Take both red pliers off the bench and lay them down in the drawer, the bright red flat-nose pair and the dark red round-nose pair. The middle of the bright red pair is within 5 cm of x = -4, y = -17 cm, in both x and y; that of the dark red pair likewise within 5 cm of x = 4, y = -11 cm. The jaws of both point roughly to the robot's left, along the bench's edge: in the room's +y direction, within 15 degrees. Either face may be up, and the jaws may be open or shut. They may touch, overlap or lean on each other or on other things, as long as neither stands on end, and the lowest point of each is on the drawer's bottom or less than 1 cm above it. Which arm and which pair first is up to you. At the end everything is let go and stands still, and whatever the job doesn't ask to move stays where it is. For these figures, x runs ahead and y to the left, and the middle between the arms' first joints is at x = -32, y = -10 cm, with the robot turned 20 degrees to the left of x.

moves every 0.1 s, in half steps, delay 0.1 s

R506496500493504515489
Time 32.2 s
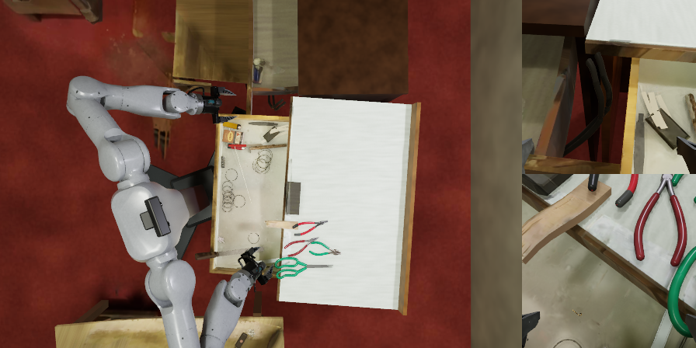C591 R497944164548581533557499418082e445832097 L466947312580559506509499400083e348866307

R513492500484508528489
R538474513485510526495
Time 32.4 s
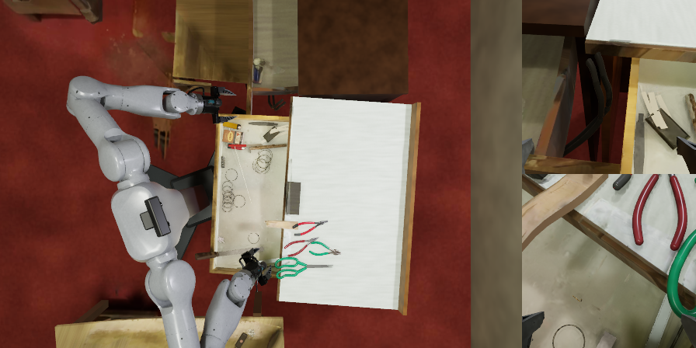C591 R497945162541587527555500417075e446832097 L466947312580559506509499400083e348866307

R549466519485510526500
R561462519485508526500
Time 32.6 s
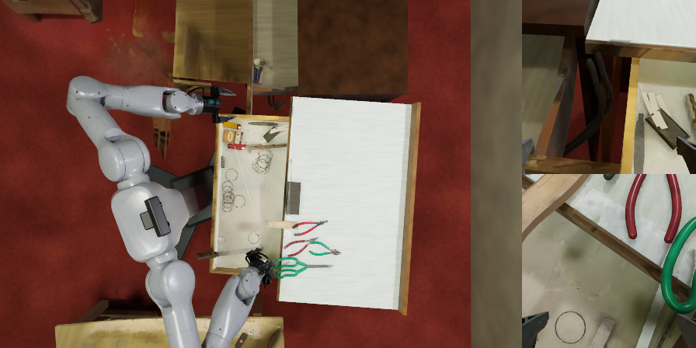C591 R498944163533592522552501415072e447834097 L466947312580559506509499400083e348866307

R567460521485508525500
R557466519488506521500
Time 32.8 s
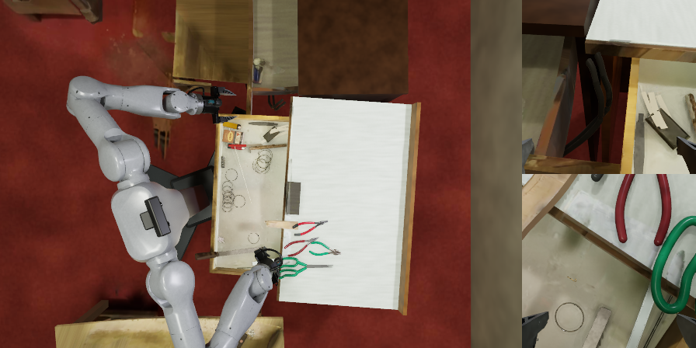C591 R504940163520597512548501412072e452839099 L466947312580559506509499400083e348866307

R544474519489504520500
R527486513495504509500
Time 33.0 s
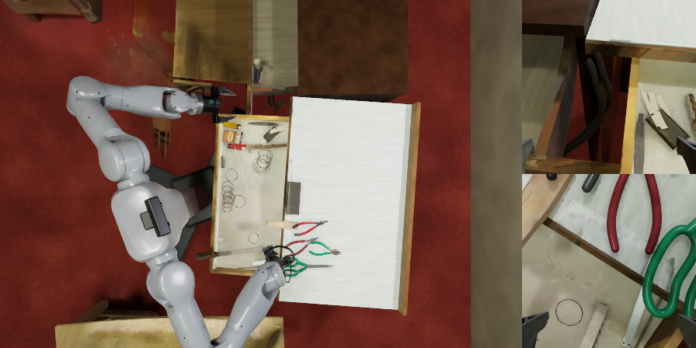C591 R508937164511599506546501411072e457843101 L466947312580559506509499400083e348866307

R516494514
hold
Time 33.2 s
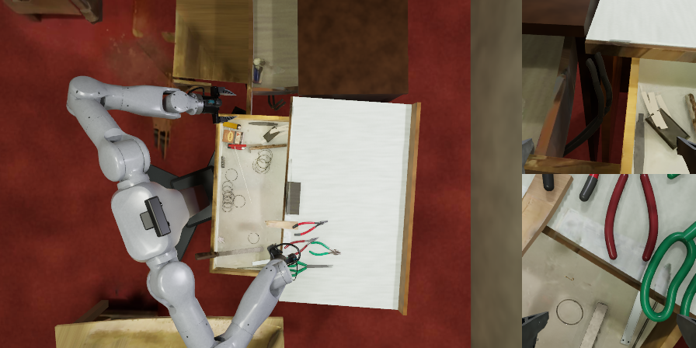C591 R511936165509599505545501411072e460845103 L466947312580559506509499400083e348866307

hold
hold
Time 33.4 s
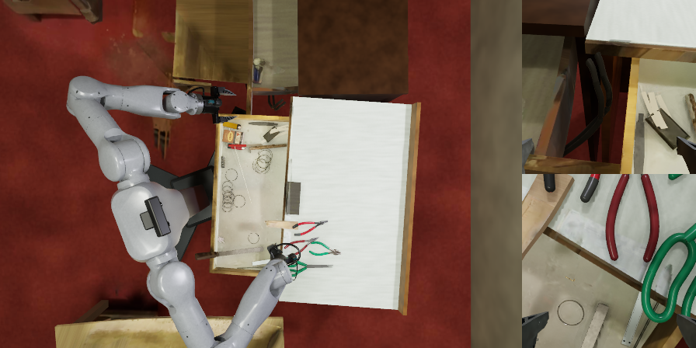C591 R511936166509599506545501411072e460845103 L466947312580559506509499400083e348866307

R506508502499500502500e507506504
R516530510502502507500e522516516
R526558515503504510500e540528531
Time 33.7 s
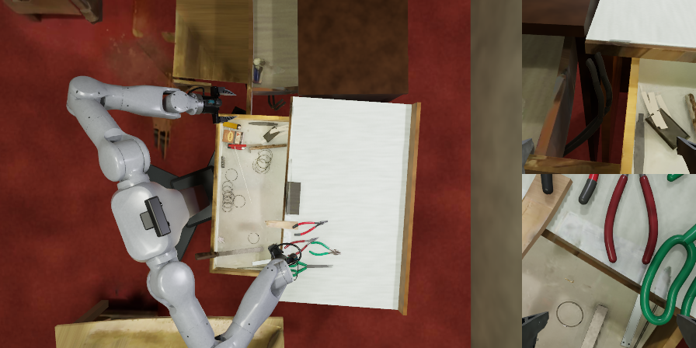C591 R512937166508599506544502410072e461846104 L466947312580559506509499400083e348866307

R538576517501504511500e557534545
R547582518498504512500e567532559
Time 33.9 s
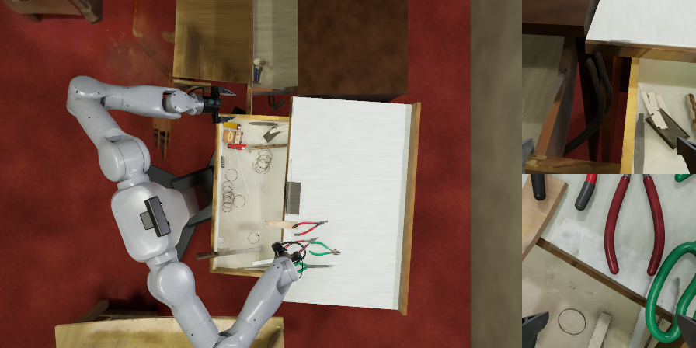C591 R515944167505600507543504410072e466849107 L466947312580559506509499400083e348866307

R556576515493502508500e568526567
R561560508490498503500e562518566
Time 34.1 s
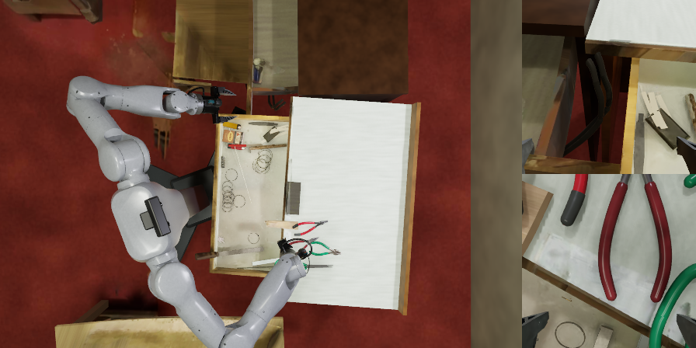C591 R520953168500600505541505409072e472852113 L466947312580559506509499400083e348866307

R554540504492496499500e548508557
R536522500492498497500e529502538
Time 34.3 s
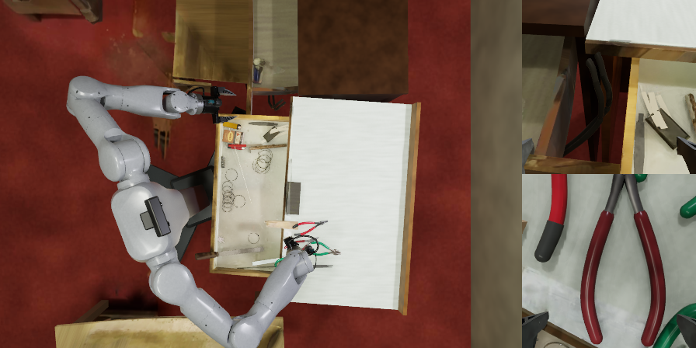C591 R525958169499600502541502409072e478853119 L466947312580559506509499400083e348866307

R516508501e513502517
R503502503
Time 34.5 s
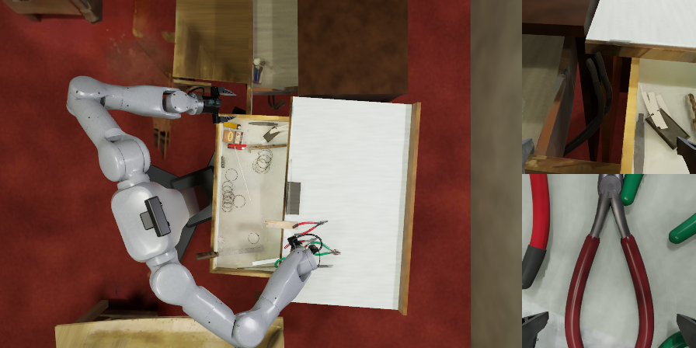C591 R529960168500600500542500409072e480853122 L466947312580559506509499400083e348866307

hold
hold
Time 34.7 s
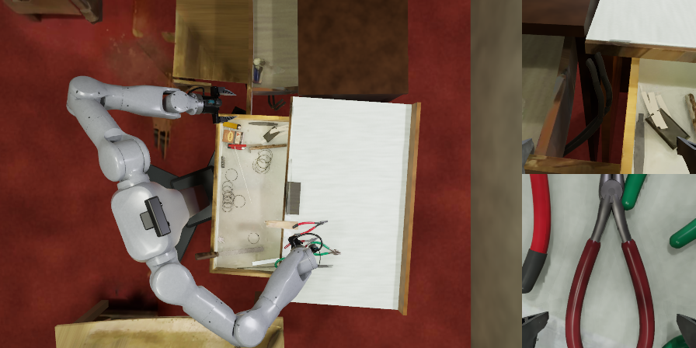C591 R529960169501600500542500409072e481853123 L466947312580559506509499400083e348866307

hold
R502502501
R504504501
R503504503
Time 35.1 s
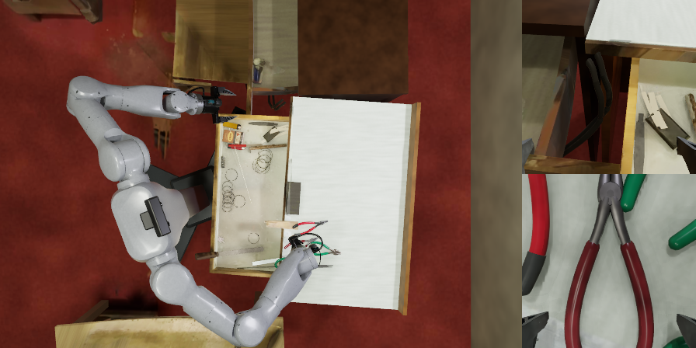C591 R529960169501600500542500409072e481854123 L466947312580559506509499400083e348866307

R501504503
R500506500e509488510
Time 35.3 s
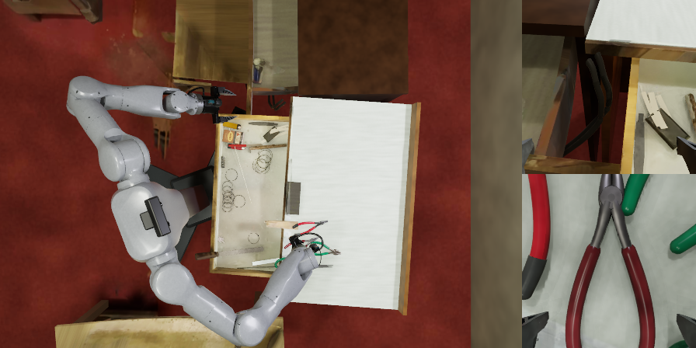C591 R530961169501600500542500409072e481854124 L466947312580559506509499400083e348866307

R500508500e511486510
R504504499
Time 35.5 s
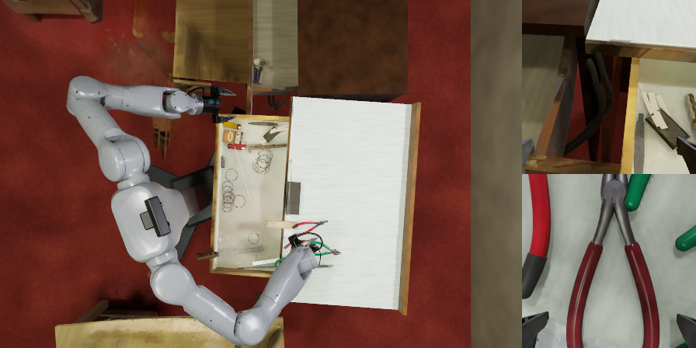C591 R529962169500600500542500409072e482853124 L466947312580559506509499400083e348866307

R504504501
hold
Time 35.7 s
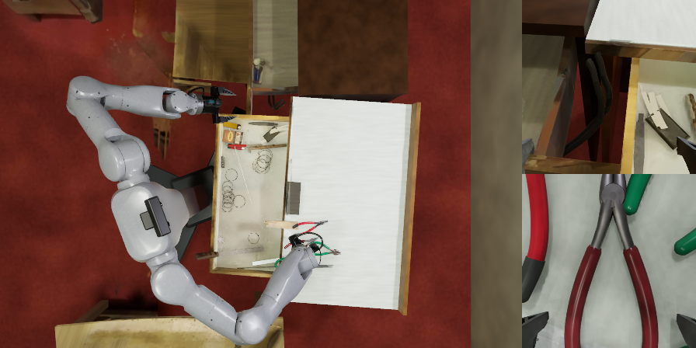C591 R529962169500600500542500409072e483852125 L466947312580559506509499400083e348866307

R501504498
R498508499
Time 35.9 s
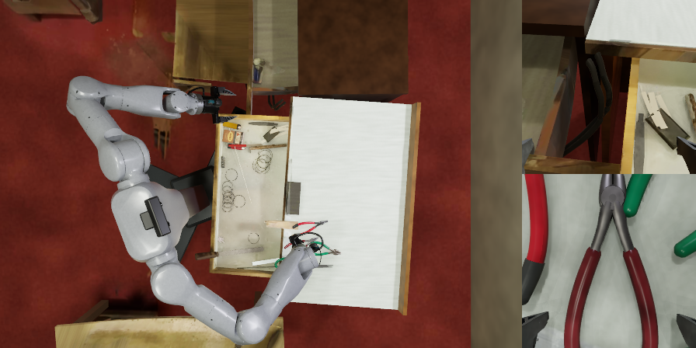C591 R530962169501600500542500409072e483852125 L466947312580559506509499400083e348866307

R498508499e509490510
R498508499e511488512
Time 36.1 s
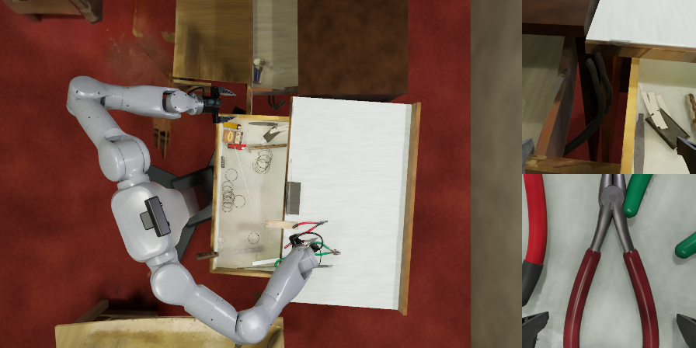C591 R529963169500600500542500409072e483852126 L466947312580559506509499400083e348866307

R504502499
R504502501
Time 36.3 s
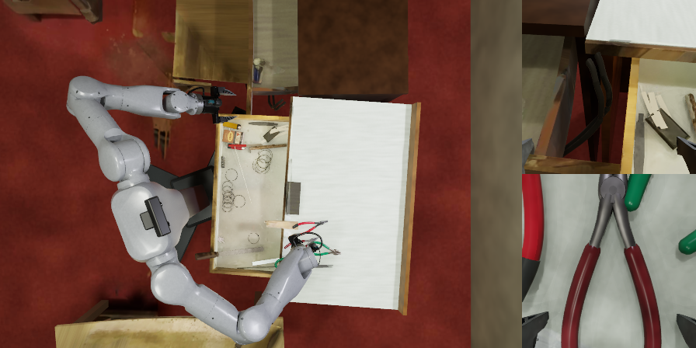C591 R529964169500600500542500409072e484851127 L466947312580559506509499400083e348866307

hold
R501504498
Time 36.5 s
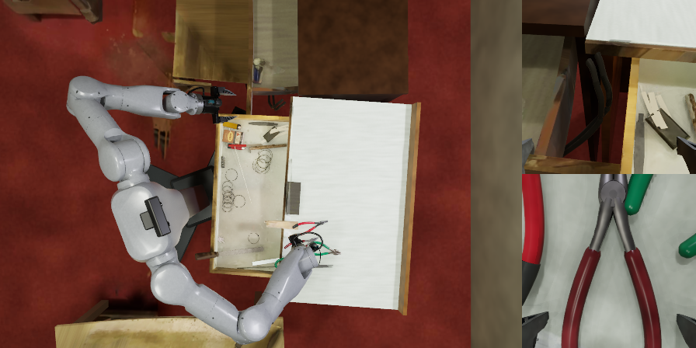C591 R529964169500600500542500409072e484851127 L466947312580559506509499400083e348866307

R501506498
R499506497e509490511
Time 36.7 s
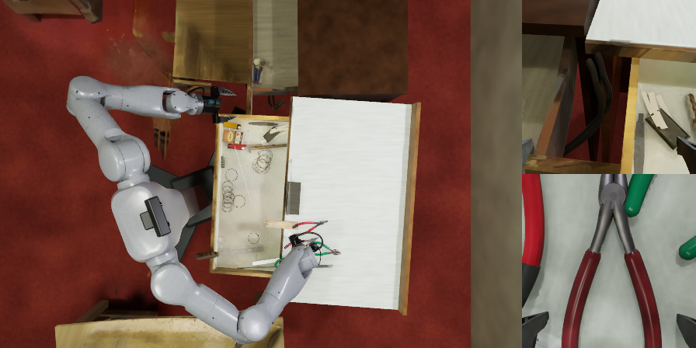C591 R530964169501600500542500409072e484851127 L466947312580559506509499400083e348866307

R498506499e509488511
R500500500
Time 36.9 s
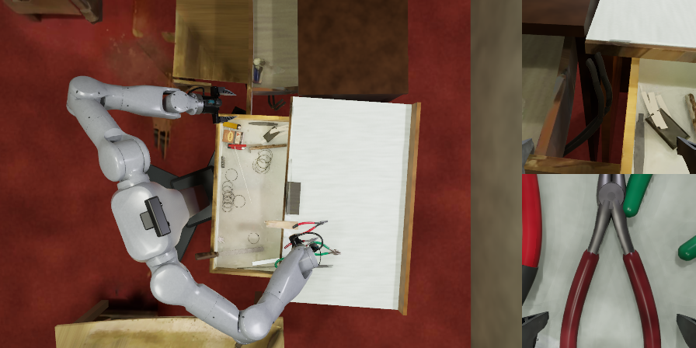C591 R530964169501600500542500409072e485850128 L466947312580559506509499400083e348866307

hold
hold
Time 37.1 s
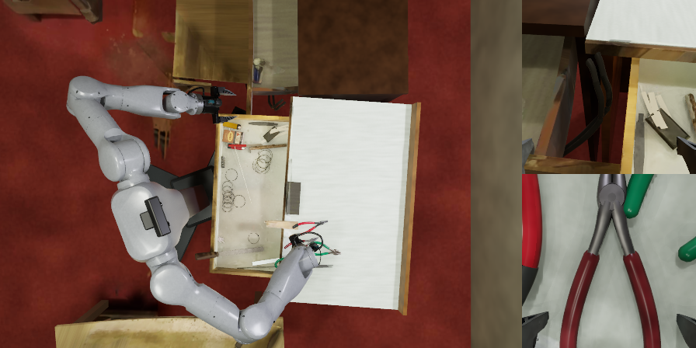C591 R530964169501600500542500409072e485850128 L466947312580559506509499400083e348866307

hold
R498500499500500500460
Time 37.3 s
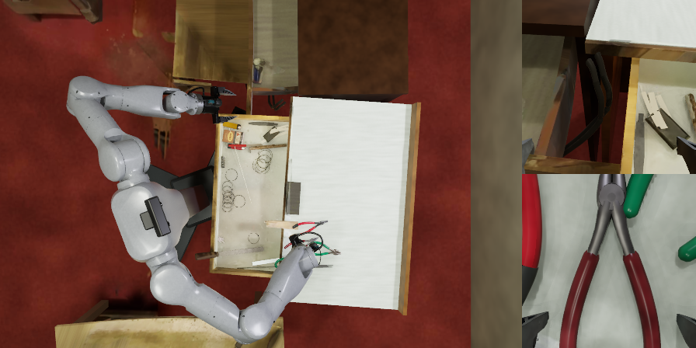C591 R530964169501600500542500409072e485850128 L466947312580559506509499400083e348866307

R500500500500500500460
R500500500500500500460
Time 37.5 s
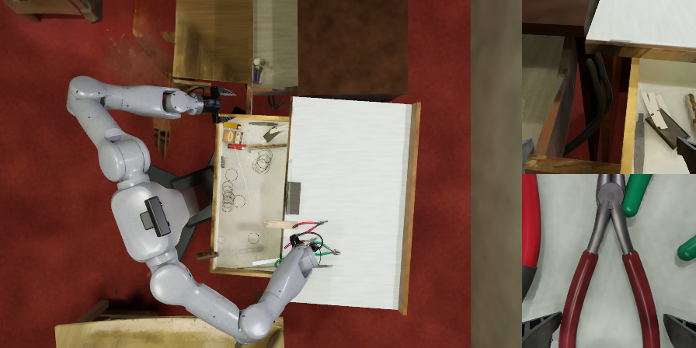C591 R530964169501600500542499409054e485849128 L466947312580559506509499400083e348866307

R500500500500500500460
R500500500500500500460
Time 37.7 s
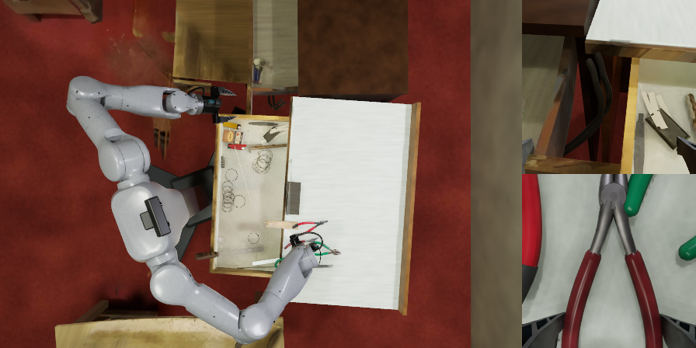C591 R530964169501600500542499409051e485849128 L466947312580559506509499400083e348866307

R500500500500500500460
R500492500
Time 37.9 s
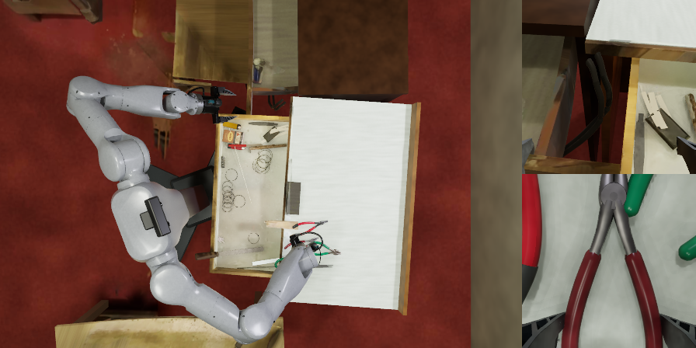C591 R530964169501600500542499409051e485849128 L466947312580559506509499400083e348866307

R500482500
R496466507
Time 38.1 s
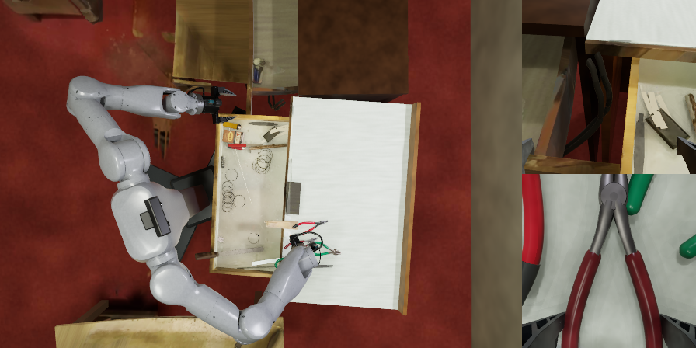C591 R529964169500600500542500409051e485849128 L466947312580559506509499400083e348866307

R492456516
R482454534501488498490
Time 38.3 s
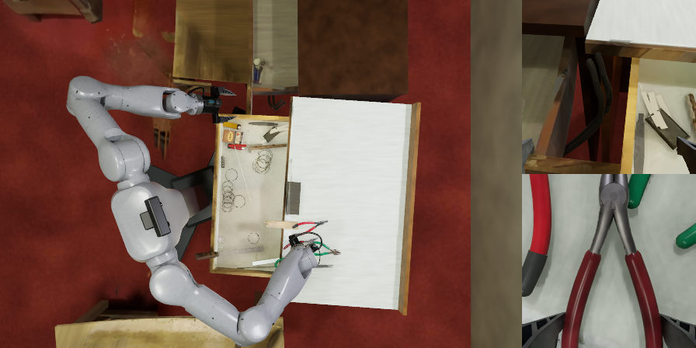C591 R528960170500600499542499409051e484847127 L466947312580559506509499400083e348866307

R474458544501478498490
R478466541501474498490e508470507
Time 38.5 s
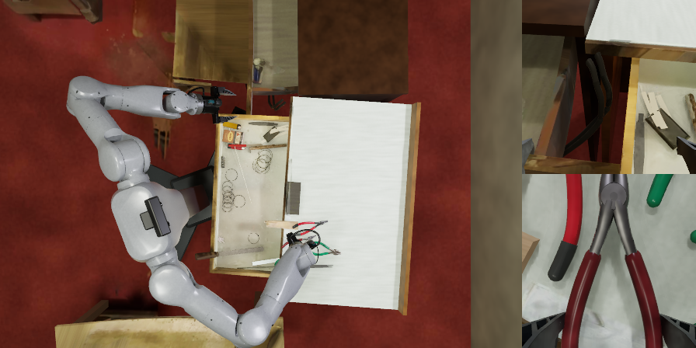C591 R526956173500600499547499412051e484845126 L466947312580559506509499400083e348866307

R486474529499474496490e509470510
R497484516499486496490
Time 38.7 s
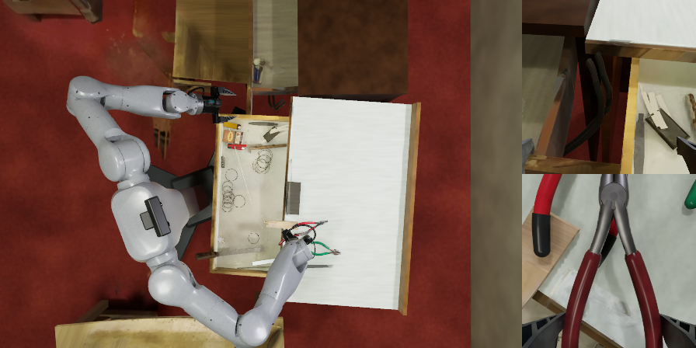C591 R523953177501600499555499416051e485843126 L466947312580559506509499400083e348866307

R501492509
hold
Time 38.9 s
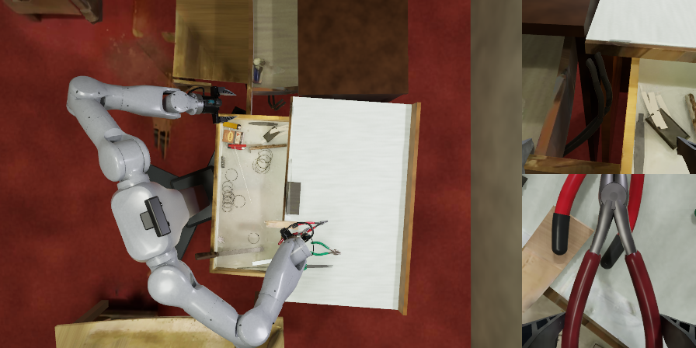C591 R523952178502600499558498418051e485842127 L466947312580559506509499400083e348866307

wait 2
R497498514498494499490e507498511
R484498552498476499490e520494534
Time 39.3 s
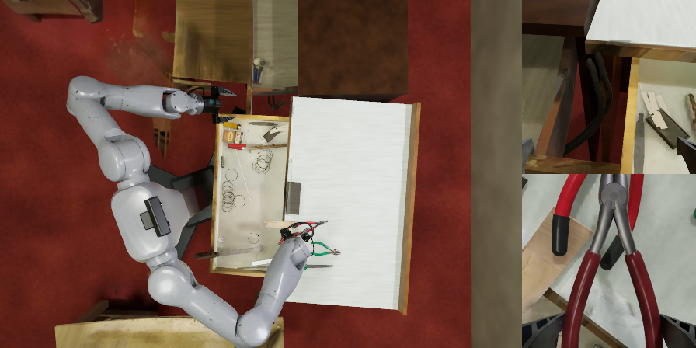C591 R523952178502600499558498419051e485841127 L466947312580559506509499400083e348866307

R464498600499454497490e536488563
R443496631498436495490e543482591
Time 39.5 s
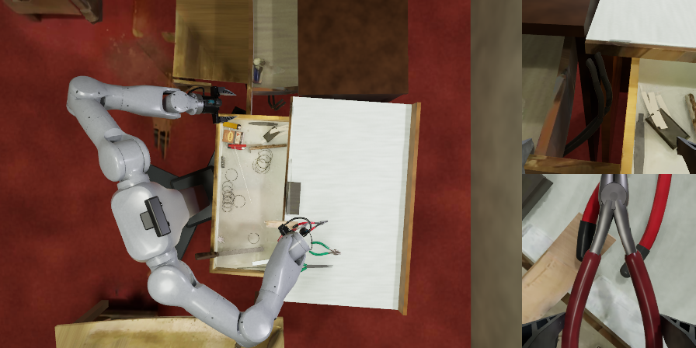C591 R521952185503600498566497425051e488841131 L466947312580559506509499400083e348866307

R424494641496424494490e543474610
R411494630496420494490e535468622
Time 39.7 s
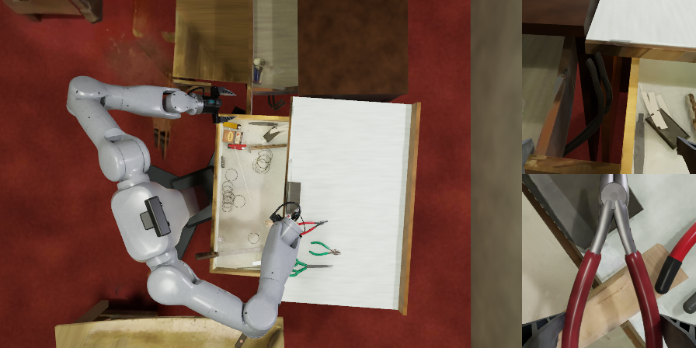C591 R514952198505600498582495443051e492839141 L466947312580559506509499400083e348866307

R406498608494422494490e523466620
R413500576492430493490e511468609
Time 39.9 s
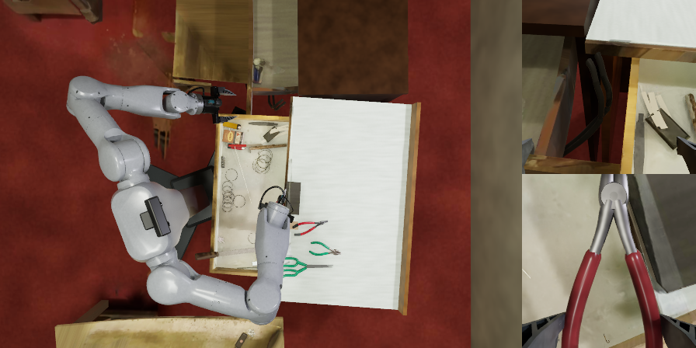C591 R508952208507600499592493462051e495836150 L466947312580559506509499400083e348866307

R428500550491446495490e503474590
R456498525492466497490e500484557
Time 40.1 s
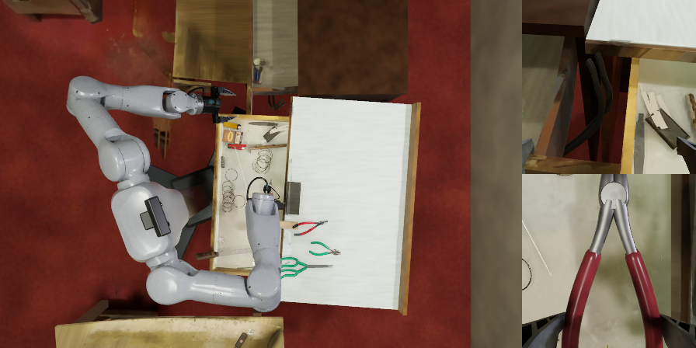C591 R497952217510599498599490491051e496833162 L466947312580559506509499400083e348866307

R483498511498486499490e499492523
hold
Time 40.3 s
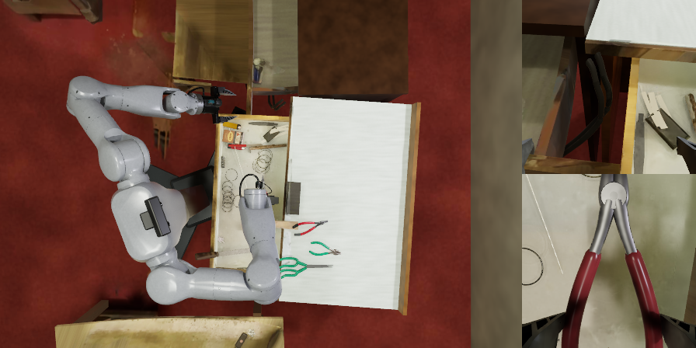C591 R493952219511599497599489501051e496831167 L466947312580559506509499400083e348866307

hold
hold
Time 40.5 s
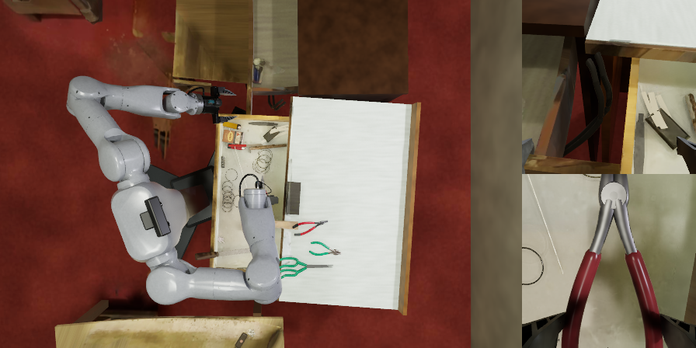C591 R493952219511599497599489501051e496831168 L466947312580559506509499400083e348866307

hold
R504520499e502512507
R513570492500504500490e502546518
R519630475497508501490e500586530
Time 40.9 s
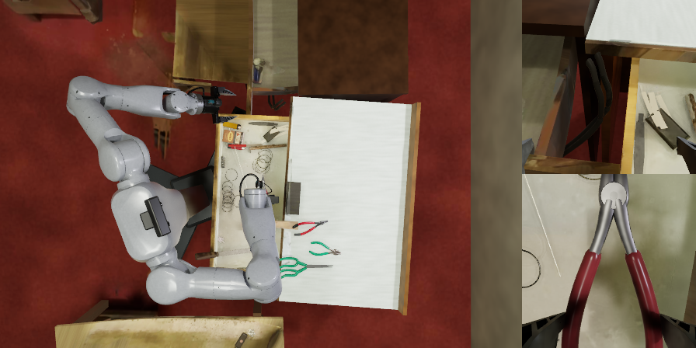C591 R495955220512599498599488501051e496833169 L466947312580559506509499400083e348866307

R512668458e492612535
R500674449497498501490e482620534
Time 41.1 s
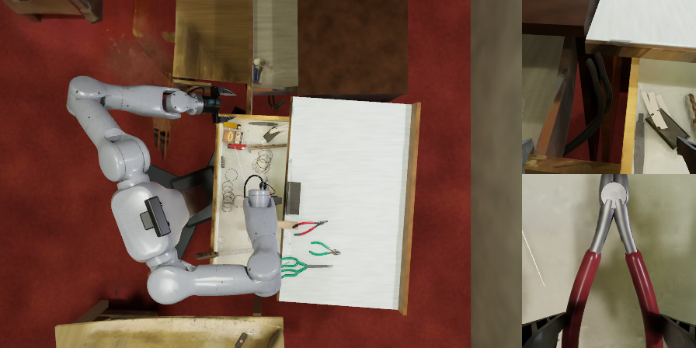C591 R497964218512599498599488499051e496839171 L466947312580559506509499400083e348866307

R487648451497494501490e476606526
R483596464497494501490e480570516
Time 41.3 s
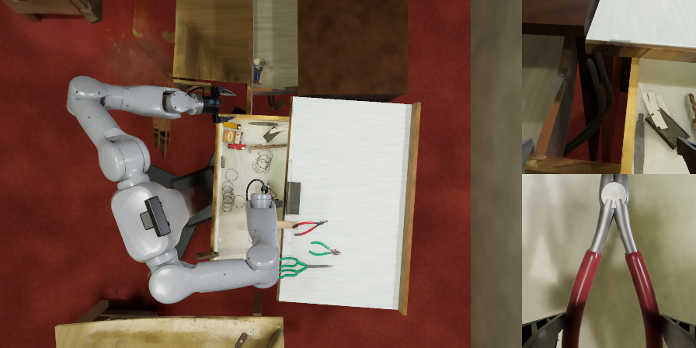C591 R498985213512599498599488500051e494853175 L466947312580559506509499400083e348866307

R489542483e489532507
R497510497
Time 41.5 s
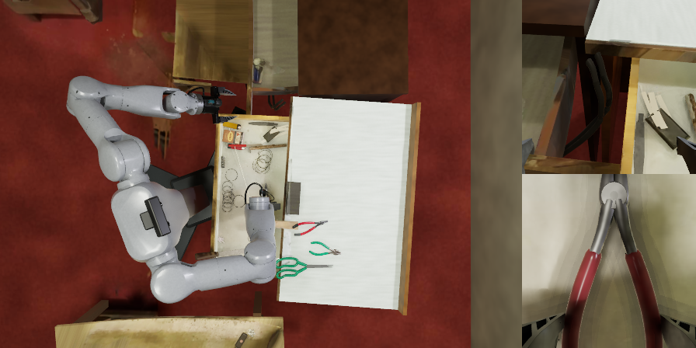C591 R496993209511599497599489502051e492859176 L466947312580559506509499400083e348866307

hold
hold
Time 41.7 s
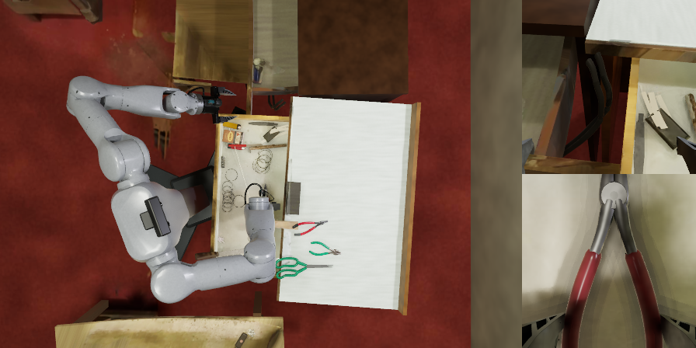C591 R496994209511599497599489502051e492860176 L466947312580559506509499400083e348866307

hold
R502504501
R500506500
R499506502
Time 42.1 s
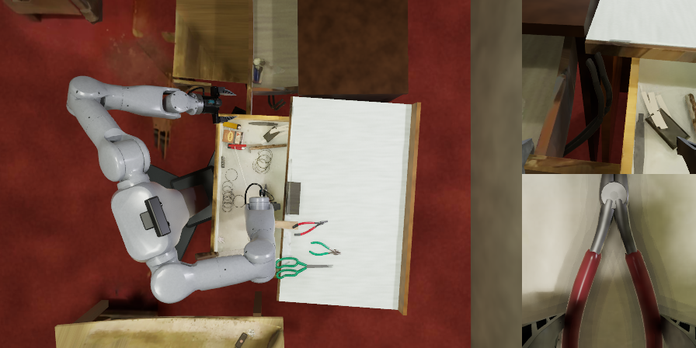C591 R496994209511599497599489502051e492860176 L466947312580559506509499400083e348866307

R497504501
R500504500
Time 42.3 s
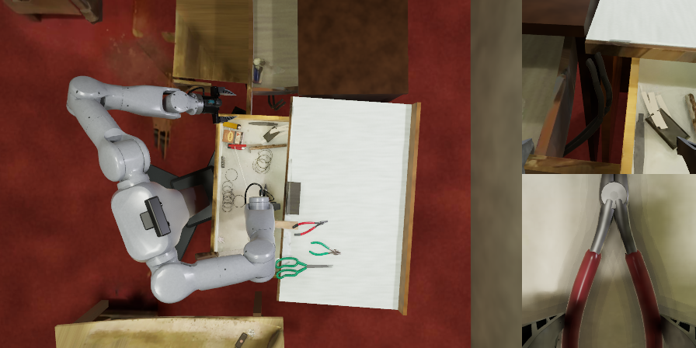C591 R496995209511599497599489502051e492861176 L466947312580559506509499400083e348866307

R500506500
R500506500
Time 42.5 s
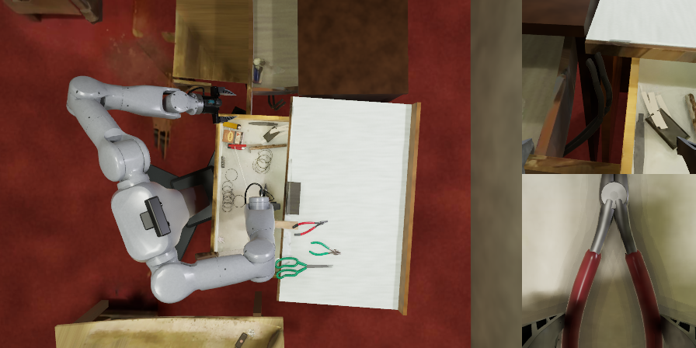C591 R496995209511599497599489502051e492861177 L466947312580559506509499400083e348866307

R498506499
R498504499
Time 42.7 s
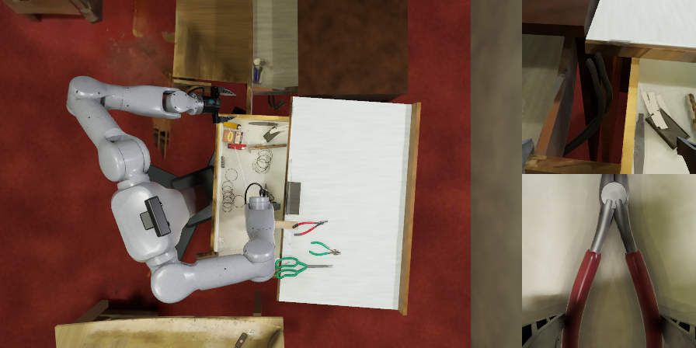C591 R496996209511599497599489502051e492861177 L466947312580559506509499400083e348866307

R498506499
R500500500
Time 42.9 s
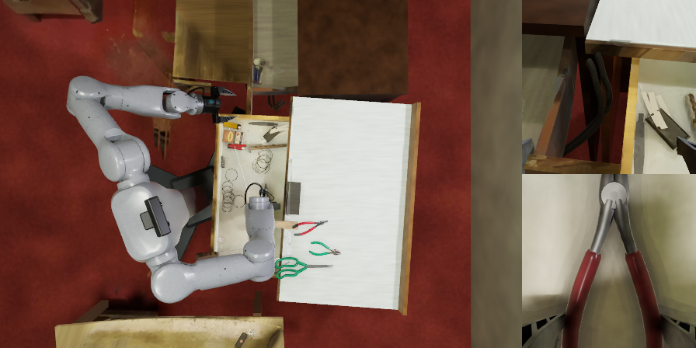C591 R496996210511599497599489502051e492861177 L466947312580559506509499400083e348866307

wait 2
R498498499
hold
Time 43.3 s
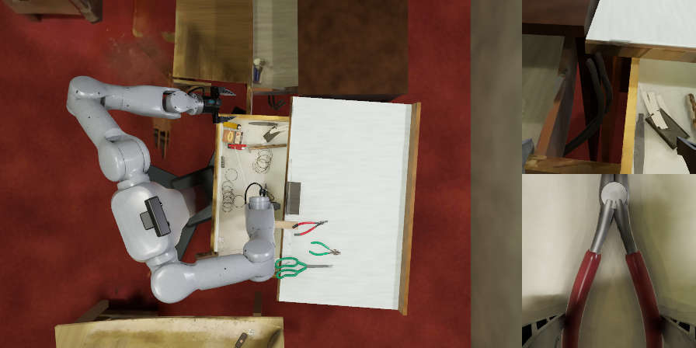C591 R496996210511599497599489502051e492861177 L466947312580559506509499400083e348866307

hold
hold
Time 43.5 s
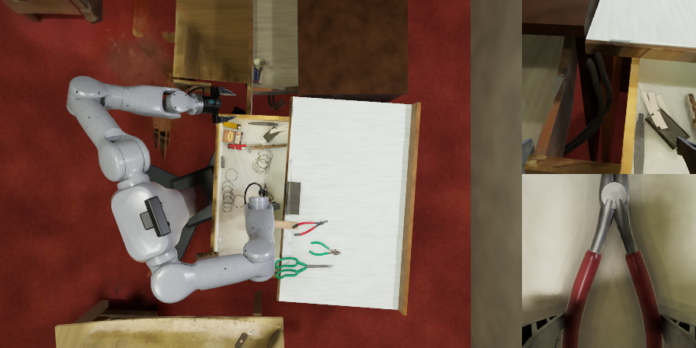C591 R496996210511599497599489502051e492861177 L466947312580559506509499400083e348866307

hold
R501498498500500500518
R500498500500500500518
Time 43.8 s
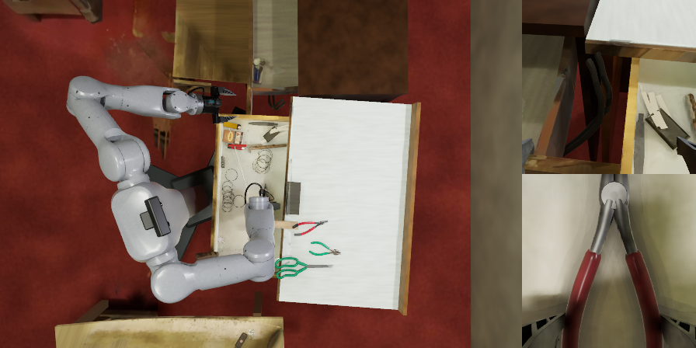C591 R496996209511599497599489502052e492861177 L466947312580559506509499400083e348866307

R500500500500500500514
hold
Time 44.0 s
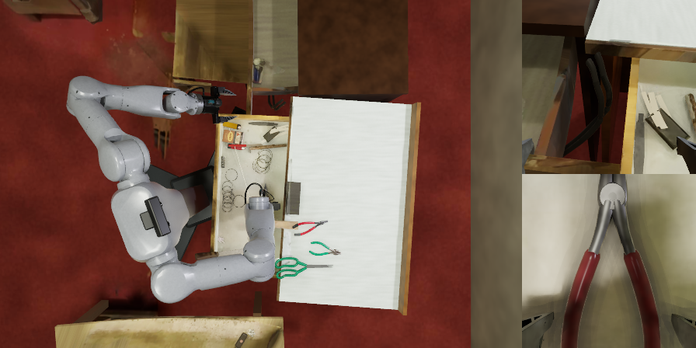C591 R496995210511599497599489502066e492861177 L466947312580559506509499400083e348866307

hold
hold
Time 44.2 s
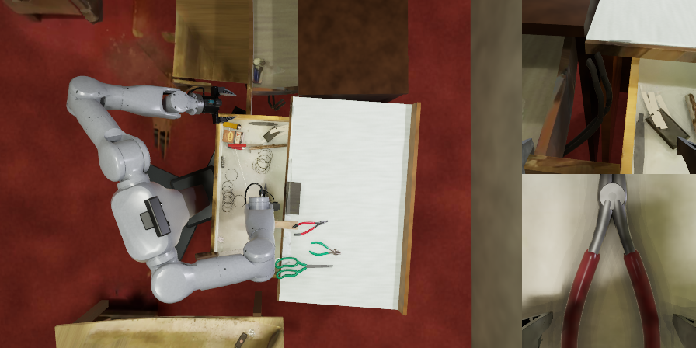C591 R496995209511599497599489502067e492861177 L466947312580559506509499400083e348866307

hold
R498488499
R498476499
R497450501
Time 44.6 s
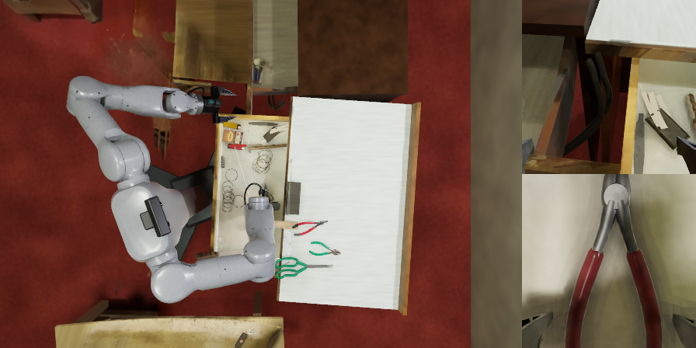C591 R496994209511599497599489502067e492860176 L466947312580559506509499400083e348866307

R499430504
R500410506502512501500
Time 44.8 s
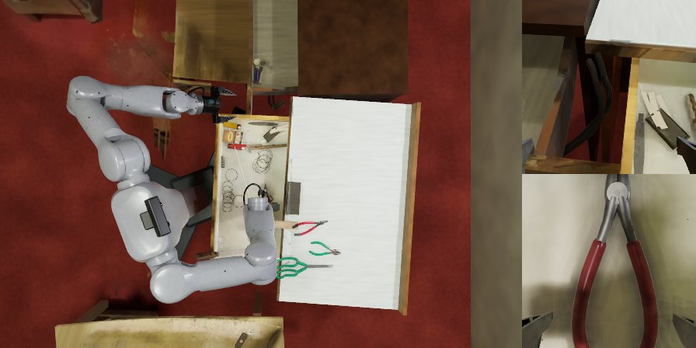C591 R495989209511599496599489502067e494855175 L466947312580559506509499400083e348866307

R505398504502522501500
R519394500504530501500
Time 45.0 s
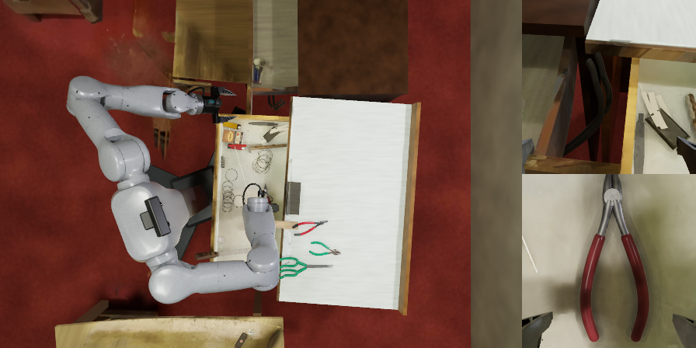C591 R494980209510599496599490496067e495849171 L466947312580559506509499400083e348866307

R532396494506536500500
R549402485506538500500
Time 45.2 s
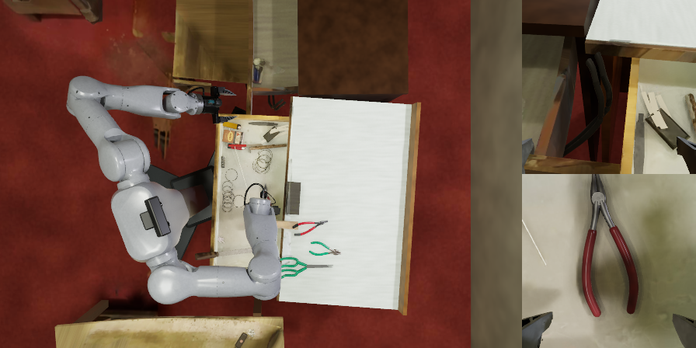C591 R496969208509600495598491485067e496841166 L466947312580559506509499400083e348866307

R559408482504538501500
R573418478504540499500
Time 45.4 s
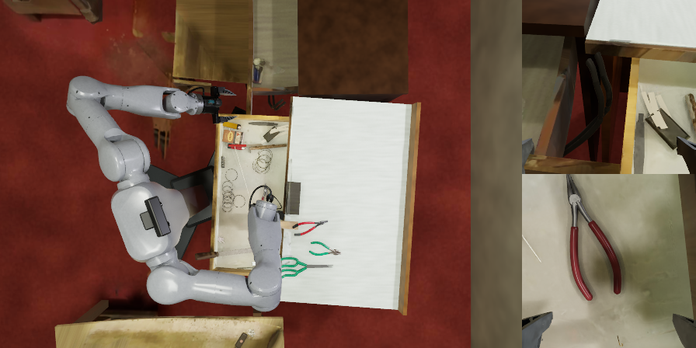C591 R500960206507600495595492471067e496835159 L466947312580559506509499400083e348866307

R580426476504540499500
R586432470504540499500
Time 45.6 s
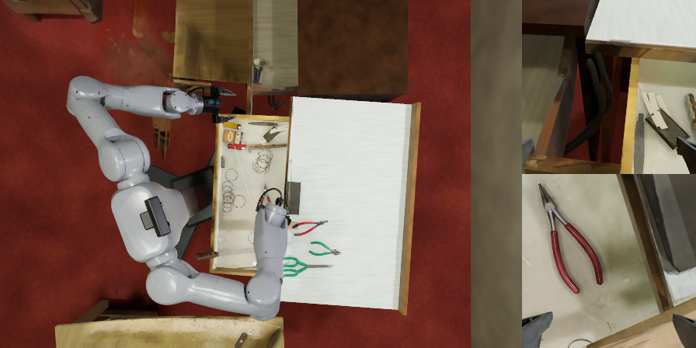C591 R507952204506600495590493457067e495830154 L466947312580559506509499400083e348866307

R590436471505540498500
R586442470504540499500e489462483
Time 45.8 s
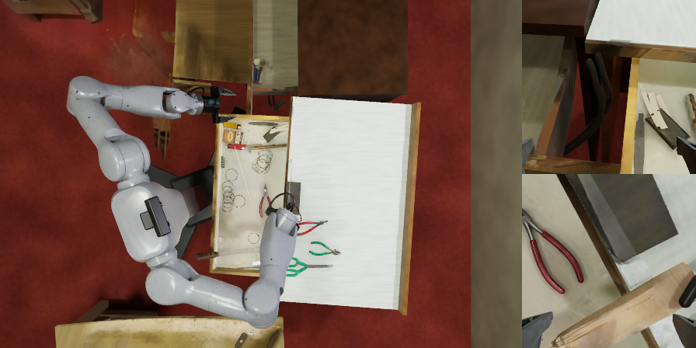C591 R515946200505600496583494445067e494827150 L466947312580559506509499400083e348866307

R581446473504540499500e491464497
R567456476501532498500
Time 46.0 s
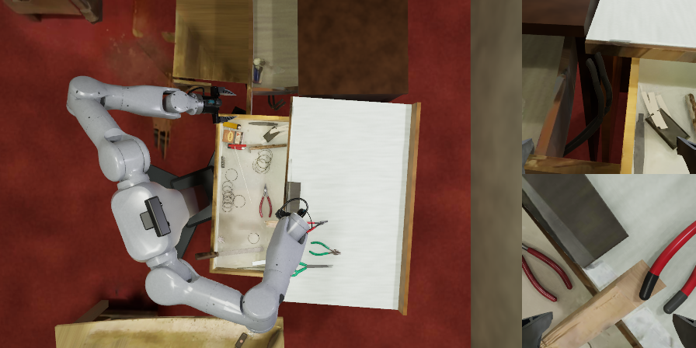C591 R523940197503600497574496432067e493824148 L466947312580559506509499400083e348866307

R551468481503528499500
R527484490502516501500
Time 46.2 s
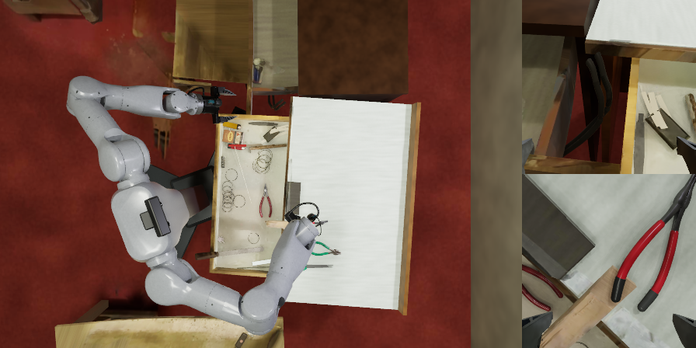C591 R529936195503600497566496425067e492821148 L466947312580559506509499400083e348866307

R510494495e500492506
Re499492508
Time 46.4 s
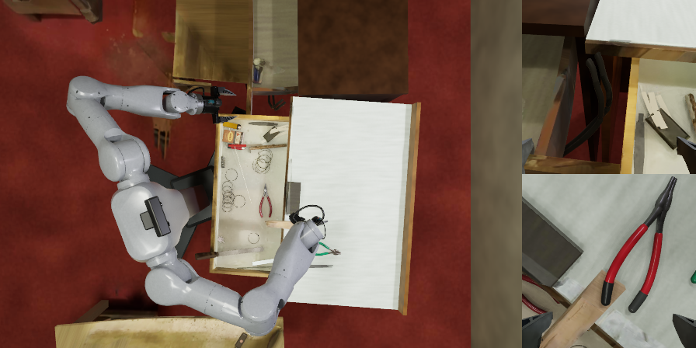C591 R531935194503600498562497422067e492821148 L466947312580559506509499400083e348866307

hold
hold
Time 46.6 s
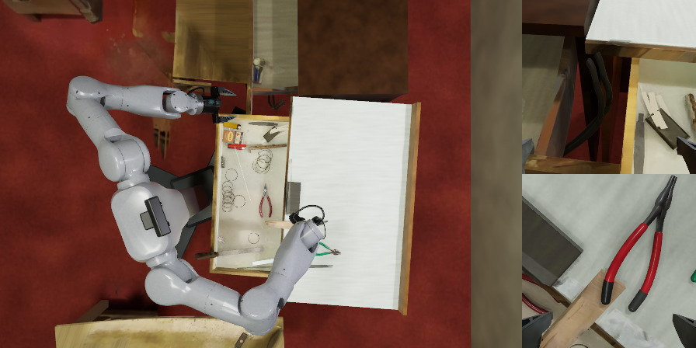C591 R531935194503600498562497422067e492820148 L466947312580559506509499400083e348866307

hold
R506510500500504500500e502508505
R519538500502516501500e510532514
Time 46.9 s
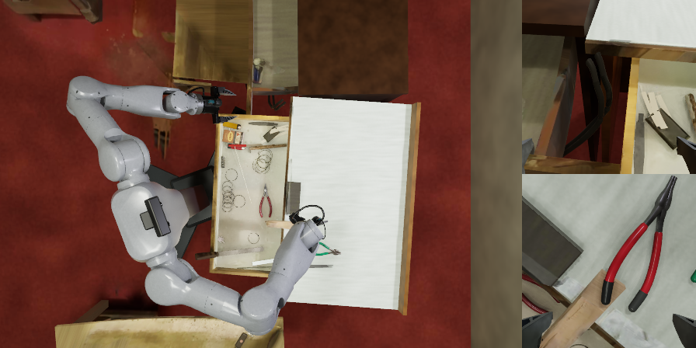C591 R531935194502600498562497421067e492821149 L466947312580559506509499400083e348866307

R533574496503532503500e518562523
R536602487502540505500e519584530
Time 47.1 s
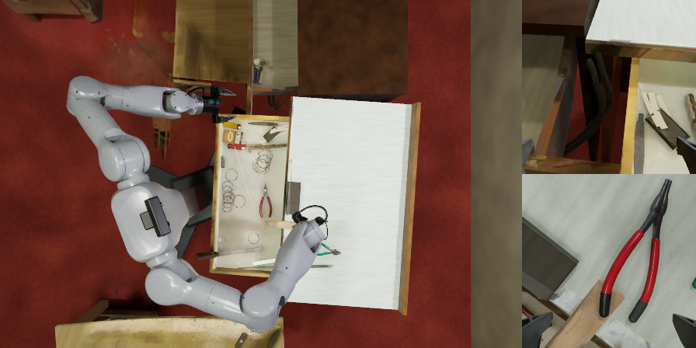C591 R534940194502600499555498416067e493825150 L466947312580559506509499400083e348866307

R530612481501542503500e513592530
R518602479499536502500e507582523
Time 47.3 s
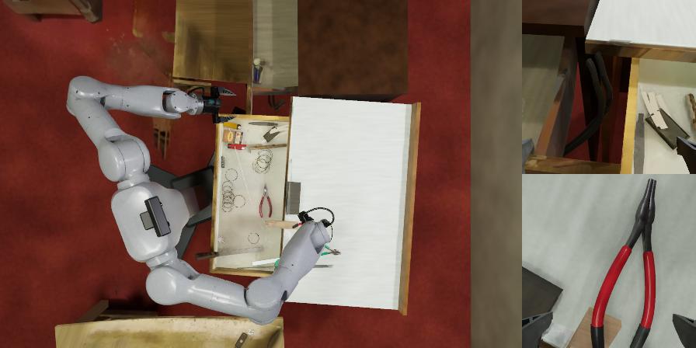C591 R539950193501600500541500409067e495833153 L466947312580559506509499400083e348866307

R508570484499522502500e501556515
R501532492499508502500e500524506
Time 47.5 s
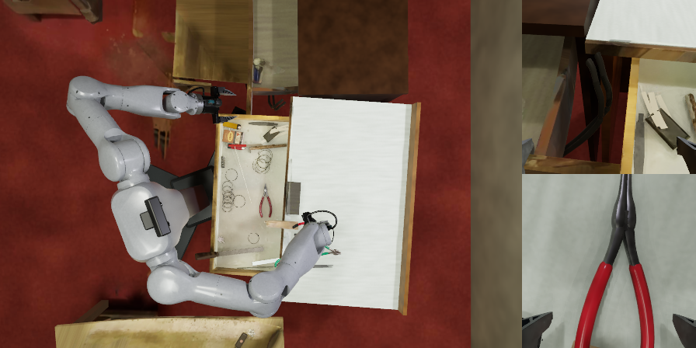C591 R540959191500600500530500405067e496840155 L466947312580559506509499400083e348866307

R500508500
hold
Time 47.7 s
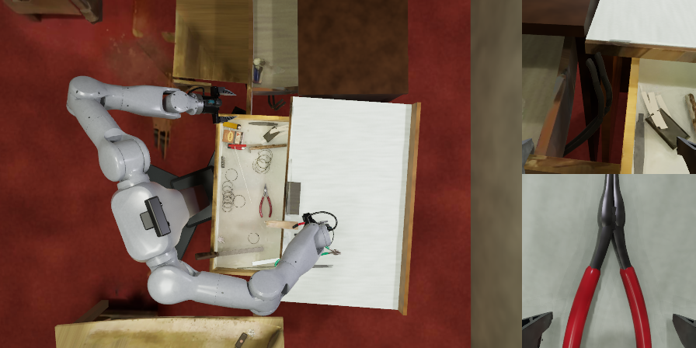C591 R541961190500600500528500404067e496842156 L466947312580559506509499400083e348866307

hold
hold
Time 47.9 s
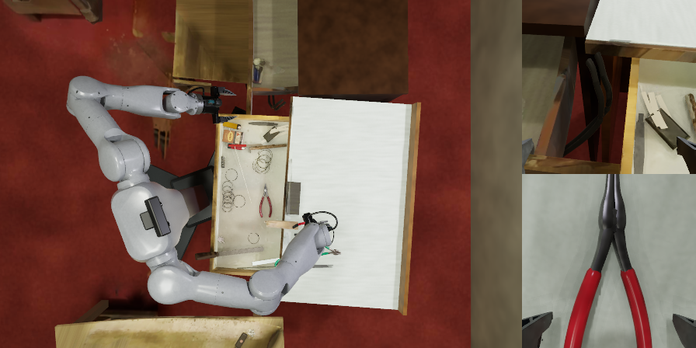C591 R541961190500600500528500404067e496843156 L466947312580559506509499400083e348866307

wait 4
R498502499
R498504499
R500504500
R501506498
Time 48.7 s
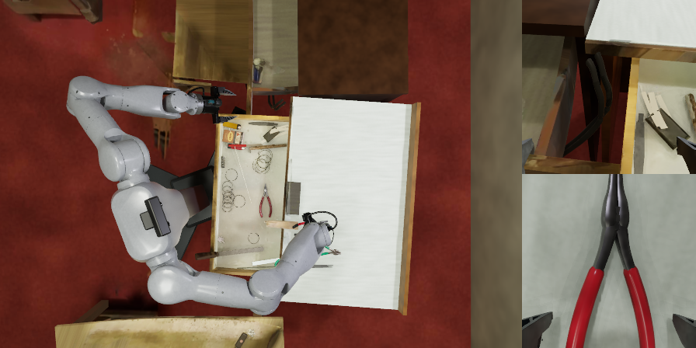C591 R540962190500600500528500404067e496843156 L466947312580559506509499400083e348866307

R501506498
R501506498
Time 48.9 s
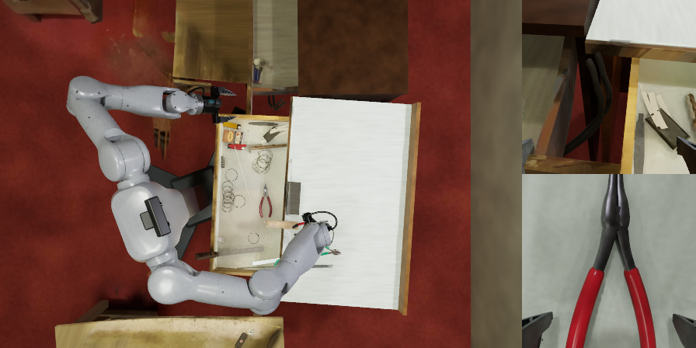C591 R540962190499600500528500404067e496843156 L466947312580559506509499400083e348866307

R502506501
R502508501
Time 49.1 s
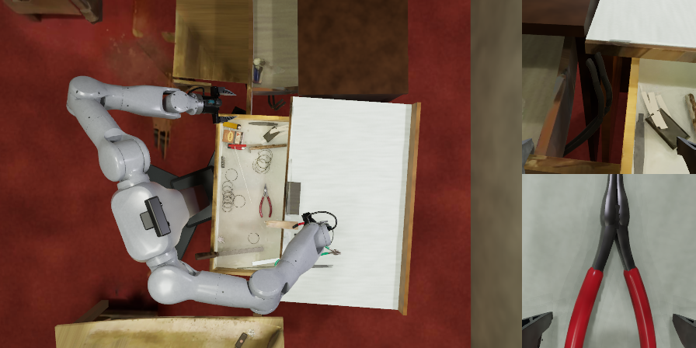C591 R540963190499600500528500404067e496844156 L466947312580559506509499400083e348866307

R502508501
R501506498
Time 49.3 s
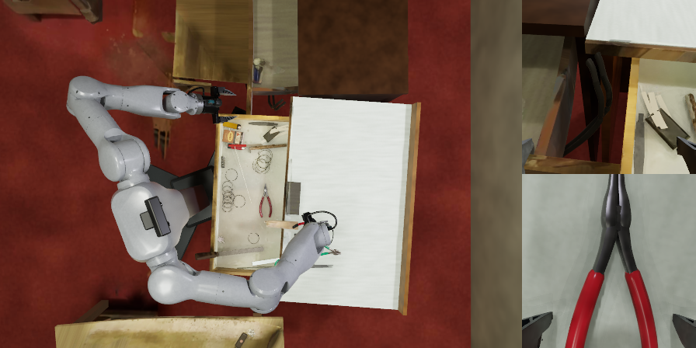C591 R540964191499600500528500404067e496844157 L466947312580559506509499400083e348866307

R501506498
R503506499
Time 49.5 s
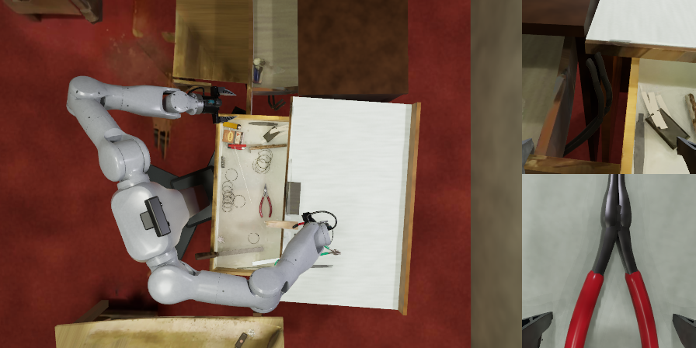C591 R540964191499600500528500404067e496845157 L466947312580559506509499400083e348866307

R503504499
R500504500
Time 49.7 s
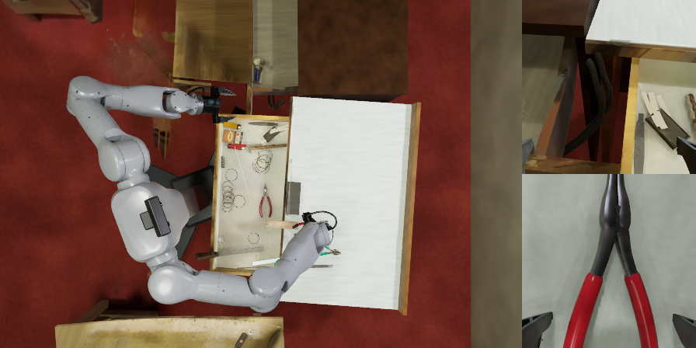C591 R540965190499600500528500404067e496845157 L466947312580559506509499400083e348866307

R500504500
R500506500
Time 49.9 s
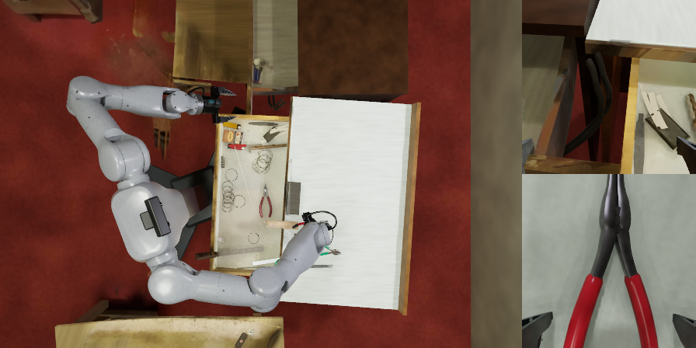C591 R541965191500600500528500404067e496845157 L466947312580559506509499400083e348866307

R500500500
R500500500
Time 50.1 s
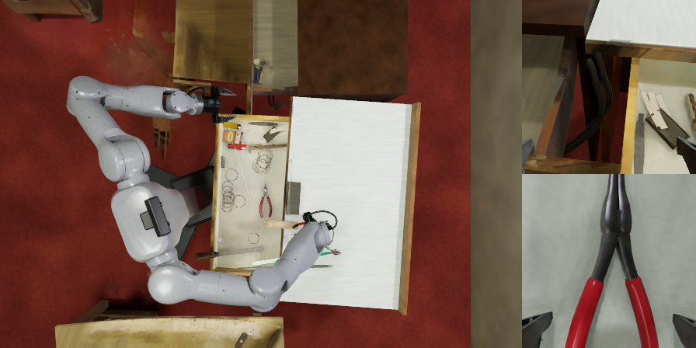C591 R541965191500600500528500404068e496845157 L466947312580559506509499400083e348866307

hold
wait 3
R501500498500500500460
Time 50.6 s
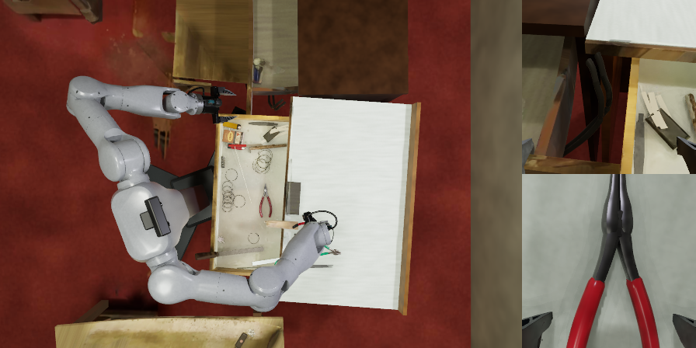C591 R541965191500600500528500404068e496845158 L466947312580559506509499400083e348866307

R500500500500500500460
R500500500500500500460
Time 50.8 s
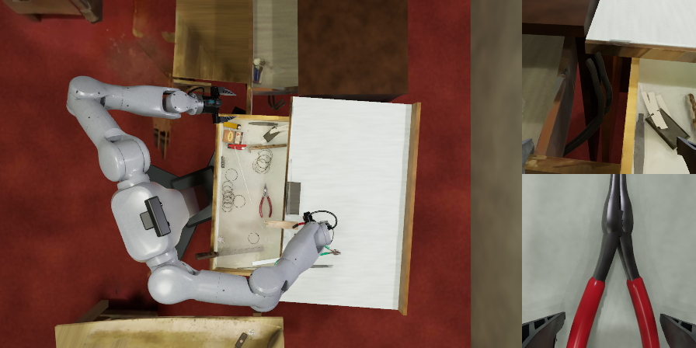C591 R541965191500600500528500404048e496845158 L466947312580559506509499400083e348866307

R501500498500500500460
R500500500500500500460
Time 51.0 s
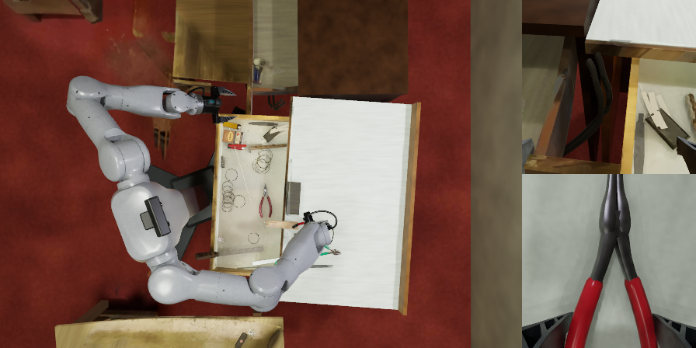C591 R541965191500600500528500404044e496845158 L466947312580559506509499400083e348866307

R500500500500500500460
R500488500
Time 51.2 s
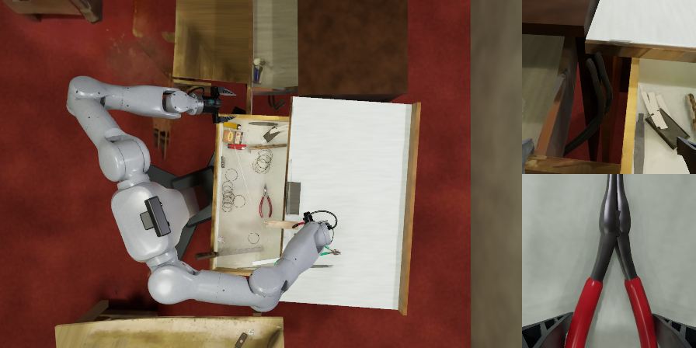C591 R541965191500600500528500404044e496845158 L466947312580559506509499400083e348866307

R500476500
R482458502500496500490
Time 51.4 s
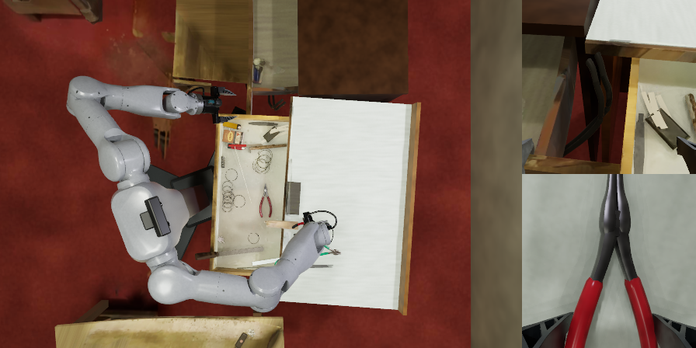C591 R540964191499600500528500404044e496844157 L466947312580559506509499400083e348866307

R463446504501492498490
R442444508501478498490
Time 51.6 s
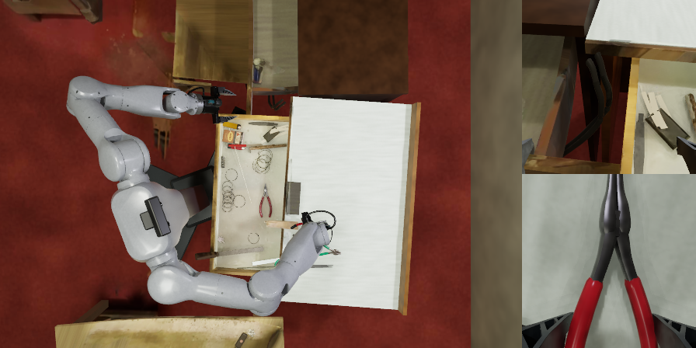C591 R538960191500600499530500405044e496840154 L466947312580559506509499400083e348866307

R432444507499466497490
R441456507499466497490
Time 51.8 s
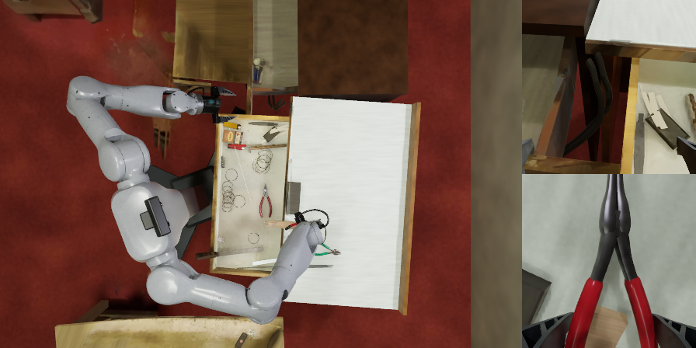C591 R531954192501600499540499408044e495834151 L466947312580559506509499400083e348866307

R456464506499472497490
R478480503500486500490
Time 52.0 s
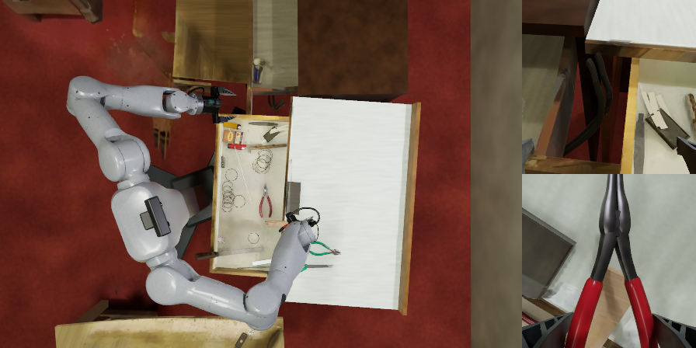C591 R525950192502600498551498414044e494830148 L466947312580559506509499400083e348866307

R495492502
hold
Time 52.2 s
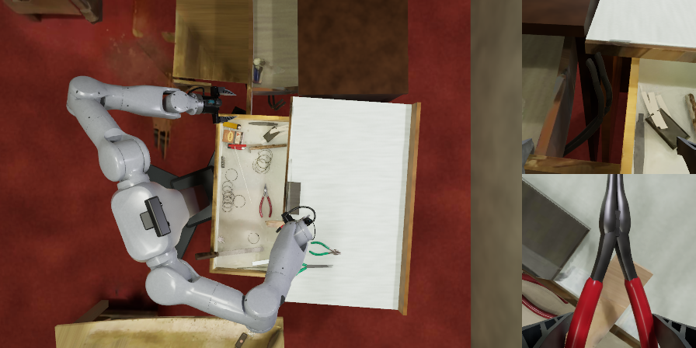C591 R523949193501600498554498416044e493828147 L466947312580559506509499400083e348866307

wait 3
R494500500498496499490e499498502
R470504507494482498490e501494509
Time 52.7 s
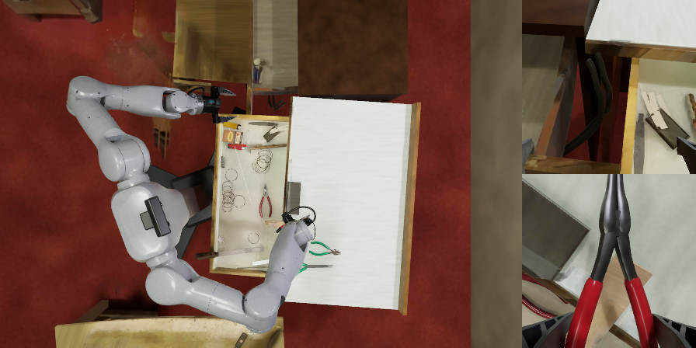C591 R523949193501600498554498416044e493828147 L466947312580559506509499400083e348866307

R440510515491466497490e504490520
R412512523488450498490e506488532
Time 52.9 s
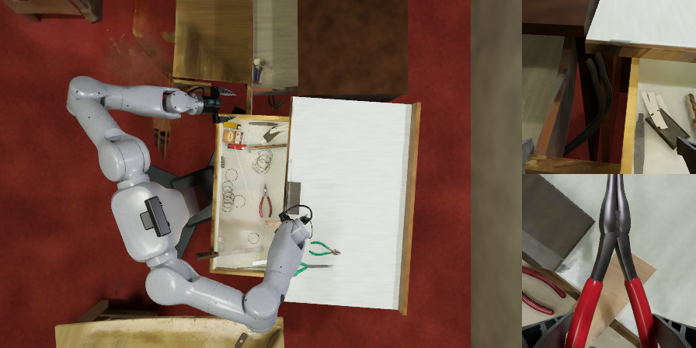C591 R520949193503600496561494421044e494828148 L466947312580559506509499400083e348866307

R390508524488440498490e506484538
R376504523491434497490e504480544
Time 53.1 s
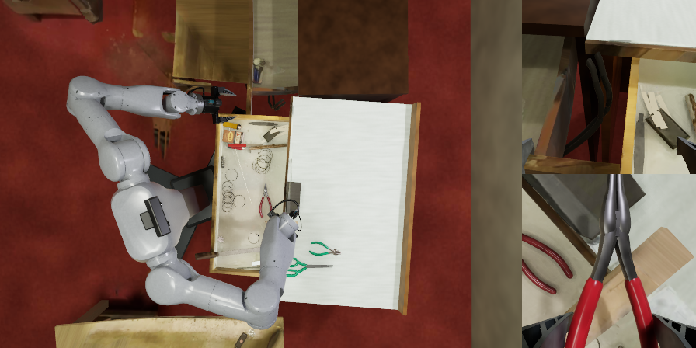C591 R511951195506599492575490435044e494827151 L466947312580559506509499400083e348866307

R370498517494430498490e502480545
R368492510497432501490e500480542
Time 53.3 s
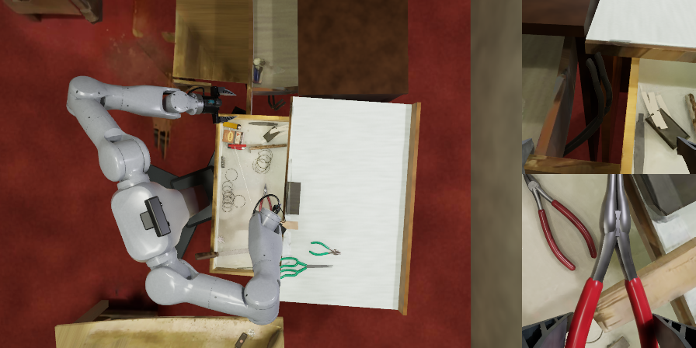C591 R498951198510599491589487456044e494825156 L466947312580559506509499400083e348866307

R376488504499440502490e499482540
R391486499501450504490e498486537
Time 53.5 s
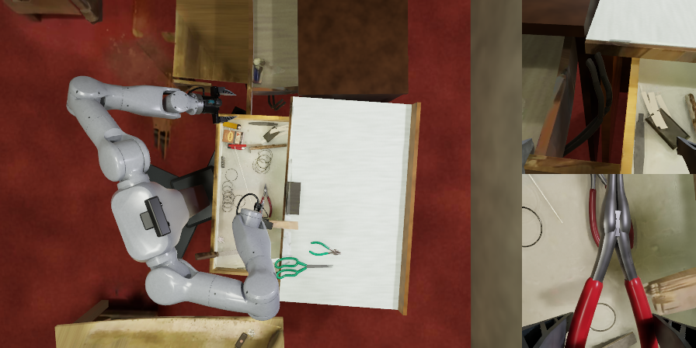C591 R486950199512599493597487478044e494823160 L466947312580559506509499400083e348866307

R413486496501460504490e499488529
R446490496501476503490e498494518
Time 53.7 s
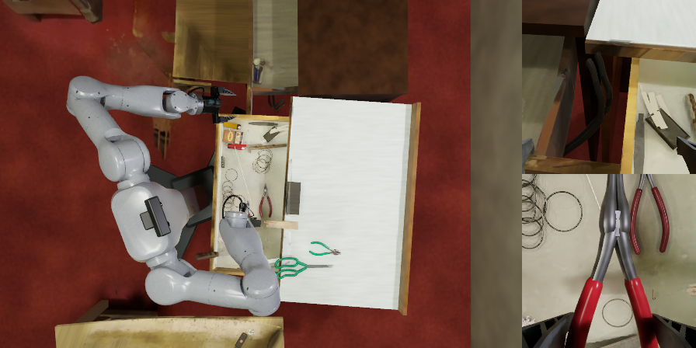C591 R475949199512599496599488495044e494821163 L466947312580559506509499400083e348866307

R477496499500492500490e499498508
R496498499
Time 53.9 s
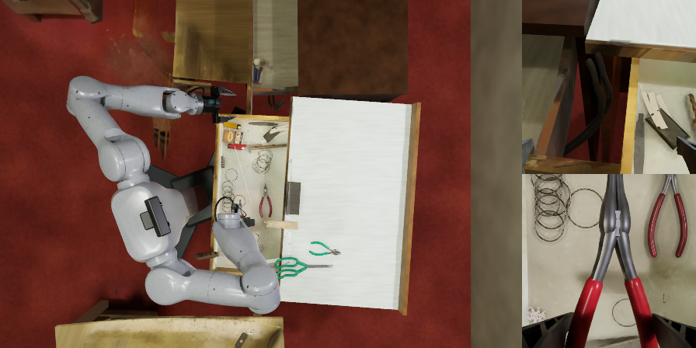C591 R471948198512599497599488501044e494821164 L466947312580559506509499400083e348866307

R496500501
R496500501
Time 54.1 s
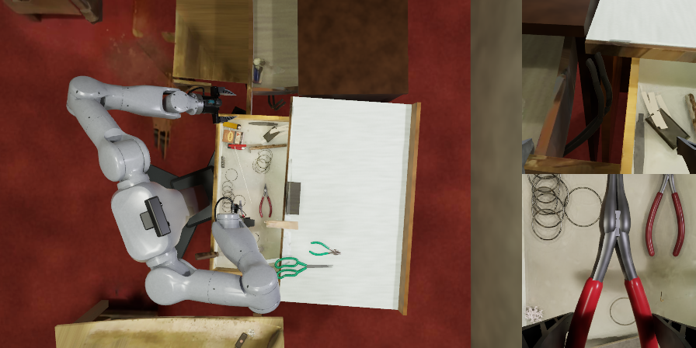C591 R471948198512599497599488501044e494821165 L466947312580559506509499400083e348866307

R496500501
R495500502
R497500501
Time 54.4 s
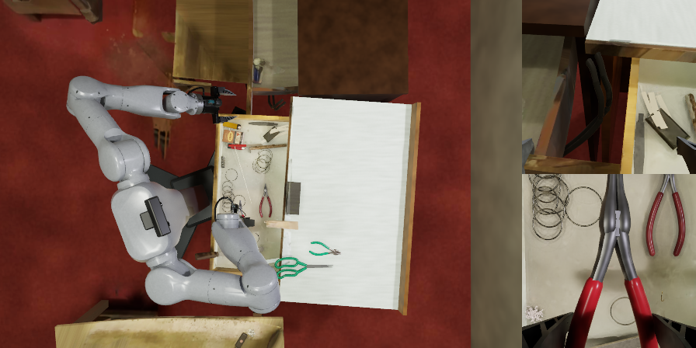C591 R471948198512599496599488501044e494821165 L466947312580559506509499400083e348866307

hold
hold
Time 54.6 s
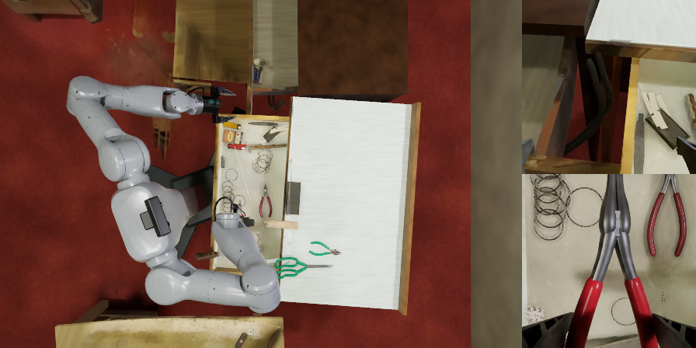C591 R471948198512599496599488501044e494821165 L466947312580559506509499400083e348866307

hold
R502510501e501506503
R511540499499502502490e506528513
R519580494497506501490e510558527
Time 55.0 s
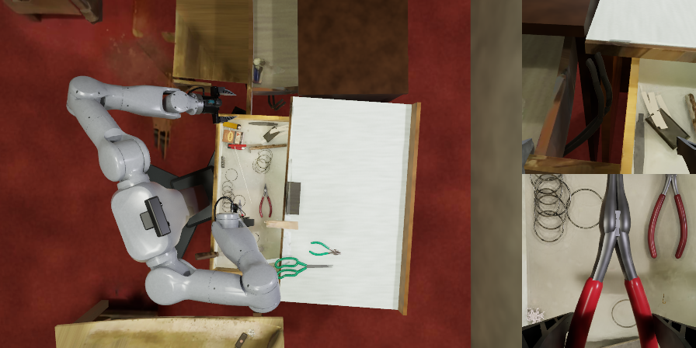C591 R471949199512599497599488501044e495823166 L466947312580559506509499400083e348866307

R524612485496506501490e511584537
R515634480e504604544
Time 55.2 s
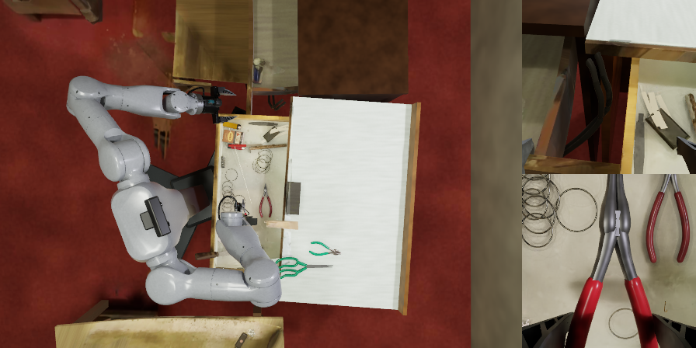C591 R474958198512599497599488499044e496829168 L466947312580559506509499400083e348866307

R508642475e496614543
R494638473498498499490e486614540
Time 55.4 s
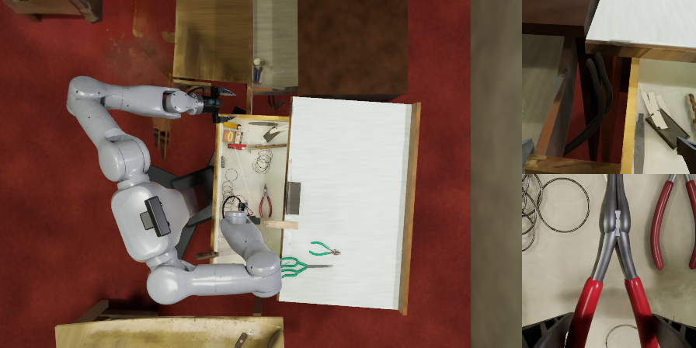C591 R476972197511599496599489498044e496840173 L466947312580559506509499400083e348866307

R486622478498494499490e478604533
R481596483499492502490e477584524
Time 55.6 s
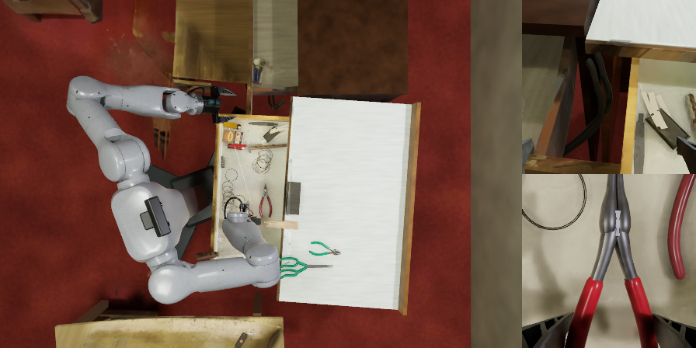C591 R476986195512599496599488499044e494850176 L466947312580559506509499400083e348866307

R484560490e485552514
R492526493e492522506
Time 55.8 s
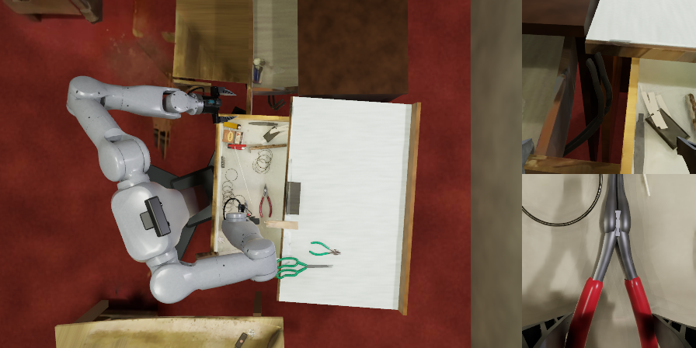C591 R474994194511599497599489501044e493857178 L466947312580559506509499400083e348866307

R499506497
hold
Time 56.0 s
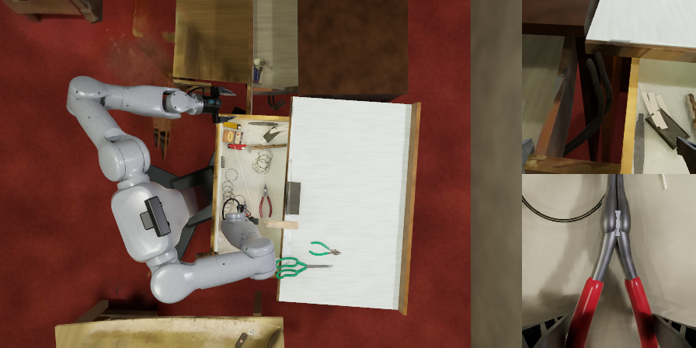C591 R473996193511599497599489501044e492860179 L466947312580559506509499400083e348866307

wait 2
R503504499
R502506501
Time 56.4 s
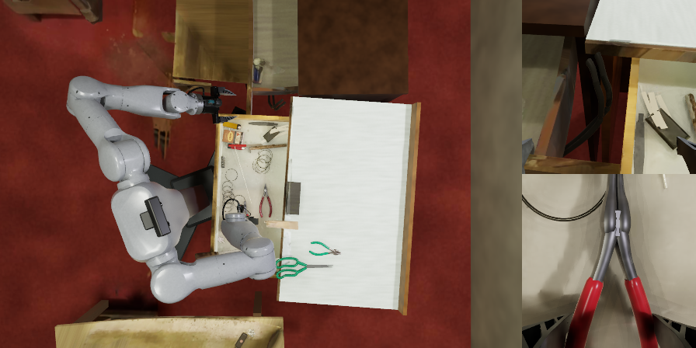C591 R474996193511599497599489501044e492860179 L466947312580559506509499400083e348866307

R500504500
R500504500
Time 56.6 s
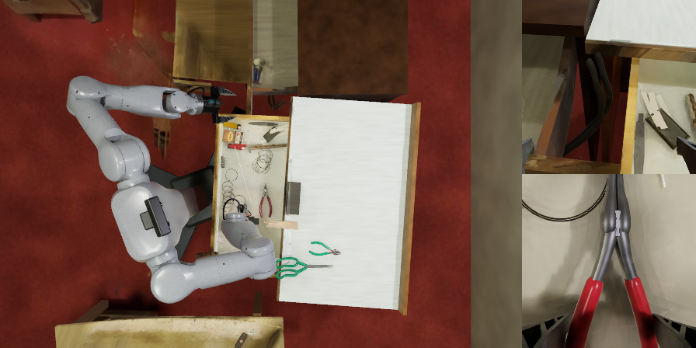C591 R474996193511599497599489501044e492860179 L466947312580559506509499400083e348866307

R500506500
R500506500
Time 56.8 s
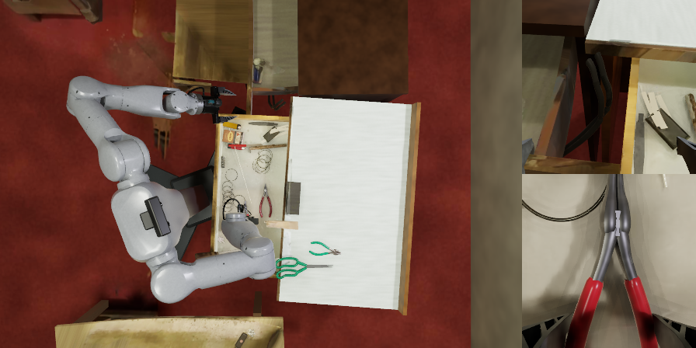C591 R474997193511599497599489501043e492860179 L466947312580559506509499400083e348866307

R500504500
R500504500
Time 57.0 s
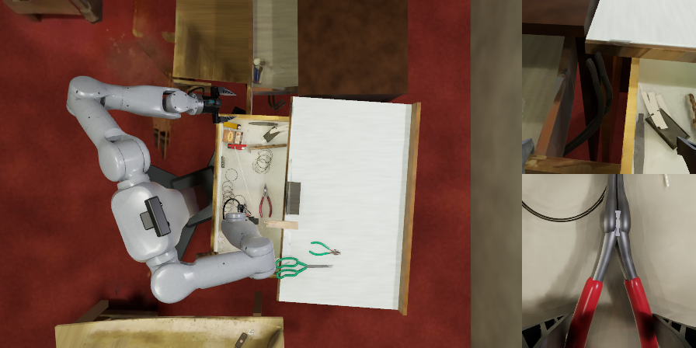C591 R474997193511599497599489501043e491861179 L466947312580559506509499400083e348866307

R500506500
R500506500
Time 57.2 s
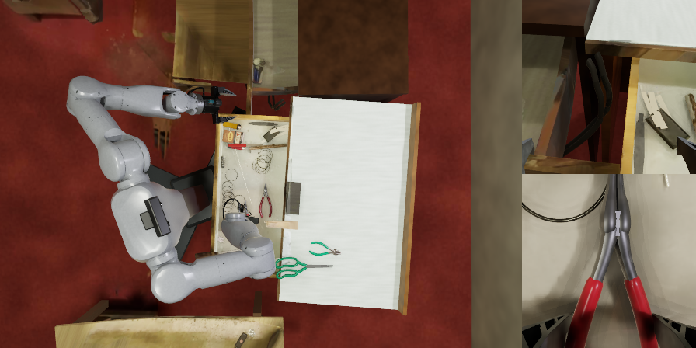C591 R474998193511599497599489501043e491861179 L466947312580559506509499400083e348866307

R500504500
R500504500
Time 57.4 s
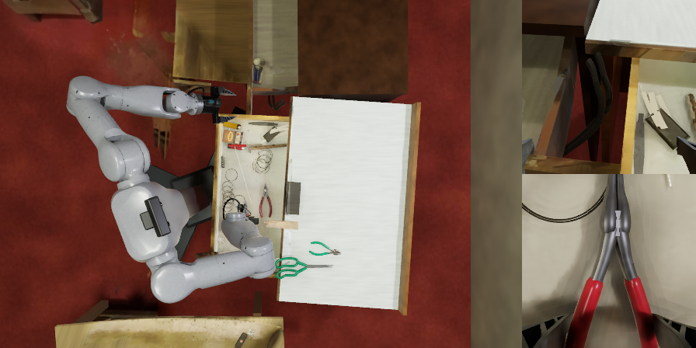C591 R474998193511599497599489501043e491861179 L466947312580559506509499400083e348866307

R500500500
hold
R500498500
R500496500
hold
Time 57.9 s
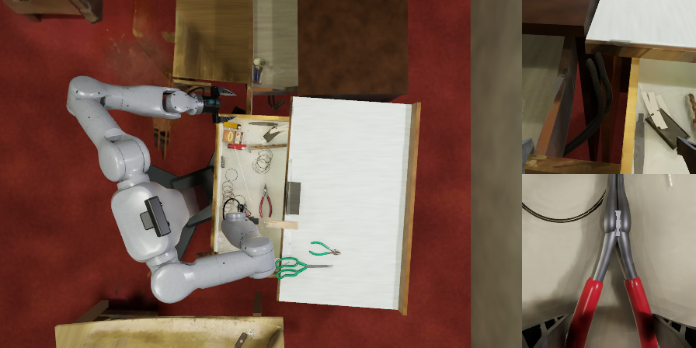C591 R473998193511599497599489502043e491861179 L466947312580559506509499400083e348866307

R503498499500500500518
R503500499500500500518
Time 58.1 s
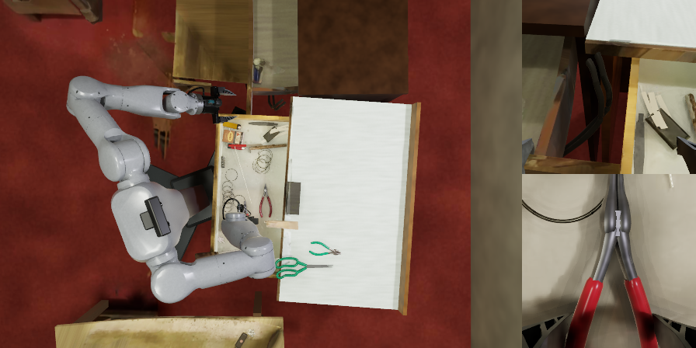C591 R473998193511599497599489502044e491861179 L466947312580559506509499400083e348866307

R501500498500500500514
hold
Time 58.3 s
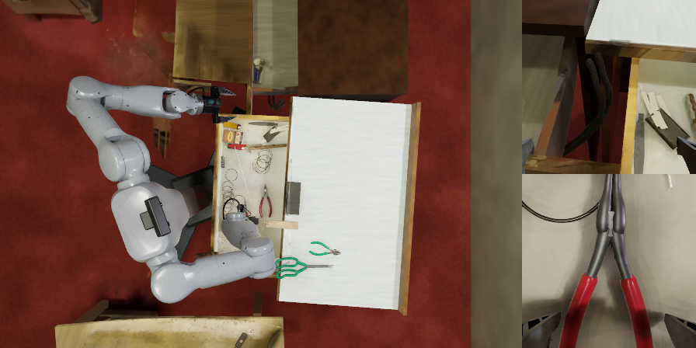C591 R473998193511599497599489502059e491861179 L466947312580559506509499400083e348866307

hold
hold
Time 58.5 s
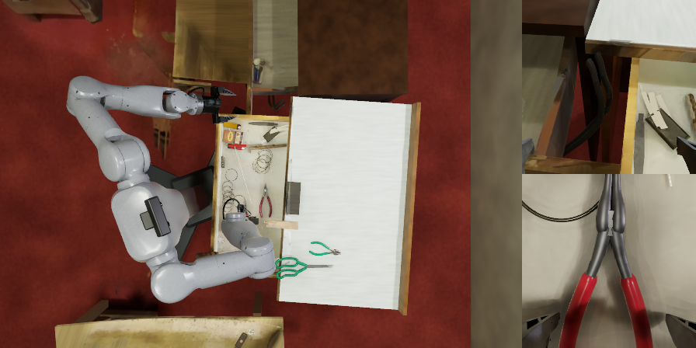C591 R474998193511599497599489502060e491861179 L466947312580559506509499400083e348866307

hold
R499488502
R499476502
R497456501
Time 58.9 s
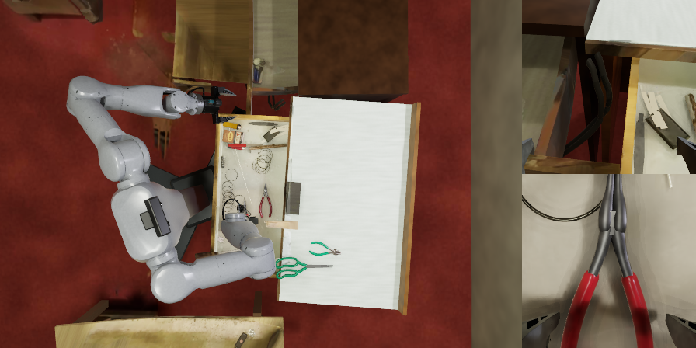C591 R473996193511599497599489502060e492860179 L466947312580559506509499400083e348866307

R497440501
R496420505
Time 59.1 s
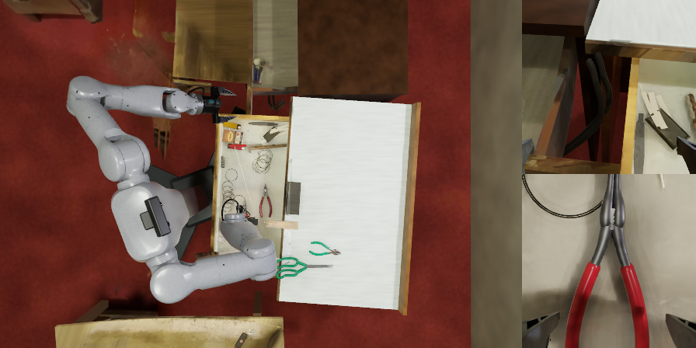C591 R473991193511599496599489502060e493856178 L466947312580559506509499400083e348866307

R497408508
R497408508
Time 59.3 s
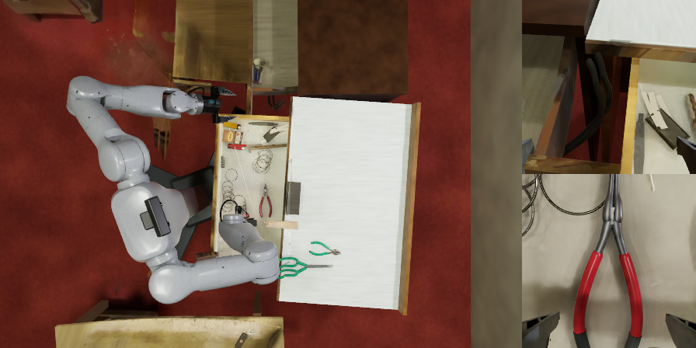C591 R472983193511599496599489502060e495849177 L466947312580559506509499400083e348866307

R498412506
R498432506
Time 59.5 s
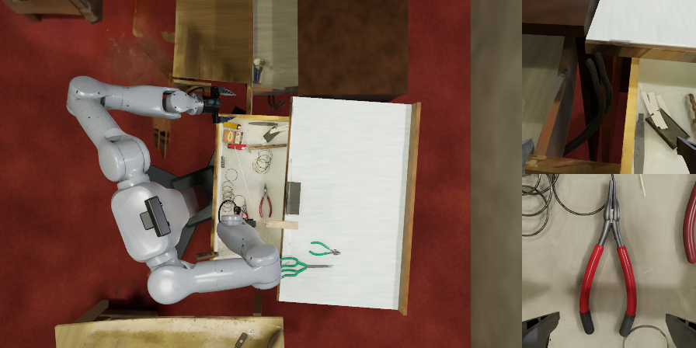C591 R471974193511599496599489502060e496841176 L466947312580559506509499400083e348866307

R500448506
R501472504
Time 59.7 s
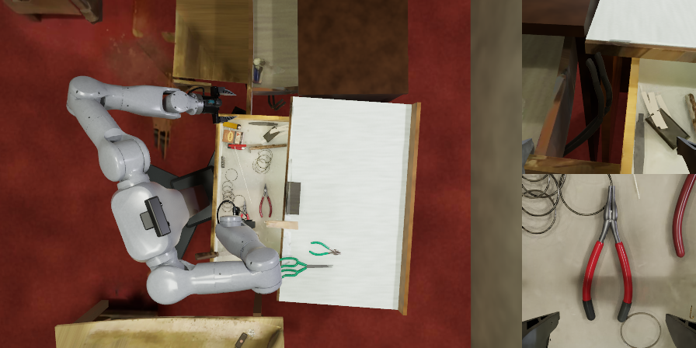C591 R471968193511599496599489502060e496835174 L466947312580559506509499400083e348866307

R503490503
hold
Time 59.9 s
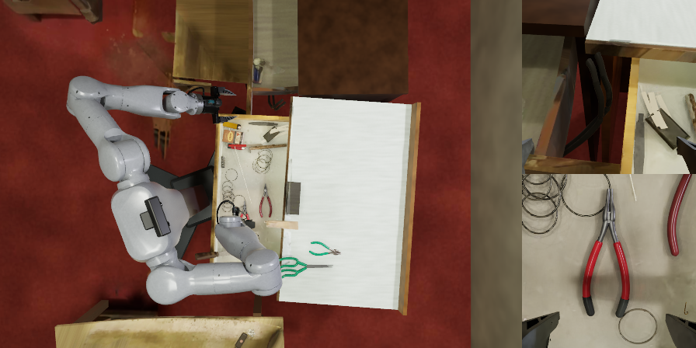C591 R471965194511599497599489502060e496833174 L466947312580559506509499400083e348866307

hold
hold
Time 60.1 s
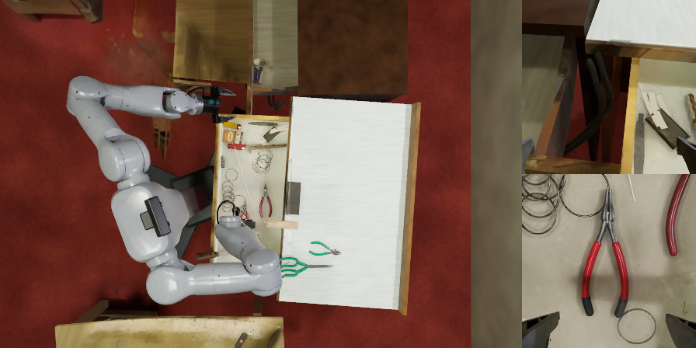C591 R471965194511599497599489502060e496833174 L466947312580559506509499400083e348866307

hold
hold
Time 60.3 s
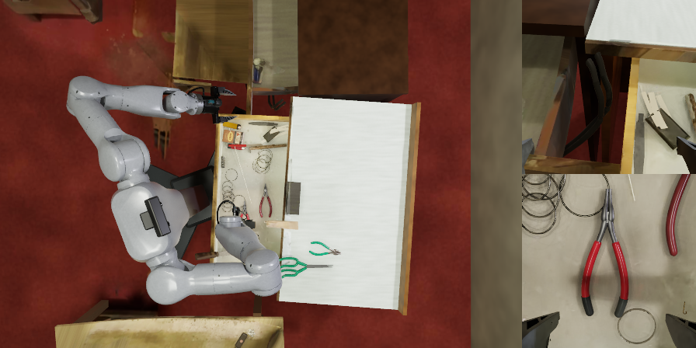C591 R471965194511599497599489502060e496833174 L466947312580559506509499400083e348866307

hold
hold
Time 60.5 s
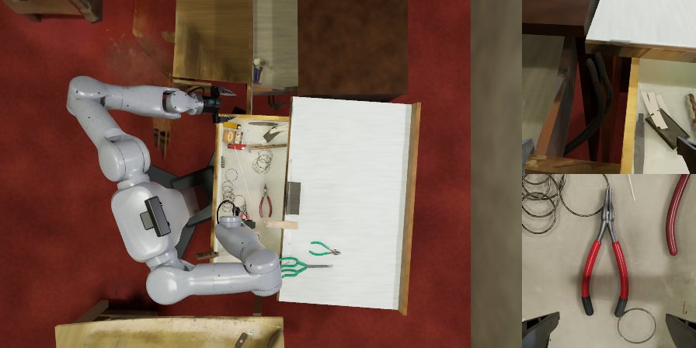C591 R471965194511599497599489502060e496833174 L466947312580559506509499400083e348866307

hold
hold
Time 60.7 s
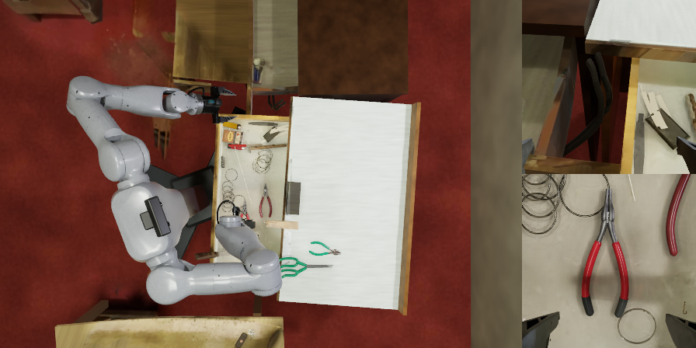C591 R471965194511599497599489502060e496833174 L466947312580559506509499400083e348866307

hold
hold
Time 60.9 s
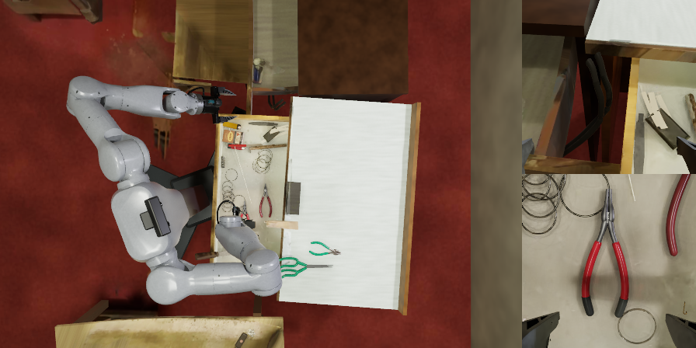C591 R471965194511599497599489502060e496833174 L466947312580559506509499400083e348866307

hold
hold
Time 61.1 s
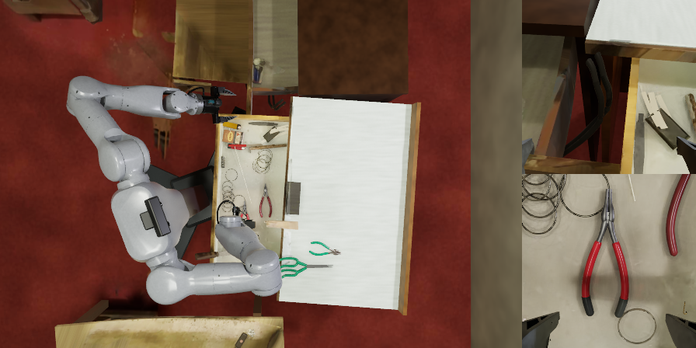C591 R471965194511599497599489502060e496833174 L466947312580559506509499400083e348866307

done
